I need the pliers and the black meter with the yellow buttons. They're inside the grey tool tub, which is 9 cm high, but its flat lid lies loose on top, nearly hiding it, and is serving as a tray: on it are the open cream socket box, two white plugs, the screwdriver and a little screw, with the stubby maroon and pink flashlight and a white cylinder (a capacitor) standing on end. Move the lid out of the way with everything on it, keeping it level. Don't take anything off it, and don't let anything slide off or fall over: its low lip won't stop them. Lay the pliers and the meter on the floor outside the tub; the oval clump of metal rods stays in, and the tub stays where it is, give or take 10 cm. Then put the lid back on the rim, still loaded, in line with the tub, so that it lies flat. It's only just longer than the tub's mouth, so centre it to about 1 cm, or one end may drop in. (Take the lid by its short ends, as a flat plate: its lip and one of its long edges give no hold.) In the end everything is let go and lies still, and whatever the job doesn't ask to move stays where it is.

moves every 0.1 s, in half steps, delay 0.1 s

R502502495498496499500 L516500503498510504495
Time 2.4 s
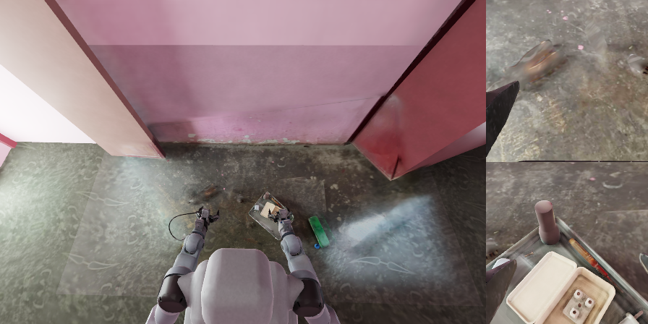C564 R544837342489559580599500513102e579778197 L441841342514562577598500481101e405779199

R508502488495492498500 L530500507498522505495
R515502482493490497500 L548498515496536509487
R517500481494488495500 L558500517494544513490
R520504476490484493500e569462512 L567496521496548514483
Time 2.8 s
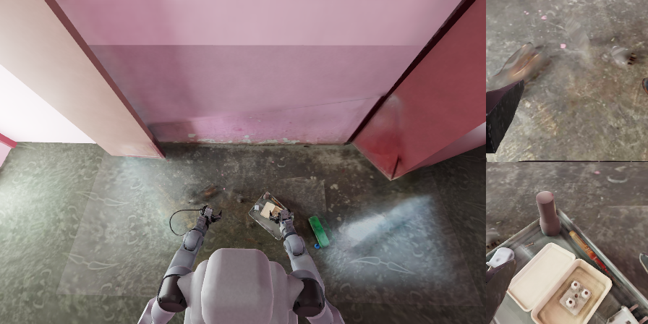C564 R545838339486562577598499519102e584775197 L448841343525566571593504464092e398778206

R521504472487480494500e581452519 L569496522496548514488e426488611
R522504470486478492500 L570498520493548515483e432486623
R522504466486478492500 L570498520493550515488
R524504467488478492500 L569496522493550515483
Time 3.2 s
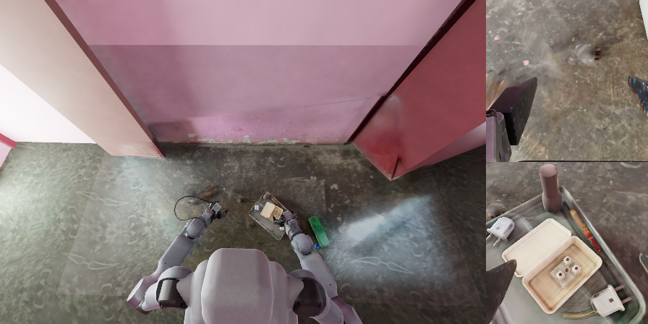C564 R549839333479570568594497533102e597766200 L463841346541572556574509434073e385776227

R526504468488480492500e576434530 L564498522495550515488
R526506468486480492500e579428540 L565498525496550514483
R524506467486478492500 L566500523496550514488
R520508465485478493500 L565498525495548515483
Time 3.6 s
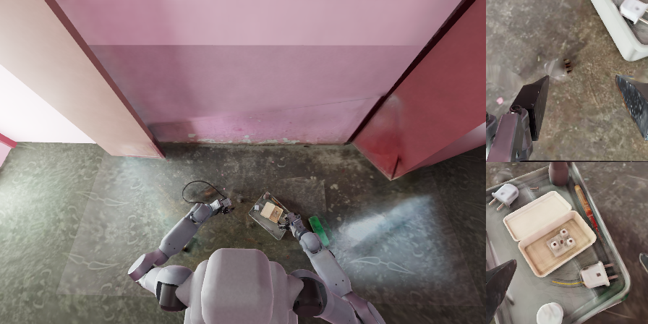C564 R554840326473577558588496547102e611754206 L476841349551578535545511411053e382774252

R526508466484478491500 L567498526493548515488
R528506467486478492500e555426549 L569496527494550513483
R527506468486478492500e552422554 L565498527496548514488
R526510468486478492500 L565500525495548515483
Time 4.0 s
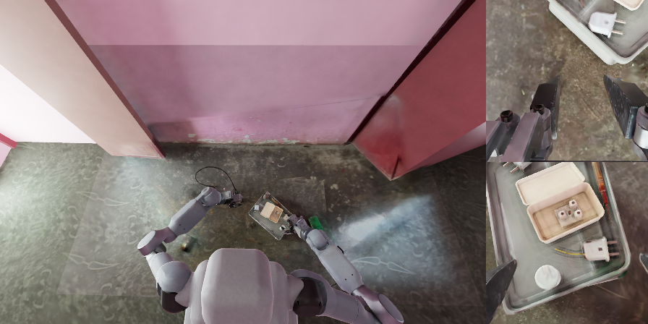C564 R558841320469583547581497559102e620743212 L489841351552584515514509401037e387771274

R520508470487480494500 L565500525493548515488
R520506474490484493500 L562498528495548515484
R521504479490486493500e520454538 L558500528495544515489
R515504482491488496500e518458537 L547502523497536512490
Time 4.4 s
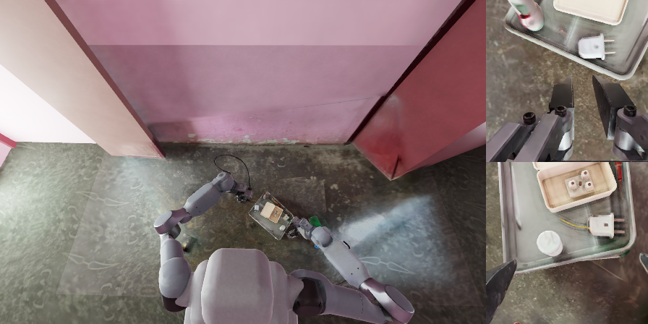C564 R563843313468589533571499571102e626732220 L504841355545589492474504403015e406764298

R515502487494488495500 L535502520498528510495
R506502492496494498500 L511504514497514507500e536468536
L505500509e511478518
L492502507
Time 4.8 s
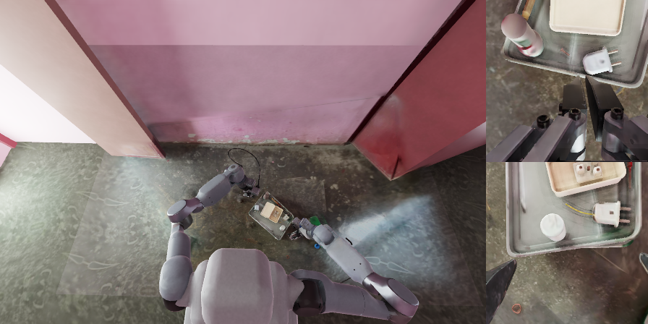C564 R565843311468591528566501575102e628727224 L511841357538591482459500409005e419758308

hold
hold
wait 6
R503514503500498500460 L498518499500504500540
R506530507500496500460 L497534497501510498540
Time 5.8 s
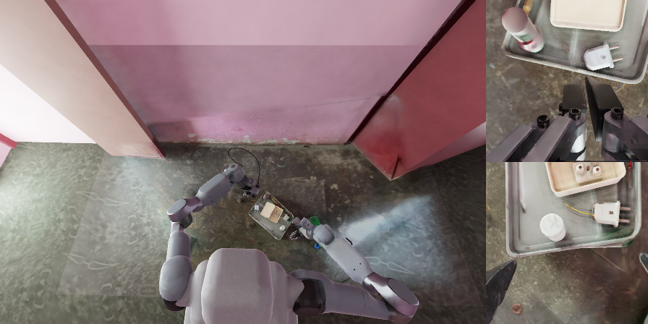C564 R565843311468590528566501575102e628727225 L510841358537591483459500409005e419757309

R510548511500494500460 L497556492500516500540
R516558514500492500460 L495570487499518502540
R518562515500490500460 L495578487497520501540e542500508
R519562515500492500460 L492578488497520501528e547498508
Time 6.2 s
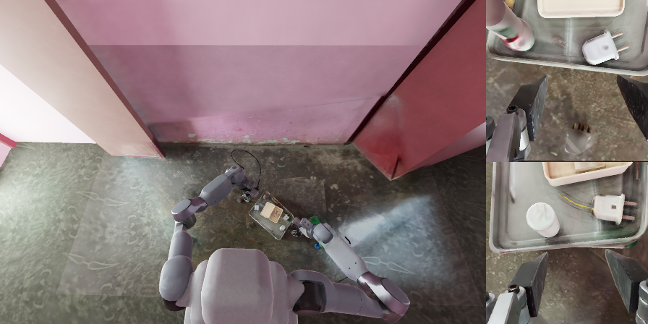C564 R567853313466590526561501579044e625737225 L510852357536591479447501415066e424759309

R514552513500494500471 L487566494501516503512
R511544509500496500484 L493552497501512503500
R504536506500498500495 L498544495
R502534505 L501540492
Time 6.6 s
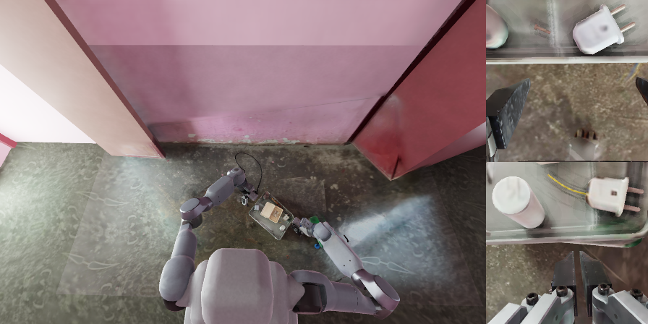C564 R569862315464590524558501582007e622744226 L508862356533591476439501421086e431759310

R499528502e493516510 L499534493
R499524502e496512509 L501530494
R493516506 L511518490
R484508510 L517510486
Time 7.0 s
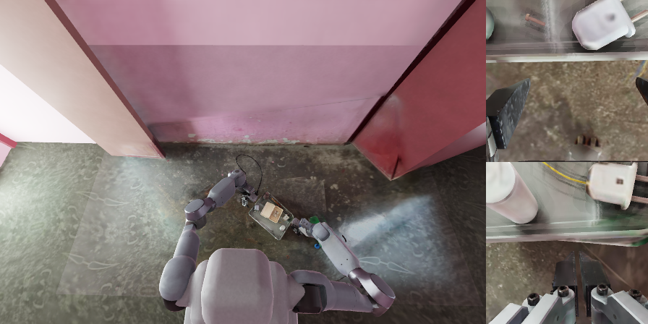C564 R569868315464590524558501582005e621748228 L509869356532591476438501421086e436760310

R482500510 L520502485
R486496507502500501500 L519500487497502497500
R485492509504498502500 L521498488
R480490511 L519498487497500497500e501496503
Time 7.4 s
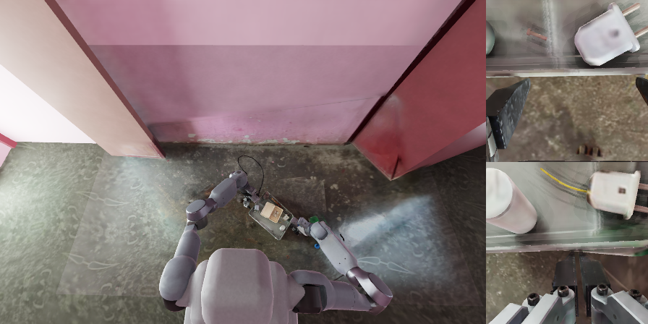C564 R568868316465591524558501582005e620750229 L511869355533591475438501422086e438760309

R475488513504498506500 L524494485498502495500e498496504
R467484514506498507500 L529492485500504496500
R467478514506498507500 L530486483498504495500
R467472516506498507500 L532480484499502493500
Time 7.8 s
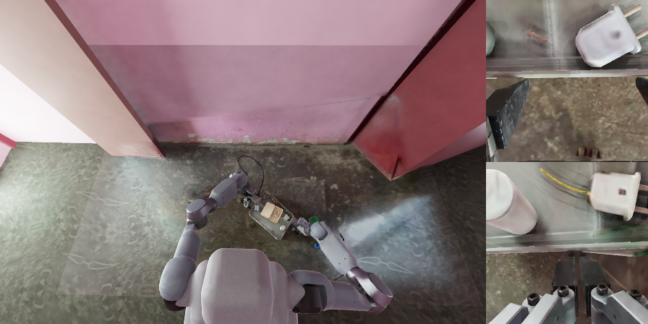C564 R568868316465591524558500582005e620750229 L512869354533591475439501421086e438760310

R468466516504498506500 L532474484499502493500
R470464517504498506500 L533470484499504493500
R471472515506498507500 L536476483497504492500
R473478516506498507500 L536482483497504492500
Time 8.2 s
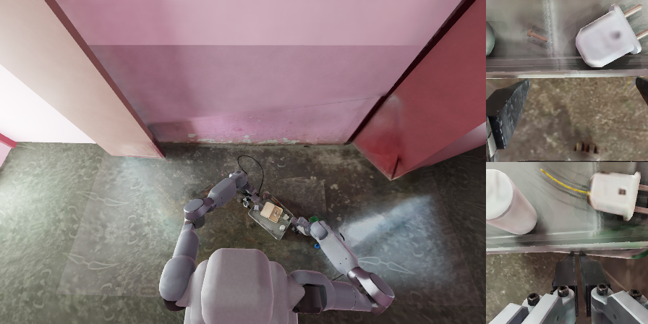C564 R567866316465591524557501582005e621749229 L511867354532591475439501421086e435759310

R472484514506498507500 L537488482497504492500
R472484514506498507500 L536488483497504492500
R472484514504498506500 L536488483497504492500
R474484514504500506500 L537488482499502493500
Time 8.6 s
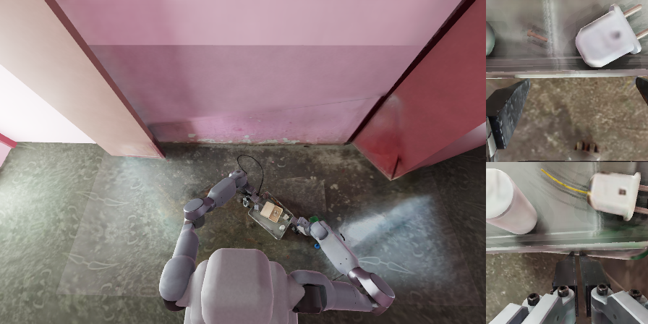C564 R567865316465590524557501582005e621748228 L511866354533591475438501421086e435759310

R474484514504500506500 L537488482499502493500
R474484514506498507500 L537488482499504493500
R472484514506498507500 L537490482496504494500
R472484514504498506500 L537490482496504494500
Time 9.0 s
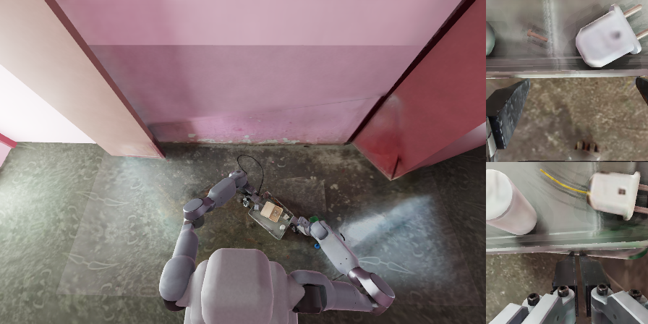C564 R567865317465590524558501582005e621748229 L511866354533591476439501421086e434759310

R473484512504498506500 L537490482497504492500
R474484514504498506500 L537488482499504493500
R472484514506498507500 L536488483499504493500
R472484514506498507500 L536488483497504492500
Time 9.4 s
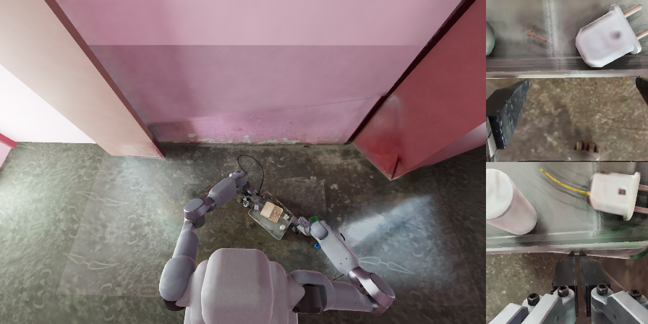C564 R567865316465591524558501582005e621748229 L511866354532591475439500421086e435759310

R474484514506498507500 L536488483497504492500
R474484514504498506500 L537488482497502492500
R476486515505498504500 L539488482499504493500
R476486515505498504500 L539488482499504493500
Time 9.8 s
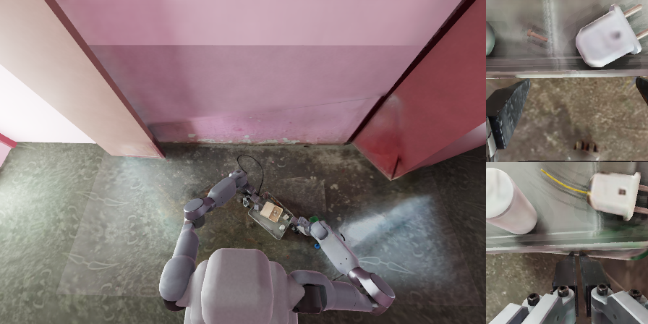C564 R567865316464590524557501582005e621748228 L511866354532591475439500421086e435759310

R474486514504498506500 L537488482499504493500
R472484514504498506500 L537490482497504492500
R472484514506500507500 L537490482497504492500
R472486514506500507500 L534490483497502492500
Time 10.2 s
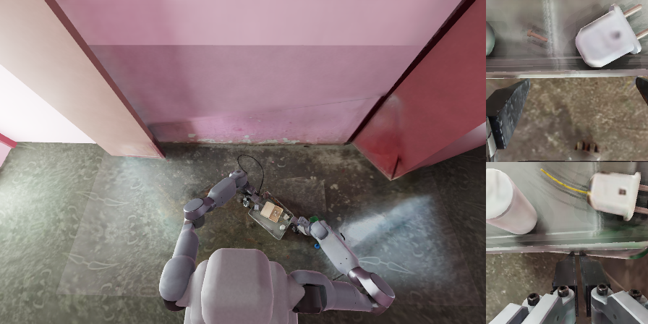C564 R567865316465590524557501582005e621748229 L511866354533591475439501421086e435759310

R474486514504498506500 L537488482499504493500
R474486514504498506500 L537488482499504493500
R474486514505498504500 L537490482497504492500
R472486514506498505500 L535490481496504494500
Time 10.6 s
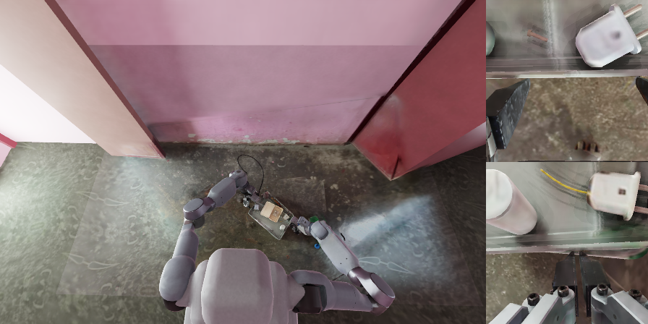C564 R567865317465590524558501582005e621748229 L511866354533591475439501421086e435759310

R472486514506498507500 L535490481496502494500
R473486512504498506500 L537488482499504493500
R475486513504498506500 L537488482499504493500
R474484514504498506500 L537490482497504492500
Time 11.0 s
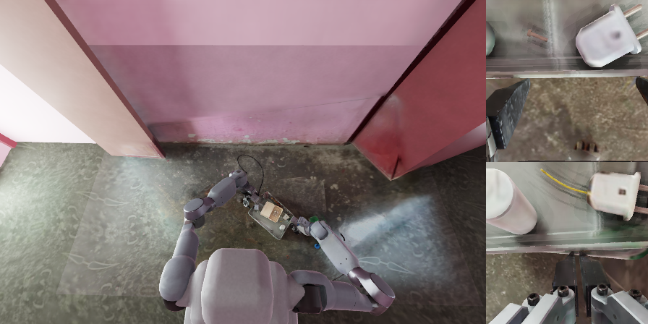C564 R567865316465590524558501582005e621748228 L511866354532591475439500421086e435759310

R474484514506498507500 L537490482497504492500
R474486514506498505500 L537490482497502492500
R474486514505498504500 L537490482499502493500
R475486513504498506500 L537490482499504493500
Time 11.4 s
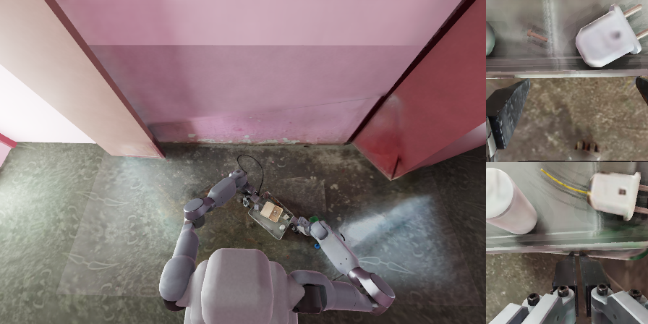C564 R567865317465590524557501582005e621748228 L511866355533591475439501421086e435759310

R472484514504498506500 L535490481496504494500
R470484513506498507500 L533490480496504494500
R472486514506498507500 L535490481497504492500
R472486514504498506500 L537490482499504493500
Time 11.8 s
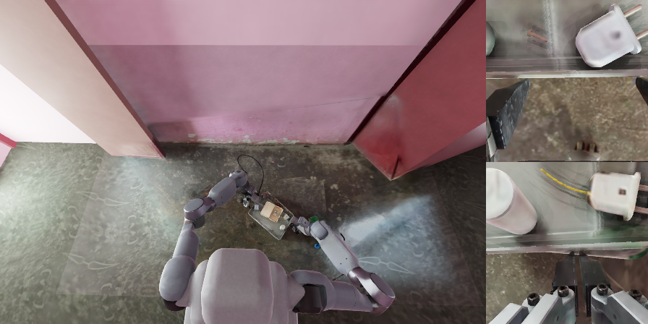C564 R567865317465591524557501582005e621748229 L511866354532591475439500421086e435759310

R472484514504498506500 L537490482499504493500
R474484514504500506500 L537490482497504492500
R472486514506498507500 L535490481497504492500
R472486514506498507500 L535490481497502492500
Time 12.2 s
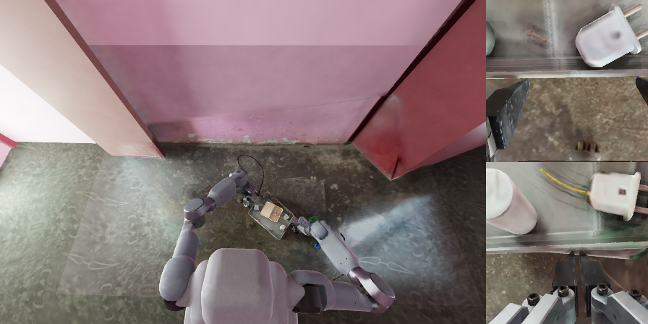C564 R567865316465591524558501582005e621748229 L511866354533591475438501421086e435759310

R474486514506498507500 L535488481499502493500
R474486514504498506500 L537488482499504493500
R475486513504498506500 L538490480497504492500
R475486513504498506500 L537492482496504494500
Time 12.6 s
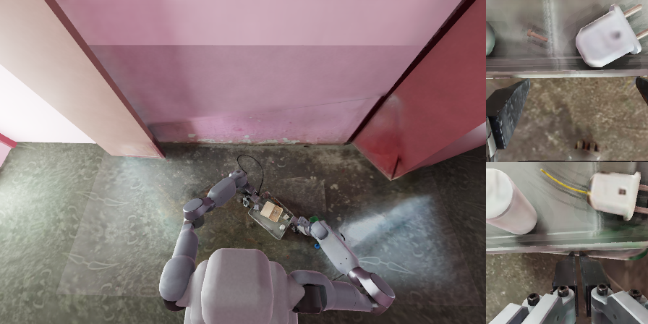C564 R567865317464590524557501582005e621748229 L511866355533591476439501421086e434759310

R475486513505500504500 L537490482496504494500
R475486513505500504500 L537490482497504492500
R473486512504498506500 L537488482499504493500
R472486514506498507500 L537490482499502493500
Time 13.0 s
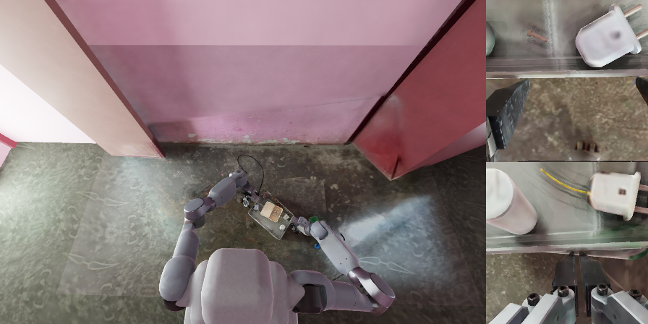C564 R567865317465591524558501582005e621748229 L511866354532591475439500421086e435759310

R474486514506498507500 L537490482497504492500
R472486514504498506500 L535490481497504492500
R475486513504498506500 L536490479497504492500
R475486513504498506500 L538490480499502493500
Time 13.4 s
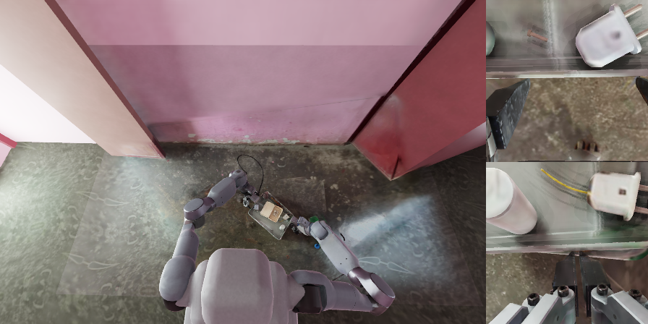C564 R567865317465590524557501582005e621748229 L511866355533591475439501421086e435759310

R474486514506498507500 L537490482497502492500
R474486514506498507500 L537490482497504492500
R473486512504498506500 L535490481497504492500
R475486511505500504500 L538490480496504494500
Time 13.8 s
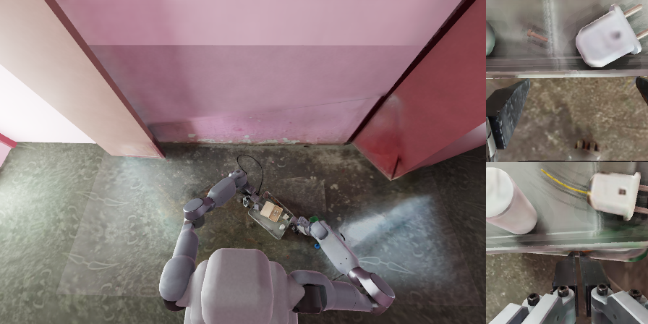C564 R567865317464590524557501582005e621748229 L510866355533591475439501421086e435759310

R475486511505500504500 L538490480496504494500
R475486513504498506500 L538490480499504493500
R474484514504498506500 L537488482499504493500
R466476507504498506500 L526480472499502493500
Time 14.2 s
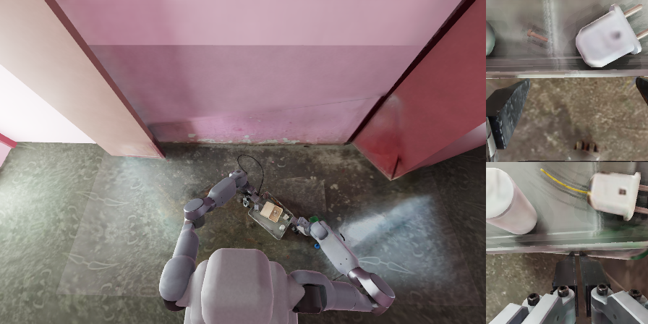C564 R567865316465590524558501582005e621748228 L511866354532591475439500421086e434759310

R454470499504496506500 L515474463497502492500
R434468481504494506500 L491474443497502492500
R420474468504494506500 L475478429497500492500
R400478450504492506500 L453484409496500494500
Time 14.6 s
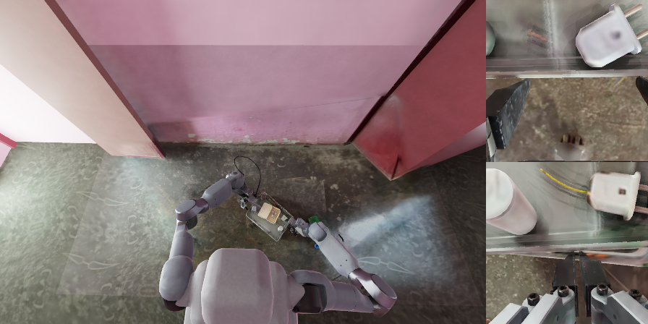C564 R563862314465590524557500582005e621747228 L506864351533591476440501420086e426759309

R389482439504492506500 L439486396496498494500
R374484428502490505500 L425488383497498492500
R368486423501490507500 L419490378497498492500
R371486426503490508500 L424490382496498494500
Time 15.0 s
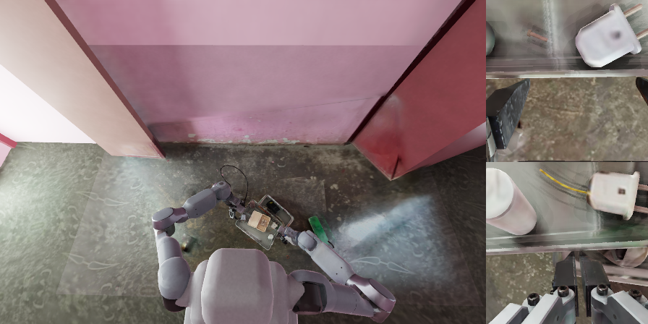C564 R544861300464590522552500585005e620748223 L485863334535591478445501417086e397758298

R380486431503490508500e482528487 L430490387496498494500
R394490443501492507500e481530494 L447496404496498494500
R404496455501494507500 L457504415496500494500
R425520473504496506500 L480528436499500493500
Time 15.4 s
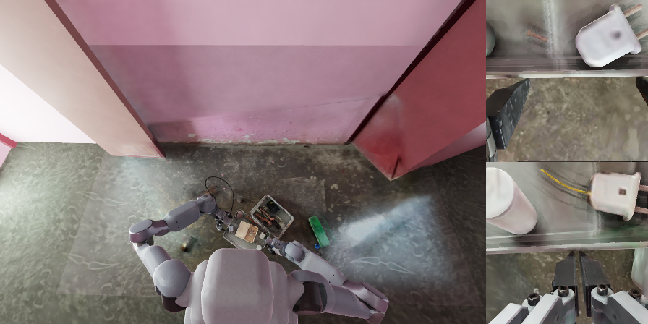C564 R527862286462590520548501588005e616754220 L467864318535591479448500414086e379754284

R436540482503496508500 L494550445497502492500
R451564491503498508500 L513572456494502493500
R458572505503498508500 L520584470496502494500
R469568510504500506500 L533578475497502492500
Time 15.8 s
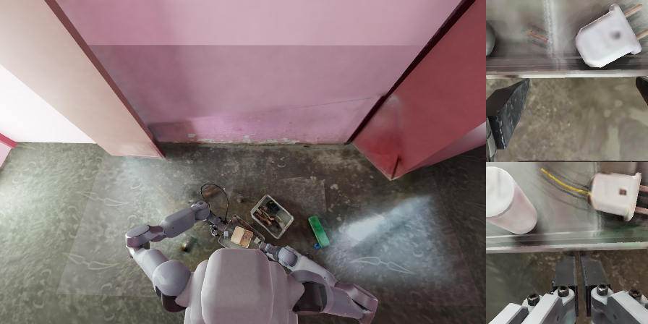C564 R520874282462590519546500589005e611761219 L460876312536591480449501414086e376756279

R468556512503500508500 L534566478497502492500e539548496
R468536512503500508500 L536546479496504494500e533540495
R471522515504500506500 L538530480494502493500
R470506517506500507500 L539514482497502492500
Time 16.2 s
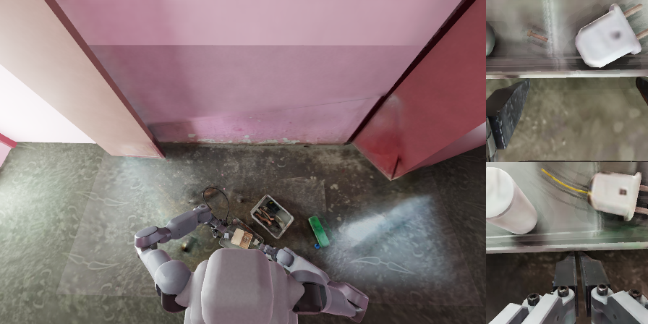C564 R520887281462591519546501589005e606767220 L460889311535591480449501414086e382763279

R468498518506500507500 L536508483497502492500
R467490516503500508500e495508511 L537500482497504492500
R467484516503500508500e498504510 L537496482497504492500
R500500500500500500500 L500500500500500500500
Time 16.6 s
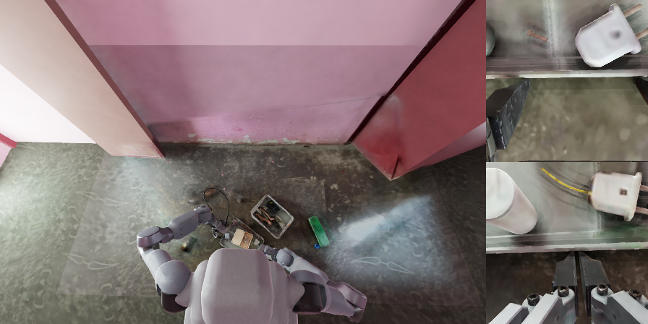C564 R521890281462591519546501589005e605768220 L460891311536591480449501414086e384764279

R500500500 L500500500
R487488505
R489488504
R494490504
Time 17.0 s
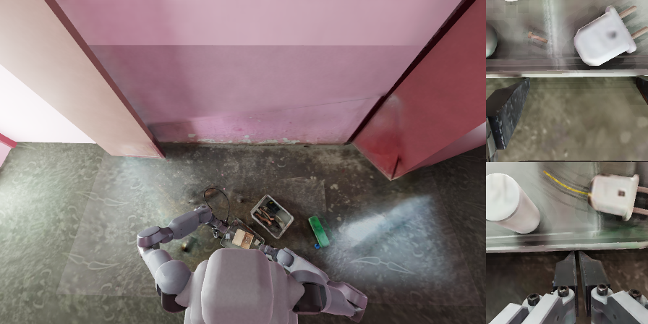C564 R521889280463591519546501589005e605768220 L461891311536591480449501414086e384764279

R495496502
R495496502
R495496502
R501494498
R508490497
R511466496
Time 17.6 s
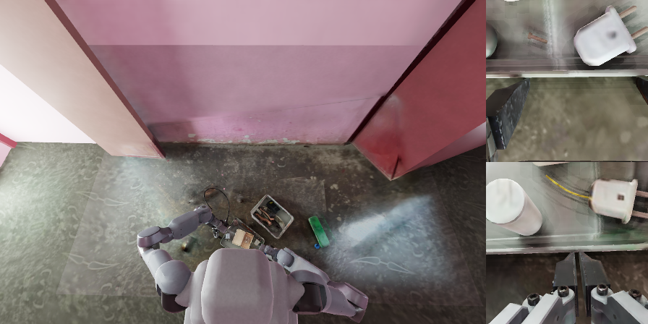C564 R521888280462591519546501589005e606767220 L461891311536591480449501414086e384764279

R507442499
R503406503
R505384504
R511380534502504501506
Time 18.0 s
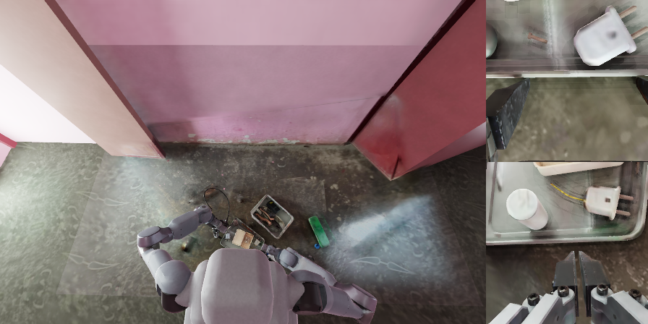C564 R524876279463591518546501589005e612760220 L461891311536591480449501414086e384764279

R516388558500506500506
R524422597500512496522
R532454624499516493519
R543482638499514488528
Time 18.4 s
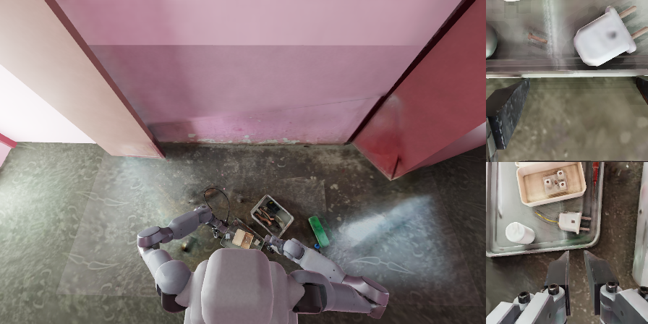C564 R527858291465592518553504585019e619750230 L461891311536591480449501414086e384764279

R545494639497516488519
R551498646499516488526e494456640
R549498645499514488517
R540498617500512489519
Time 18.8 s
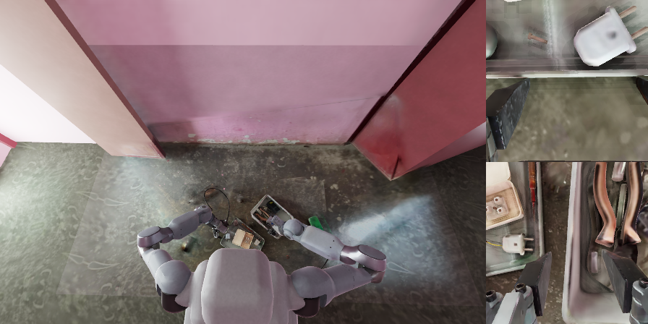C564 R534856315472594518562504578050e621742258 L461891311536591480449501414086e384764279

R529498587501510492511
R516500542500504496507
R507500519e496490518
hold
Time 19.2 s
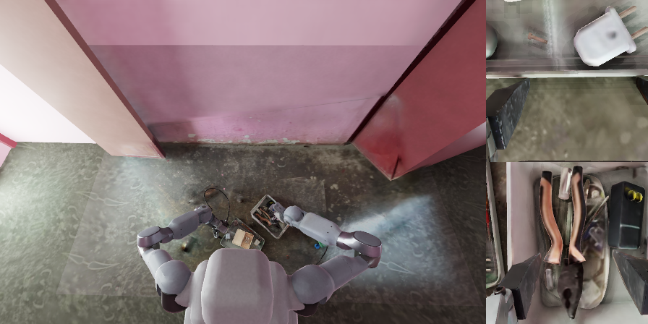C564 R539856330477595520567501574064e619738269 L461891311536591480449501414086e384764279

hold
hold
hold
R496516498492500494495
R495530496482500487495
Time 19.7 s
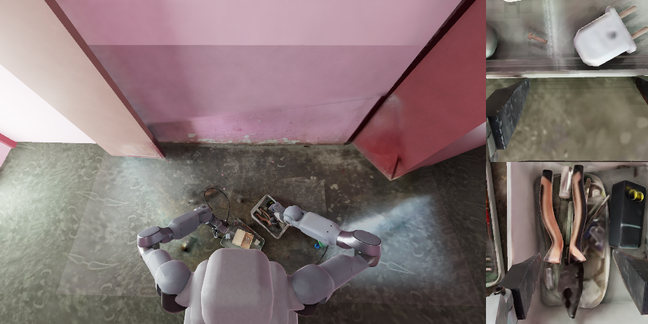C564 R539856330477595519567501575064e619738270 L461891311536591480449501414086e384764279

R496544500473496477495e417440656
R503556503467496470500
R511554509472494470500
R517548510476496471500
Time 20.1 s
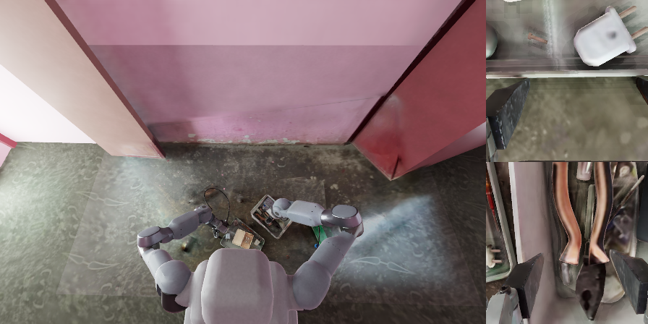C564 R534866327490599497567509574059e601729298 L461891311536591480449501414086e384764279

R517546506486498483500e397482572
R512542512497498492500
R517542501
R504542495e462514516
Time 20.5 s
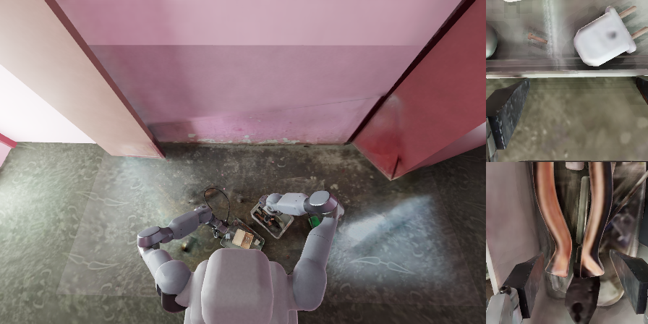C564 R536874329500599489567508574059e583726313 L461891311536591480449501414086e384764279

R501526494498500499461e458498520
R505510498499498497461
R505500504501500498471
R500500500500500500474e474482514
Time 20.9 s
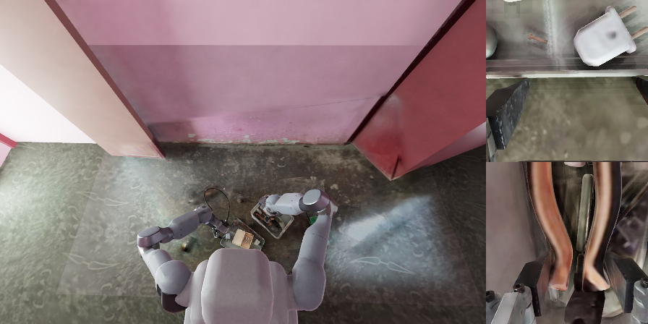C564 R536878328500599488567509574047e577726315 L461891311536591480449501414086e384764279

R501486498500500500474e472468518
R504474500501498498474
R503458499
R499450497e494446508
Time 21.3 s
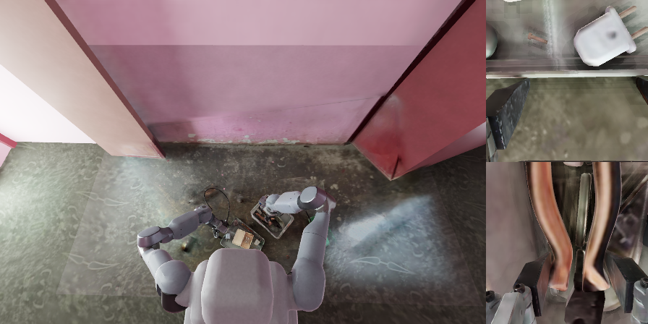C564 R536875328501599489567508574047e574721317 L461891311536591480449501414086e384764279

R498436499e491430509
R499424502
R500428500
R499438497
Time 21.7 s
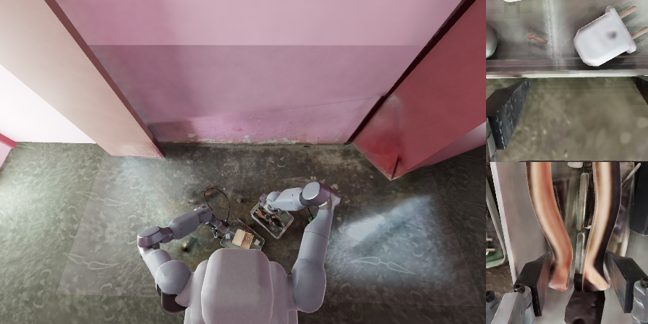C564 R536863328500599489567508574047e574709318 L461891311536591480449501414086e384764279

R500466496e485458504
R499486497e480476506
hold
hold
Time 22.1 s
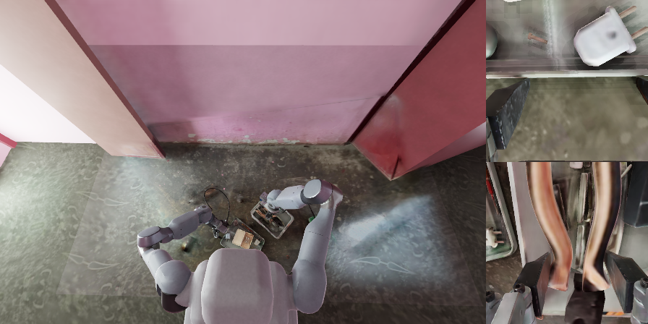C564 R536857328500599489567508574047e573702318 L461891311536591480449501414086e384764279

hold
hold
R521500516500510500490
R547500537502520501490
R585500565509532500490
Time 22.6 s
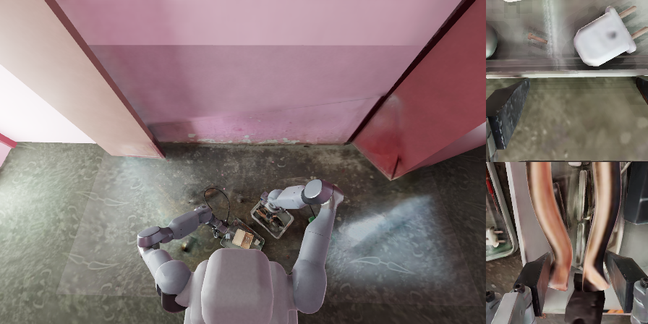C564 R538857329499599489570509571047e575702318 L461891311536591480449501414086e384764279

R603500577512540499490e535490485
R613500586512542497490e531494485
R615498589512542497490
R619500591512544499490
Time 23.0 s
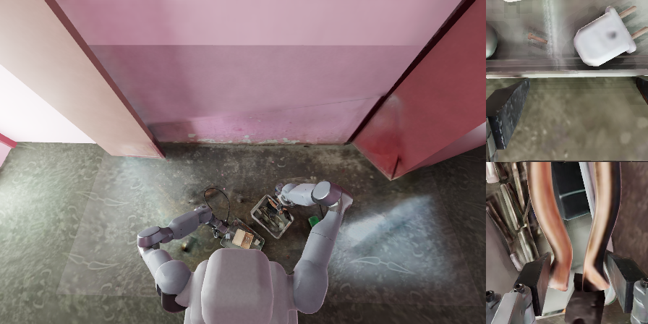C564 R557857344498600496587504550047e582701314 L461891311536591480449501414086e384764279

R619502587512544499490
R612518581512544497490
R603534577512544499490
R565580547505524498490
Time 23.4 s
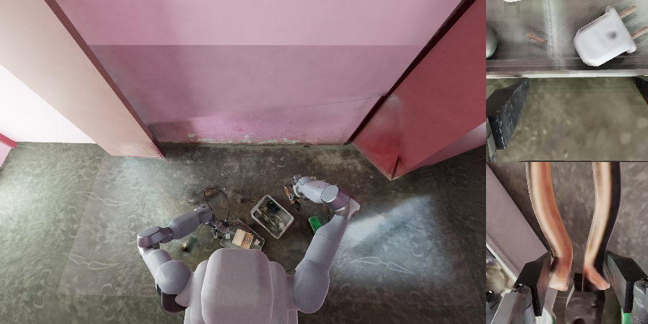C564 R579859360498600504598501521047e588708311 L461891311536591480449501414086e384764279

R533616524503508499490e462618511
R504614502
R505592498
R510558507
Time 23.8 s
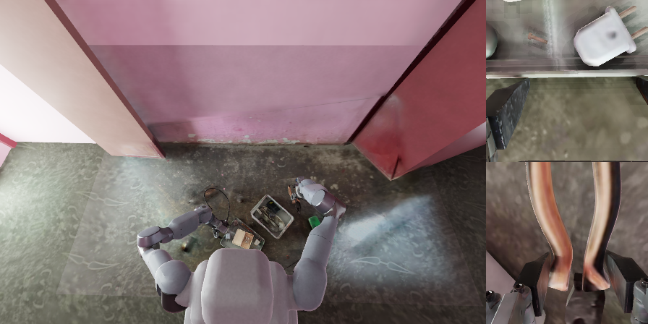C564 R584878364498600505599501514047e584726312 L461891311536591480449501414086e384764279

R504540506
R502530505
R501530503
R499518502500500500523
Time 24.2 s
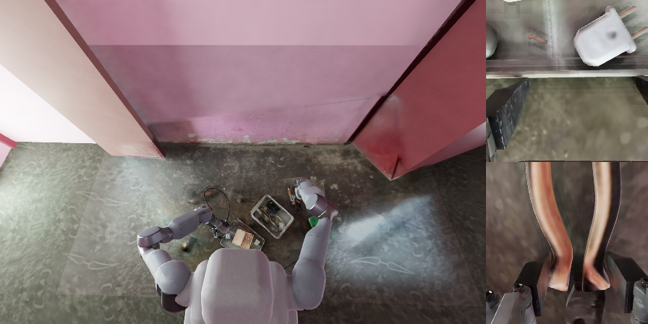C564 R585886364499600506599500514047e580735311 L461891311536591480449501414086e384764279

R501506503500500500523
R500502500500500500520
R499504497500500500507
R499504497
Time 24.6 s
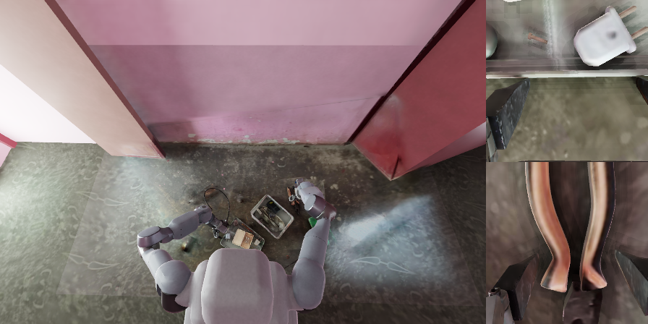C564 R585887365499600506599500514068e579737311 L461891311536591480449501414086e384764279

R499504497
R499504497
R499504497
R499504497
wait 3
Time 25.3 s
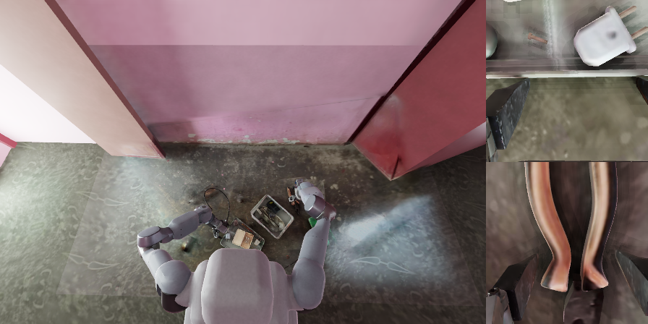C564 R585888365499600506599501514068e579737311 L461891311536591480449501414086e384764279

hold
R500470500500504500533
R500440500500508500533
R496396505500514500525
R488374501500516500508
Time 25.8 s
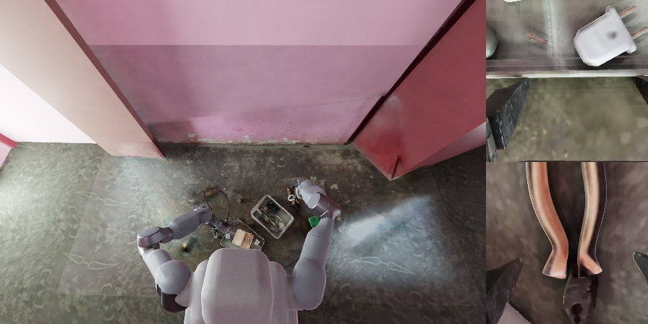C564 R586883364500600506599500511093e582732311 L461891311536591480449501414086e384764279

R460384491502526501500
R438404481504534502500
R412444467504542502500
R406470466506548501500
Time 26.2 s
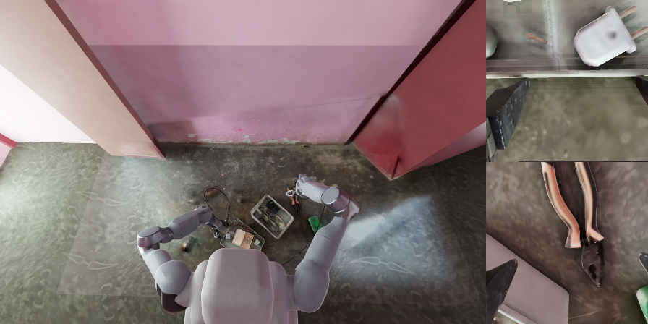C564 R581861364502600508600498492101e591711310 L461891311536591480449501414086e384764279

R392490458504550500500e532528477
R390496457504552500500e533552475
R377500456506554505500
R379500457505550502500
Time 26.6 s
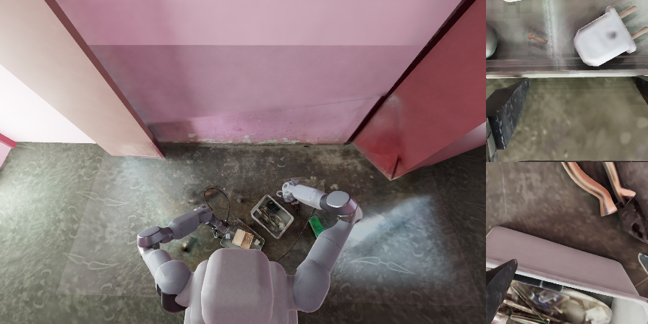C564 R564857359509599511589497455101e595713307 L461891311536591480449501414086e384764279

R397514460504548502500e499596482
R412528467505544502500
R449560481502526501500
R477586492499506502500e474590484
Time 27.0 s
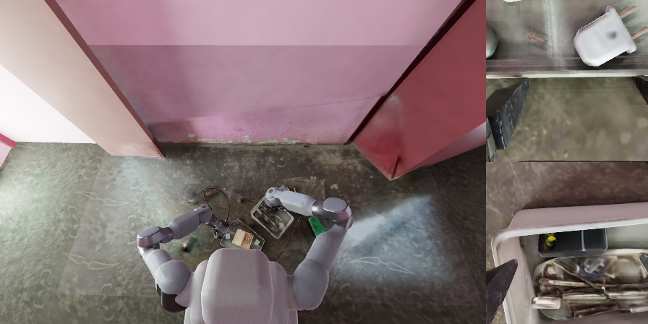C564 R543861352514598513567500426101e594731304 L461891311536591480449501414086e384764279

R507584503e486588472
R512574497
R505538502
R503512503e497518492
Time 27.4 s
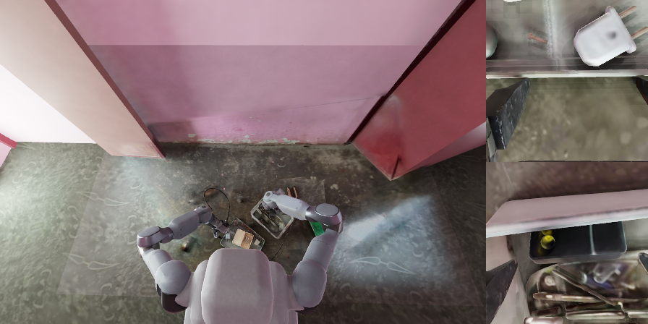C564 R542875352513598512566500425101e590744301 L461891311536591480449501414086e384764279

Re501510492
hold
R503500497
hold
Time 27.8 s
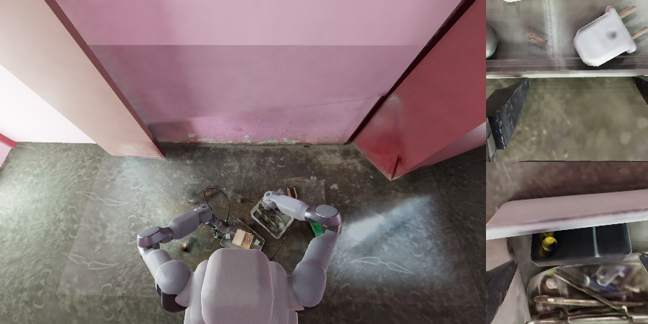C564 R542876353513598513566501425101e590746300 L461891311536591480449501414086e384764279

hold
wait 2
R503514499
R505530498
R507538499e493544477
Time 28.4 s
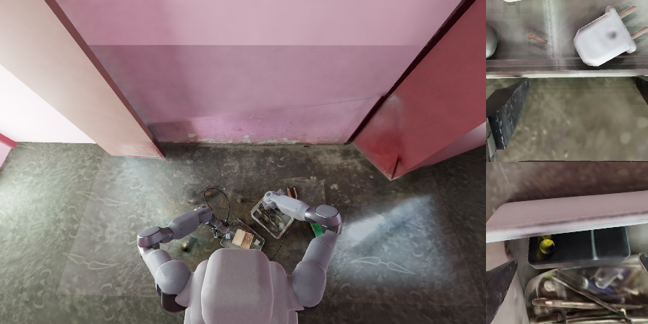C564 R542878353513598513566501425101e589747300 L461891311536591480449501414086e384764279

R506536501e493550471
R501534498
R501530503
R500518504500500500470
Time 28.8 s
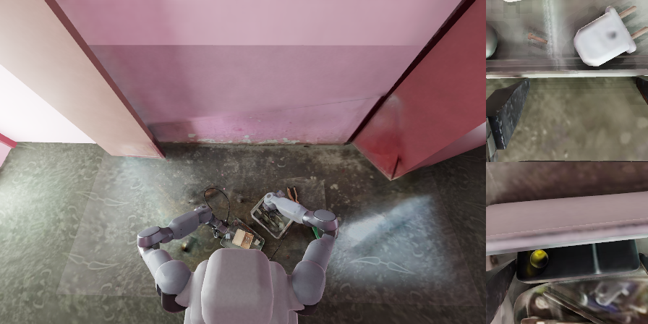C564 R544884353513598512566500425101e588754296 L461891311536591480449501414086e384764279

R501506503500500500470e499522482
R497480497500500500474e514514478
R490464489499502502474
R484444493502502501474
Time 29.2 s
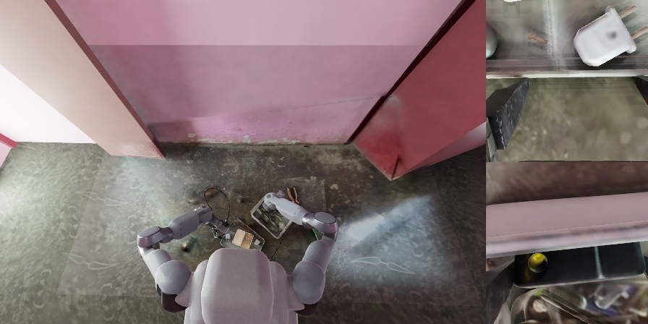C564 R544883352514598512566500425098e589756294 L461891311536591480449501414086e384764279

R478434495
R475412491e534480487
R473394486e538478484
R468404488
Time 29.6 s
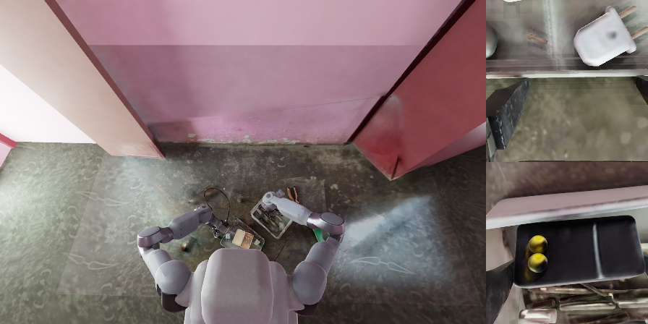C564 R542869350515598512565499424098e594752292 L461891311536591480449501414086e384764279

R471420491
R484454497
R493482501
hold
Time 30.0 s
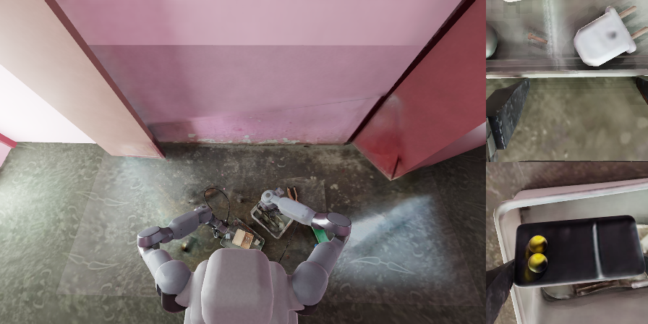C564 R538857348514598513566500425098e598749291 L461891311536591480449501414086e384764279

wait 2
R515498482504488502490
R526498466506476501490
R546502437512462499490
R548504418513450499490
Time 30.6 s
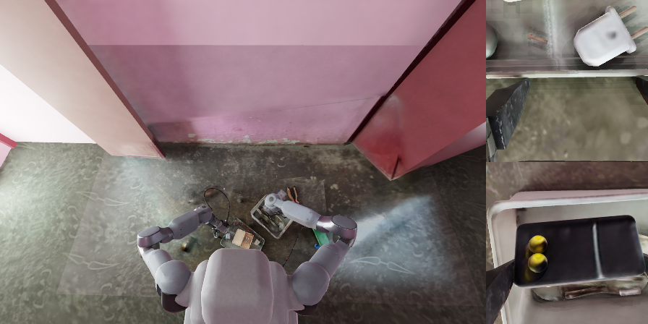C564 R542856345512597519574504433098e604746286 L461891311536591480449501414086e384764279

R557506403512448497490
R554504404513448499490
R551504402513446499490
R559506399512448499490
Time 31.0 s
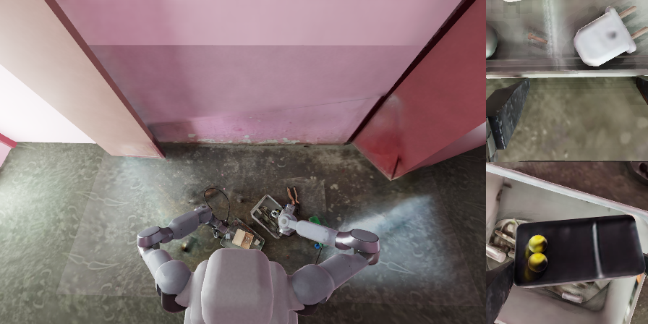C564 R552856332505594532592509461098e618737272 L461891311536591480449501414086e384764279

R555506398512448499490e548440392
R561506403513448499490e539438395
R556514405512450499490
R556520414512450497490
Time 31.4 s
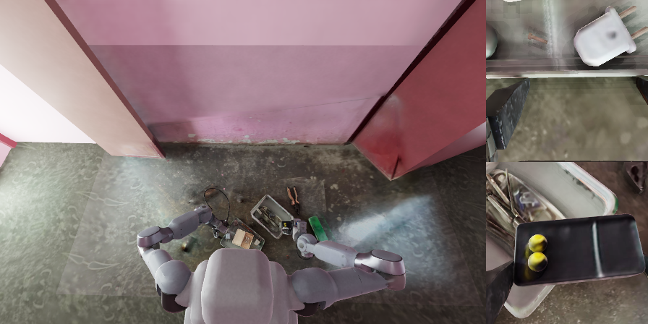C564 R565856312489589544599510505098e628724250 L461891311536591480449501414086e384764279

R546550433512450497490
R542576446512450497490
R525604469514450498490
R517622481513452495490
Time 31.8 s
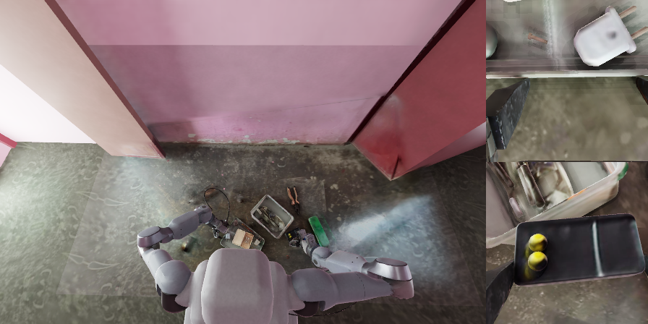C564 R571865302472584547591507542098e629722246 L461891311536591480449501414086e384764279

R511608490511460496490
R516586490509470495490e475568522
R517560492504484495490e482548505
R509544495
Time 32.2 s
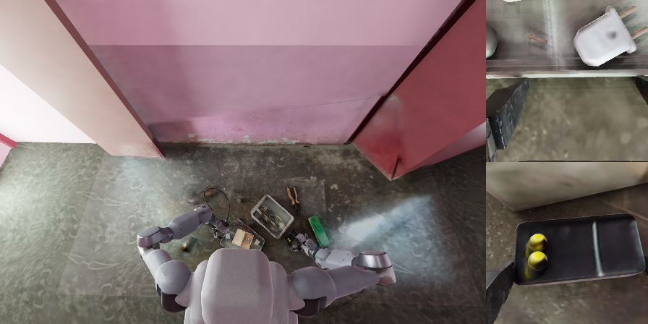C564 R573884300461580545577501564098e625736253 L461891311536591480449501414086e384764279

R502522501500500500514
R500510500
hold
hold
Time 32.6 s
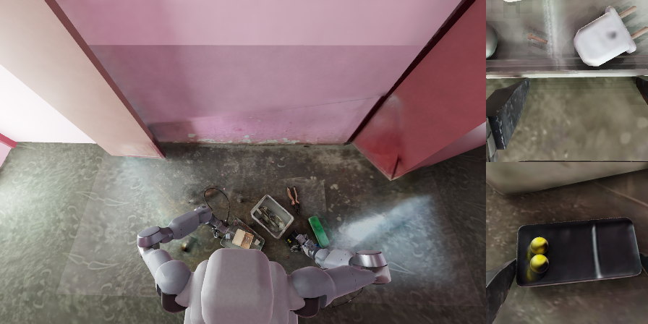C564 R574888300462580545577500564099e623740254 L461891311536591480449501414086e384764279

hold
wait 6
R500472500
R500446500
R494412499500500500483
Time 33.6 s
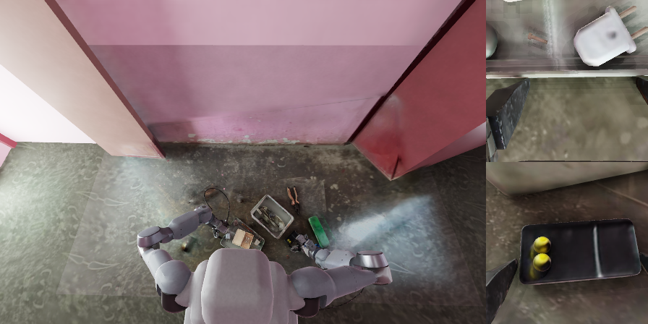C564 R573887299461581545576501564100e624739253 L461891311536591480449501414086e384764279

R479392497502500501483
R448394490500496500460
R419406479498490499467
R389440470497480497462
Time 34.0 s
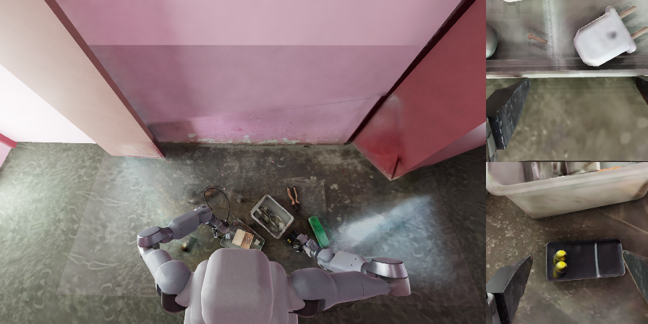C564 R569867296462582543575500566070e629724246 L461891311536591480449501414086e384764279

R380472464494474493478
R370492457492472494473
R373496456491472491482
R377498456491472491475e483558528
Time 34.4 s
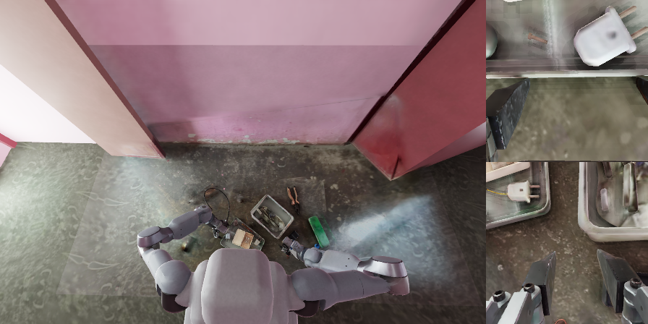C564 R548863289461587532563499578033e628725248 L461891311536591480449501414086e384764279

R380494459493472492483e479564528
R404496465495478496484
R422496474497482497492
R465498486497492497500
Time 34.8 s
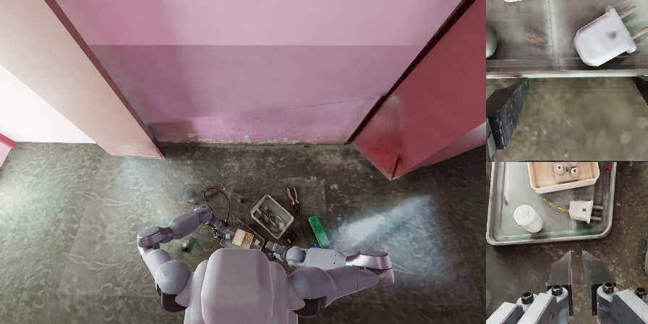C564 R527863281462590521548500588009e624736254 L461891311536591480449501414086e384764279

R483496494
hold
hold
hold
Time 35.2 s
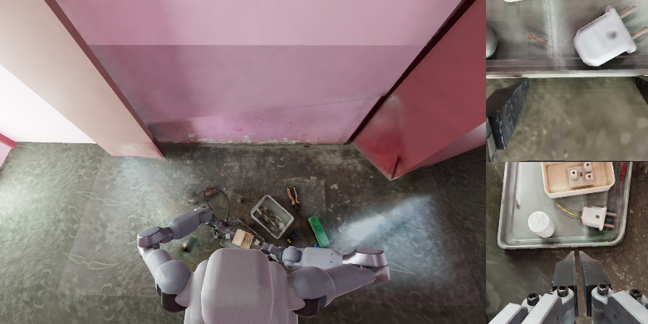C564 R524862280462591519546501589006e623739256 L461891311536591480449501414086e384764279

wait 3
R499526502
R499554502
R503586499
R506602496
R507590494
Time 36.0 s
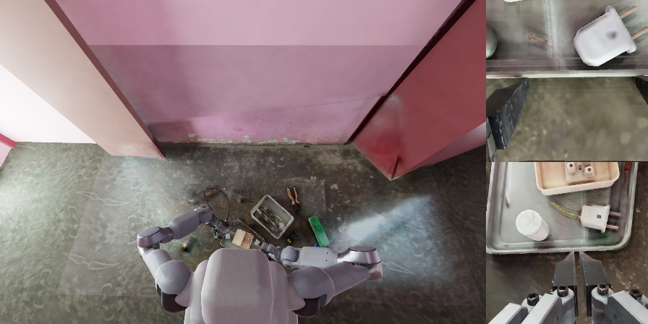C564 R523871281461590519546501589006e620744258 L461891311536591480449501414086e384764279

R510568493 L497502501
R505548494 L497504501
R502538495 L497504501
R501530494e490520493 L496504500
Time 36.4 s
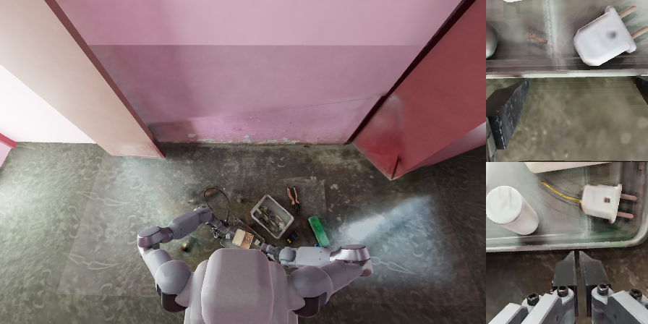C564 R523885281462590519546501589006e615753261 L461891311537591479449501414086e384765279

R501528494e491518491 L495506502
R502518496 L495506502
R501508498 L496506500
L496506500
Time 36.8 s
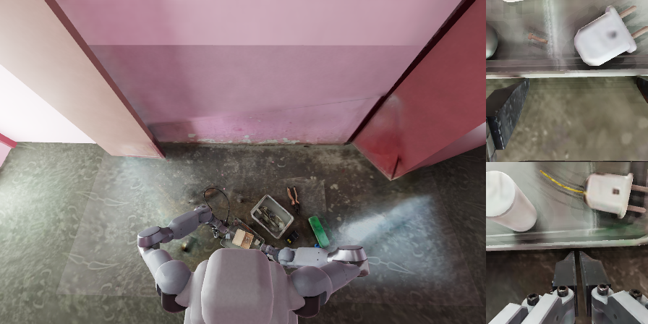C564 R523889281462591519546501589006e613755260 L461891311537591479449501414087e384765279

L496506500
L496506500
L496506500
L496506500
L496506500
L496506500
R500502500 L496506500
L496506500
L496506500
L496506500
L496506500
L496506500
L496506500
L496506500
L496506500
R500502500 L496506500
L496506500
L496506500
L496506500
L496506500
L496506500
L496506500
L496506500
L496506500
L496506500
R500500500 L496504500
R497496501 L495504502498500504500
R494496504 L495504502
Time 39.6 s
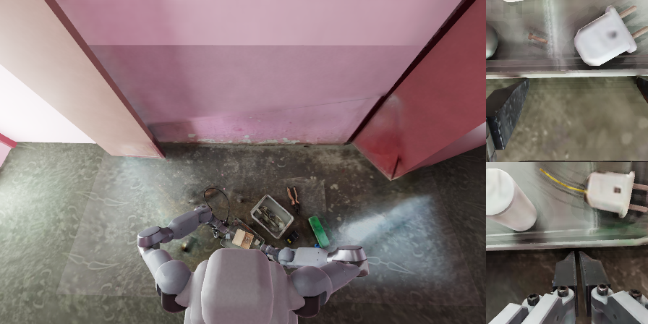C564 R523890281462590519546501589006e613756260 L461891311537591479449501414087e384765279

R491498505 L496504500
R486494507504500502500 L502502496
R484492510505500504500 L510500493498500499500
R478490514504500506500 L516498490
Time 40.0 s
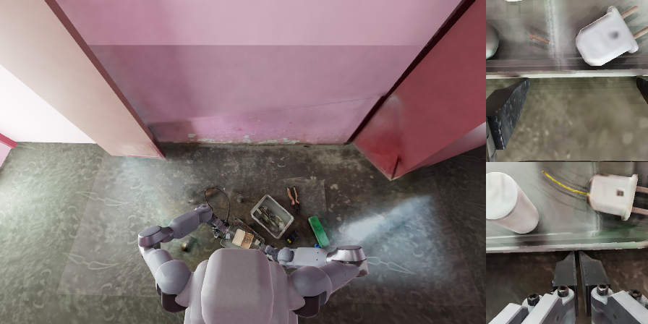C564 R522890281462591519546501589005e613756260 L461891311536591479449500414087e385765279

R471486515504500506500 L524496487500502496500
R467482520504500506500 L529494485498502495500
R462480522505500509500 L534494483497502492500
R462476520505500509500 L532488482497502492500
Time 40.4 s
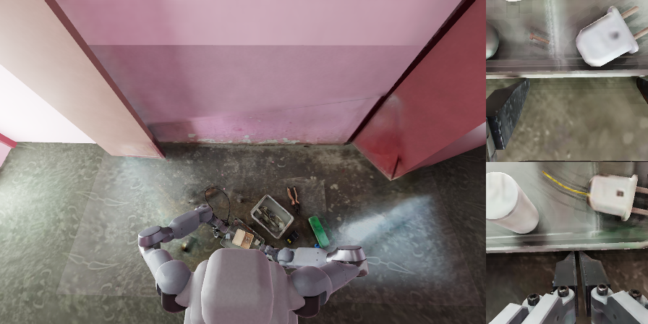C564 R522890281462591519546500589005e613756260 L461891311536591479449500414087e384765279

R462470520505500509500 L532482482498502495500
R462462520505500509500 L532474482498502495500
R462458520505500509500 L533470484497504492500
R461464524505500509500 L533476486497504492500
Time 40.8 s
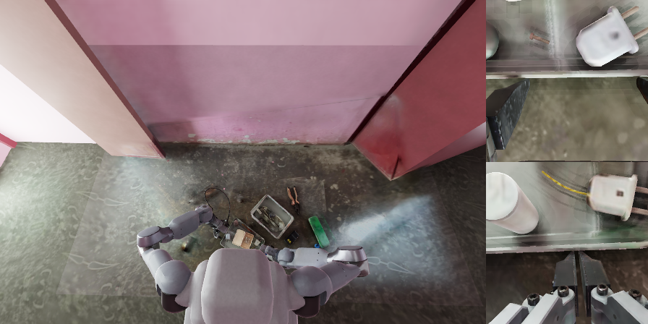C564 R522888280462591519546500589005e613756260 L461889311535591479450499414087e384764279

R463470525505500509500 L534482487499504493500
R464474526505500509500 L533486486499502493500
R463476525505500509500 L533488486499502493500
R463476525505500509500 L533490486499502493500
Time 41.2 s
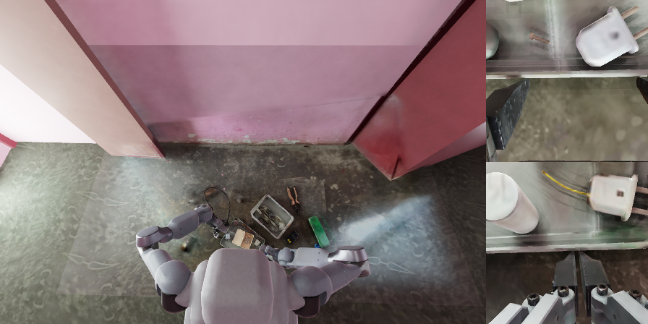C564 R522887280463591519546500589005e614755260 L461888311535591479449499414087e383763279

R463476523505500509500 L533490486497504492500
R462476522505500509500 L531490485497504492500
R462476522505500509500 L531490485497502492500
R463476523505500509500 L533490484499502493500
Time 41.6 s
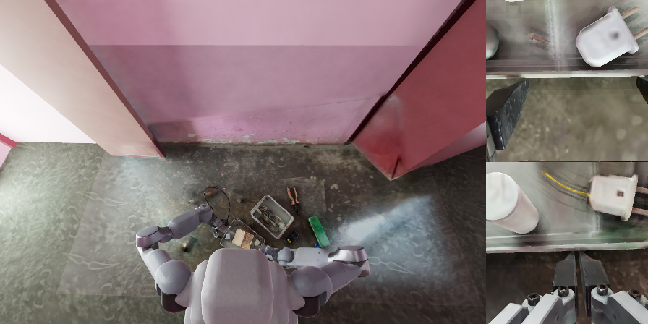C564 R522887280463591519546501589005e614755260 L461888311535591479449500414087e383763279

R463476525505500509500 L533490486499502493500
R463460523505500509500 L531474485499502493500
R463444523505500509500 L532458484499504493500
R463422523507500510500 L531434485497504492500
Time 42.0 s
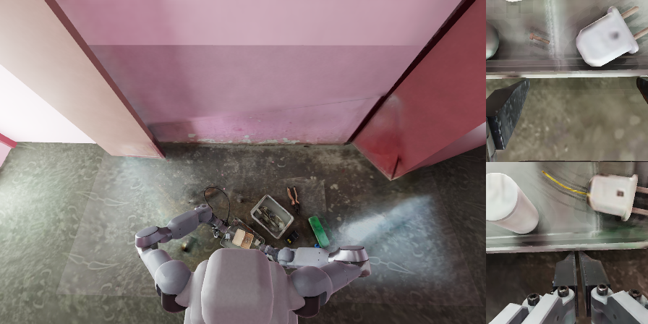C564 R522886280463591519546501589005e614754260 L461887311535591479449500414087e382763279

R465408524507500510500 L530418487497504492500
R466398526507500510500 L531412490498504495500
R471396526505500509500 L533410491498504495500
R479412532505500509500 L540424498499504493500
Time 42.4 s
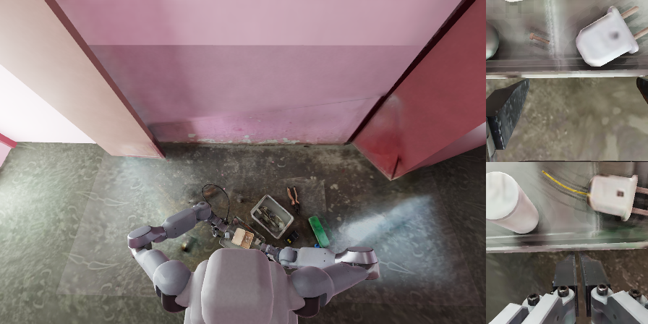C564 R522872280463591519546501589005e619746257 L461873311535591478449499414087e377757279

R482424536507500510500 L544438504499504493500
R500444548507502508500 L561458516499506493500
R512456556506504507500 L575470529499508493500
R536470576506506507500 L600482550499508493500
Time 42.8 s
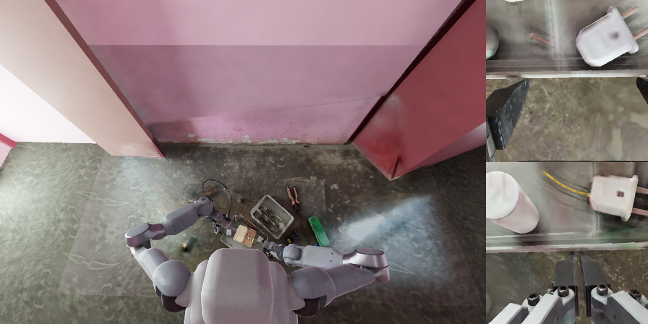C564 R526863283463591519547501588005e623738255 L466864315535591478448499415087e378755282

R547474591507506510500 L612488564500508496500
R562478605507506508500 L629490578501508494500
R565476608507506508500 L633490584499510493500e628532571
R563476609509506509500 L633492584498510495500e638522569
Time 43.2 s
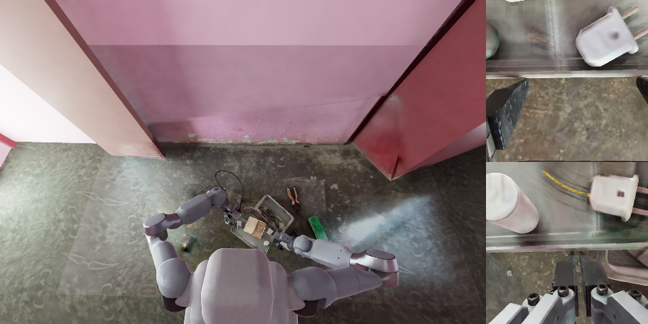C564 R542862295463591519551502586005e626730252 L484863330534591476444499417087e395760294

R562476611510508507500 L631492583498508495500
R547478600510506507500 L616496570498508495500
R533480592509504509500 L603498558498506495500
R515486575507502510500 L582504537498504495500
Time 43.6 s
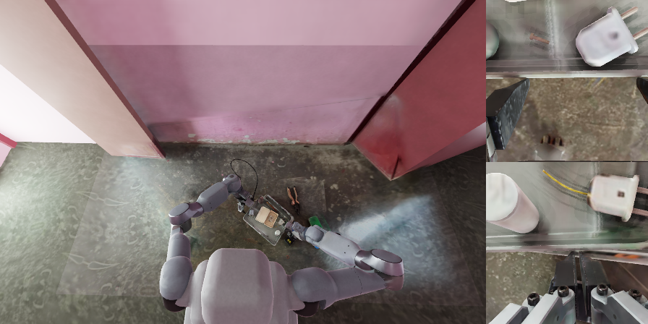C564 R560863309465591522555501583005e628727251 L504864347533591475439500420087e420762306

R504490565507502508500e496516505 L570506525498504495500
R481492551509500509500e496520505 L551508510498502495500
R473494540509498509500 L542506499498502495500
R465492530507496510500 L535506491498504495500
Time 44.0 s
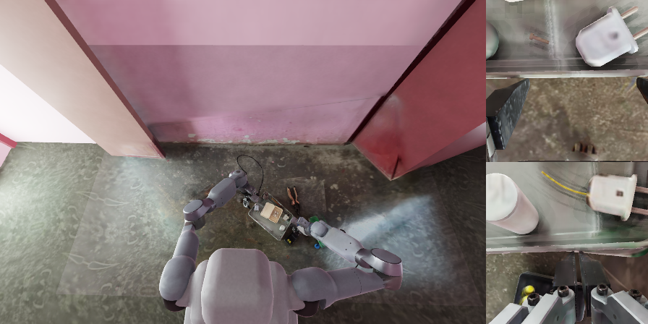C564 R567865316465591523557501582005e627728251 L511866354533591474439500421087e435760309

R464490527506498507500 L534502489499504493500
R462486527507498508500 L533496486499502493500e509496504
R461482524507498508500 L532494484498502495500e507496503
R461480524507498510500 L529494485
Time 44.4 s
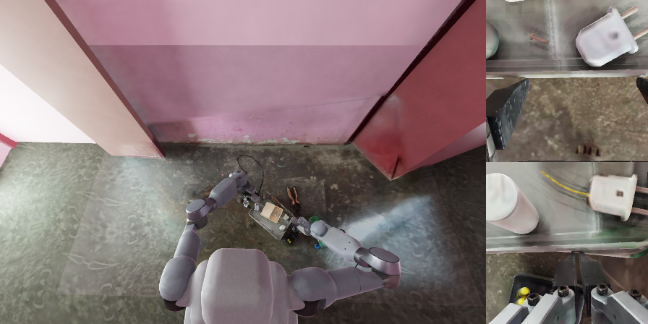C564 R567867317466591524557500582005e627729252 L511868355533591474439500421087e438760310

R461480524507498510500 L529494485498504495500
R461480524507496510500 L530494483498504495500
R461480524505496509500 L530494483498502495500
R461480524506498507500 L530494483498502495500
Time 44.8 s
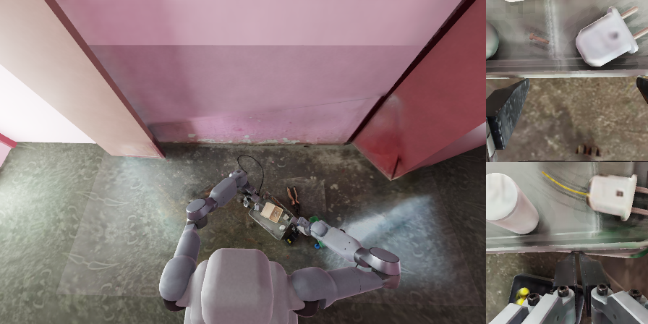C564 R567867317465591524557501582005e627729252 L511868355533591474439500421087e438760310

R461480524506498507500 L530494483498504495500
R461480524507498508500 L530494483498504495500
R461480524507498510500 L530494483498504495500
R461480524507498510500 L530494483498502495500
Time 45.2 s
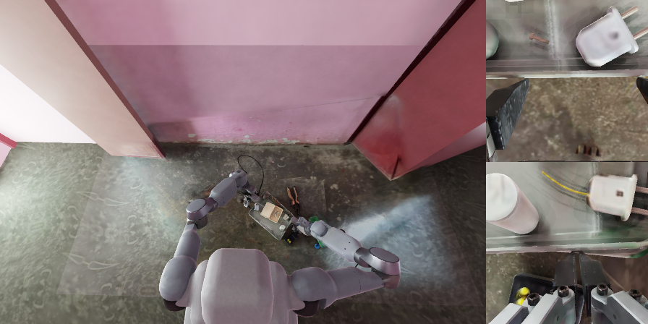C564 R567867317465591524557500582005e627729252 L511868355533591474439500421087e438760310

R470484517507498510500 L521496488498502495500
R479488512506498507500 L512498492498504495500
R490492507506498507500 L504500495498502495500
R500498500504498506500 L497502501
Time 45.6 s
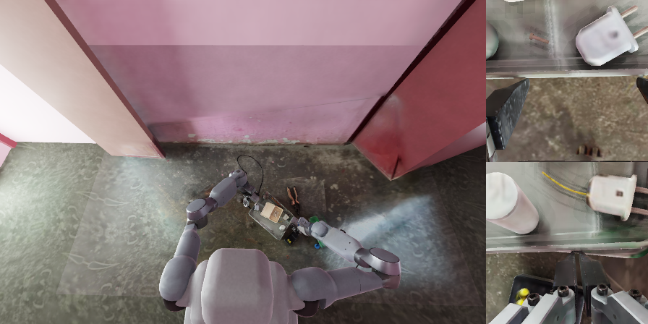C564 R567867317464590524557501582005e627729252 L511868355534590474438500421087e438760310

R505496498 L492500503
R511494494 L489498506
R512476492502500501540 L486480507500500500509
R508460493500500500540 L485462509500500500509
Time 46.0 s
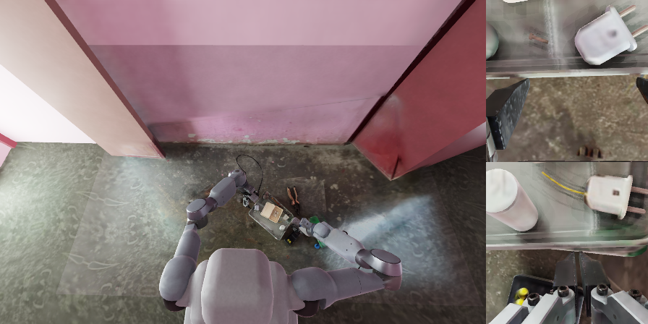C564 R569866316462589526556501583010e627728250 L511868354535590473437501422088e437759310

R502436496500500500540 L489436510502500501513
R498418504501500498540 L492420507504500502508
R498410504499502497540 L496412505504500502505e443458520
R491408505499502497540 L499412502503500503500e451454522
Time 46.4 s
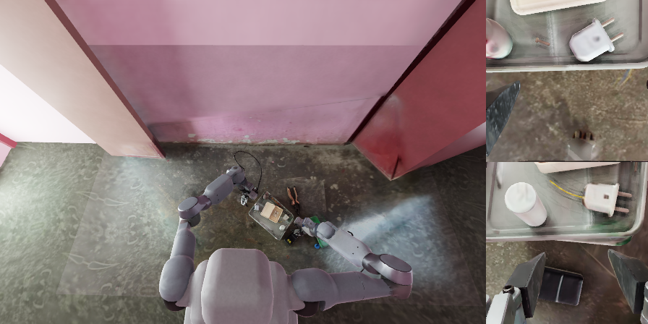C564 R571854314463590525557501582064e630720244 L509855355535590473438500421101e428756312

R491422505501500498529 L495428502
R491438505501500498516 L496442500
R494466504500500500506 L495470502
R496484505 L496490505
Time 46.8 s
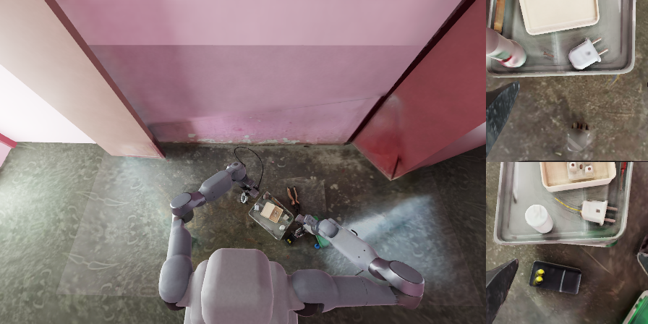C564 R570841314465591524557500582100e631714239 L509842355533591474438500422101e422750315

R499494502 L494500504
R501496503 L494500504
R499496502 L494500504
R499496502 L494500504
R499498502 L494500504
R499498502 L494500504
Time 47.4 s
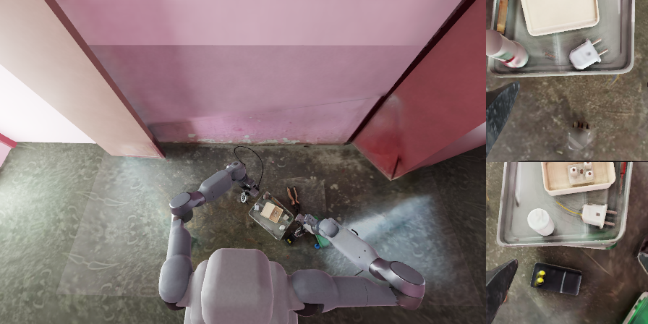C564 R570840315465590524557501582100e631713238 L509842355533591474437500422101e422749315

R499496502 L497500503
R499496502
hold
R499498502
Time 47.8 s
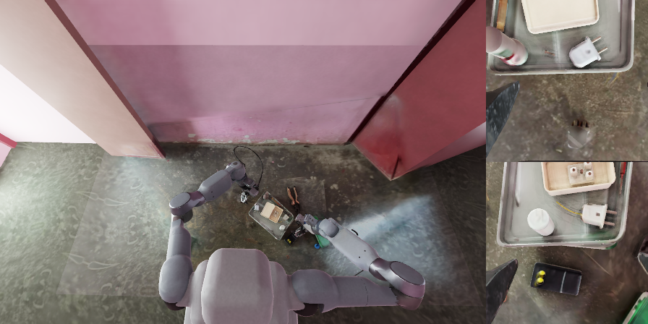C564 R570840315465590524557501582100e631713238 L508842355533591474438500422101e421749315

R499498502
hold
hold
hold
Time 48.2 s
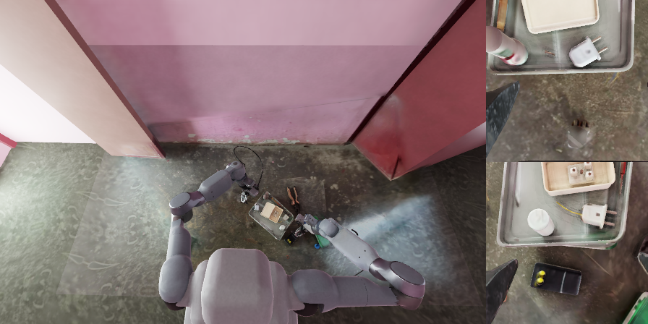C564 R570840315465590524557501582100e631713238 L508842355533591474438500422101e421749315

hold
hold
hold
hold
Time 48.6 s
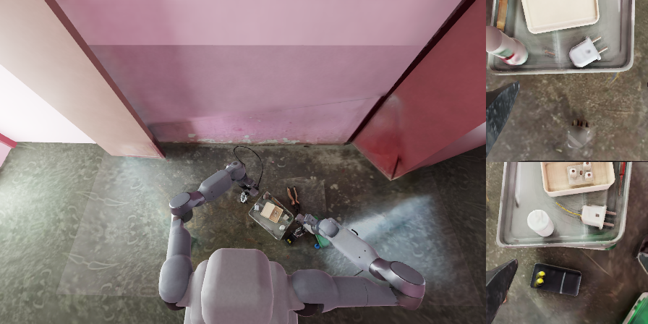C564 R569840315465590524557501582100e631713238 L508842355533591474438500422101e421749315

hold
hold
hold
hold
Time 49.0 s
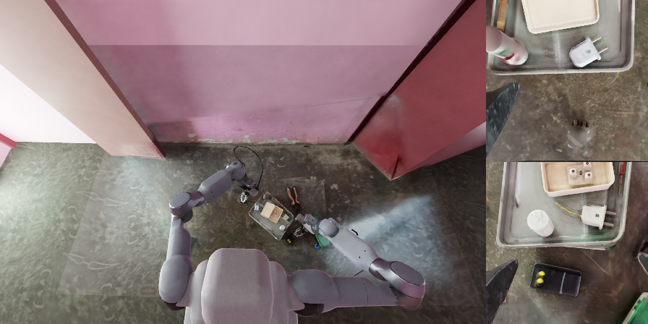C564 R569840315465590524557500582100e631713238 L508842355533591474438500422101e421749315

done
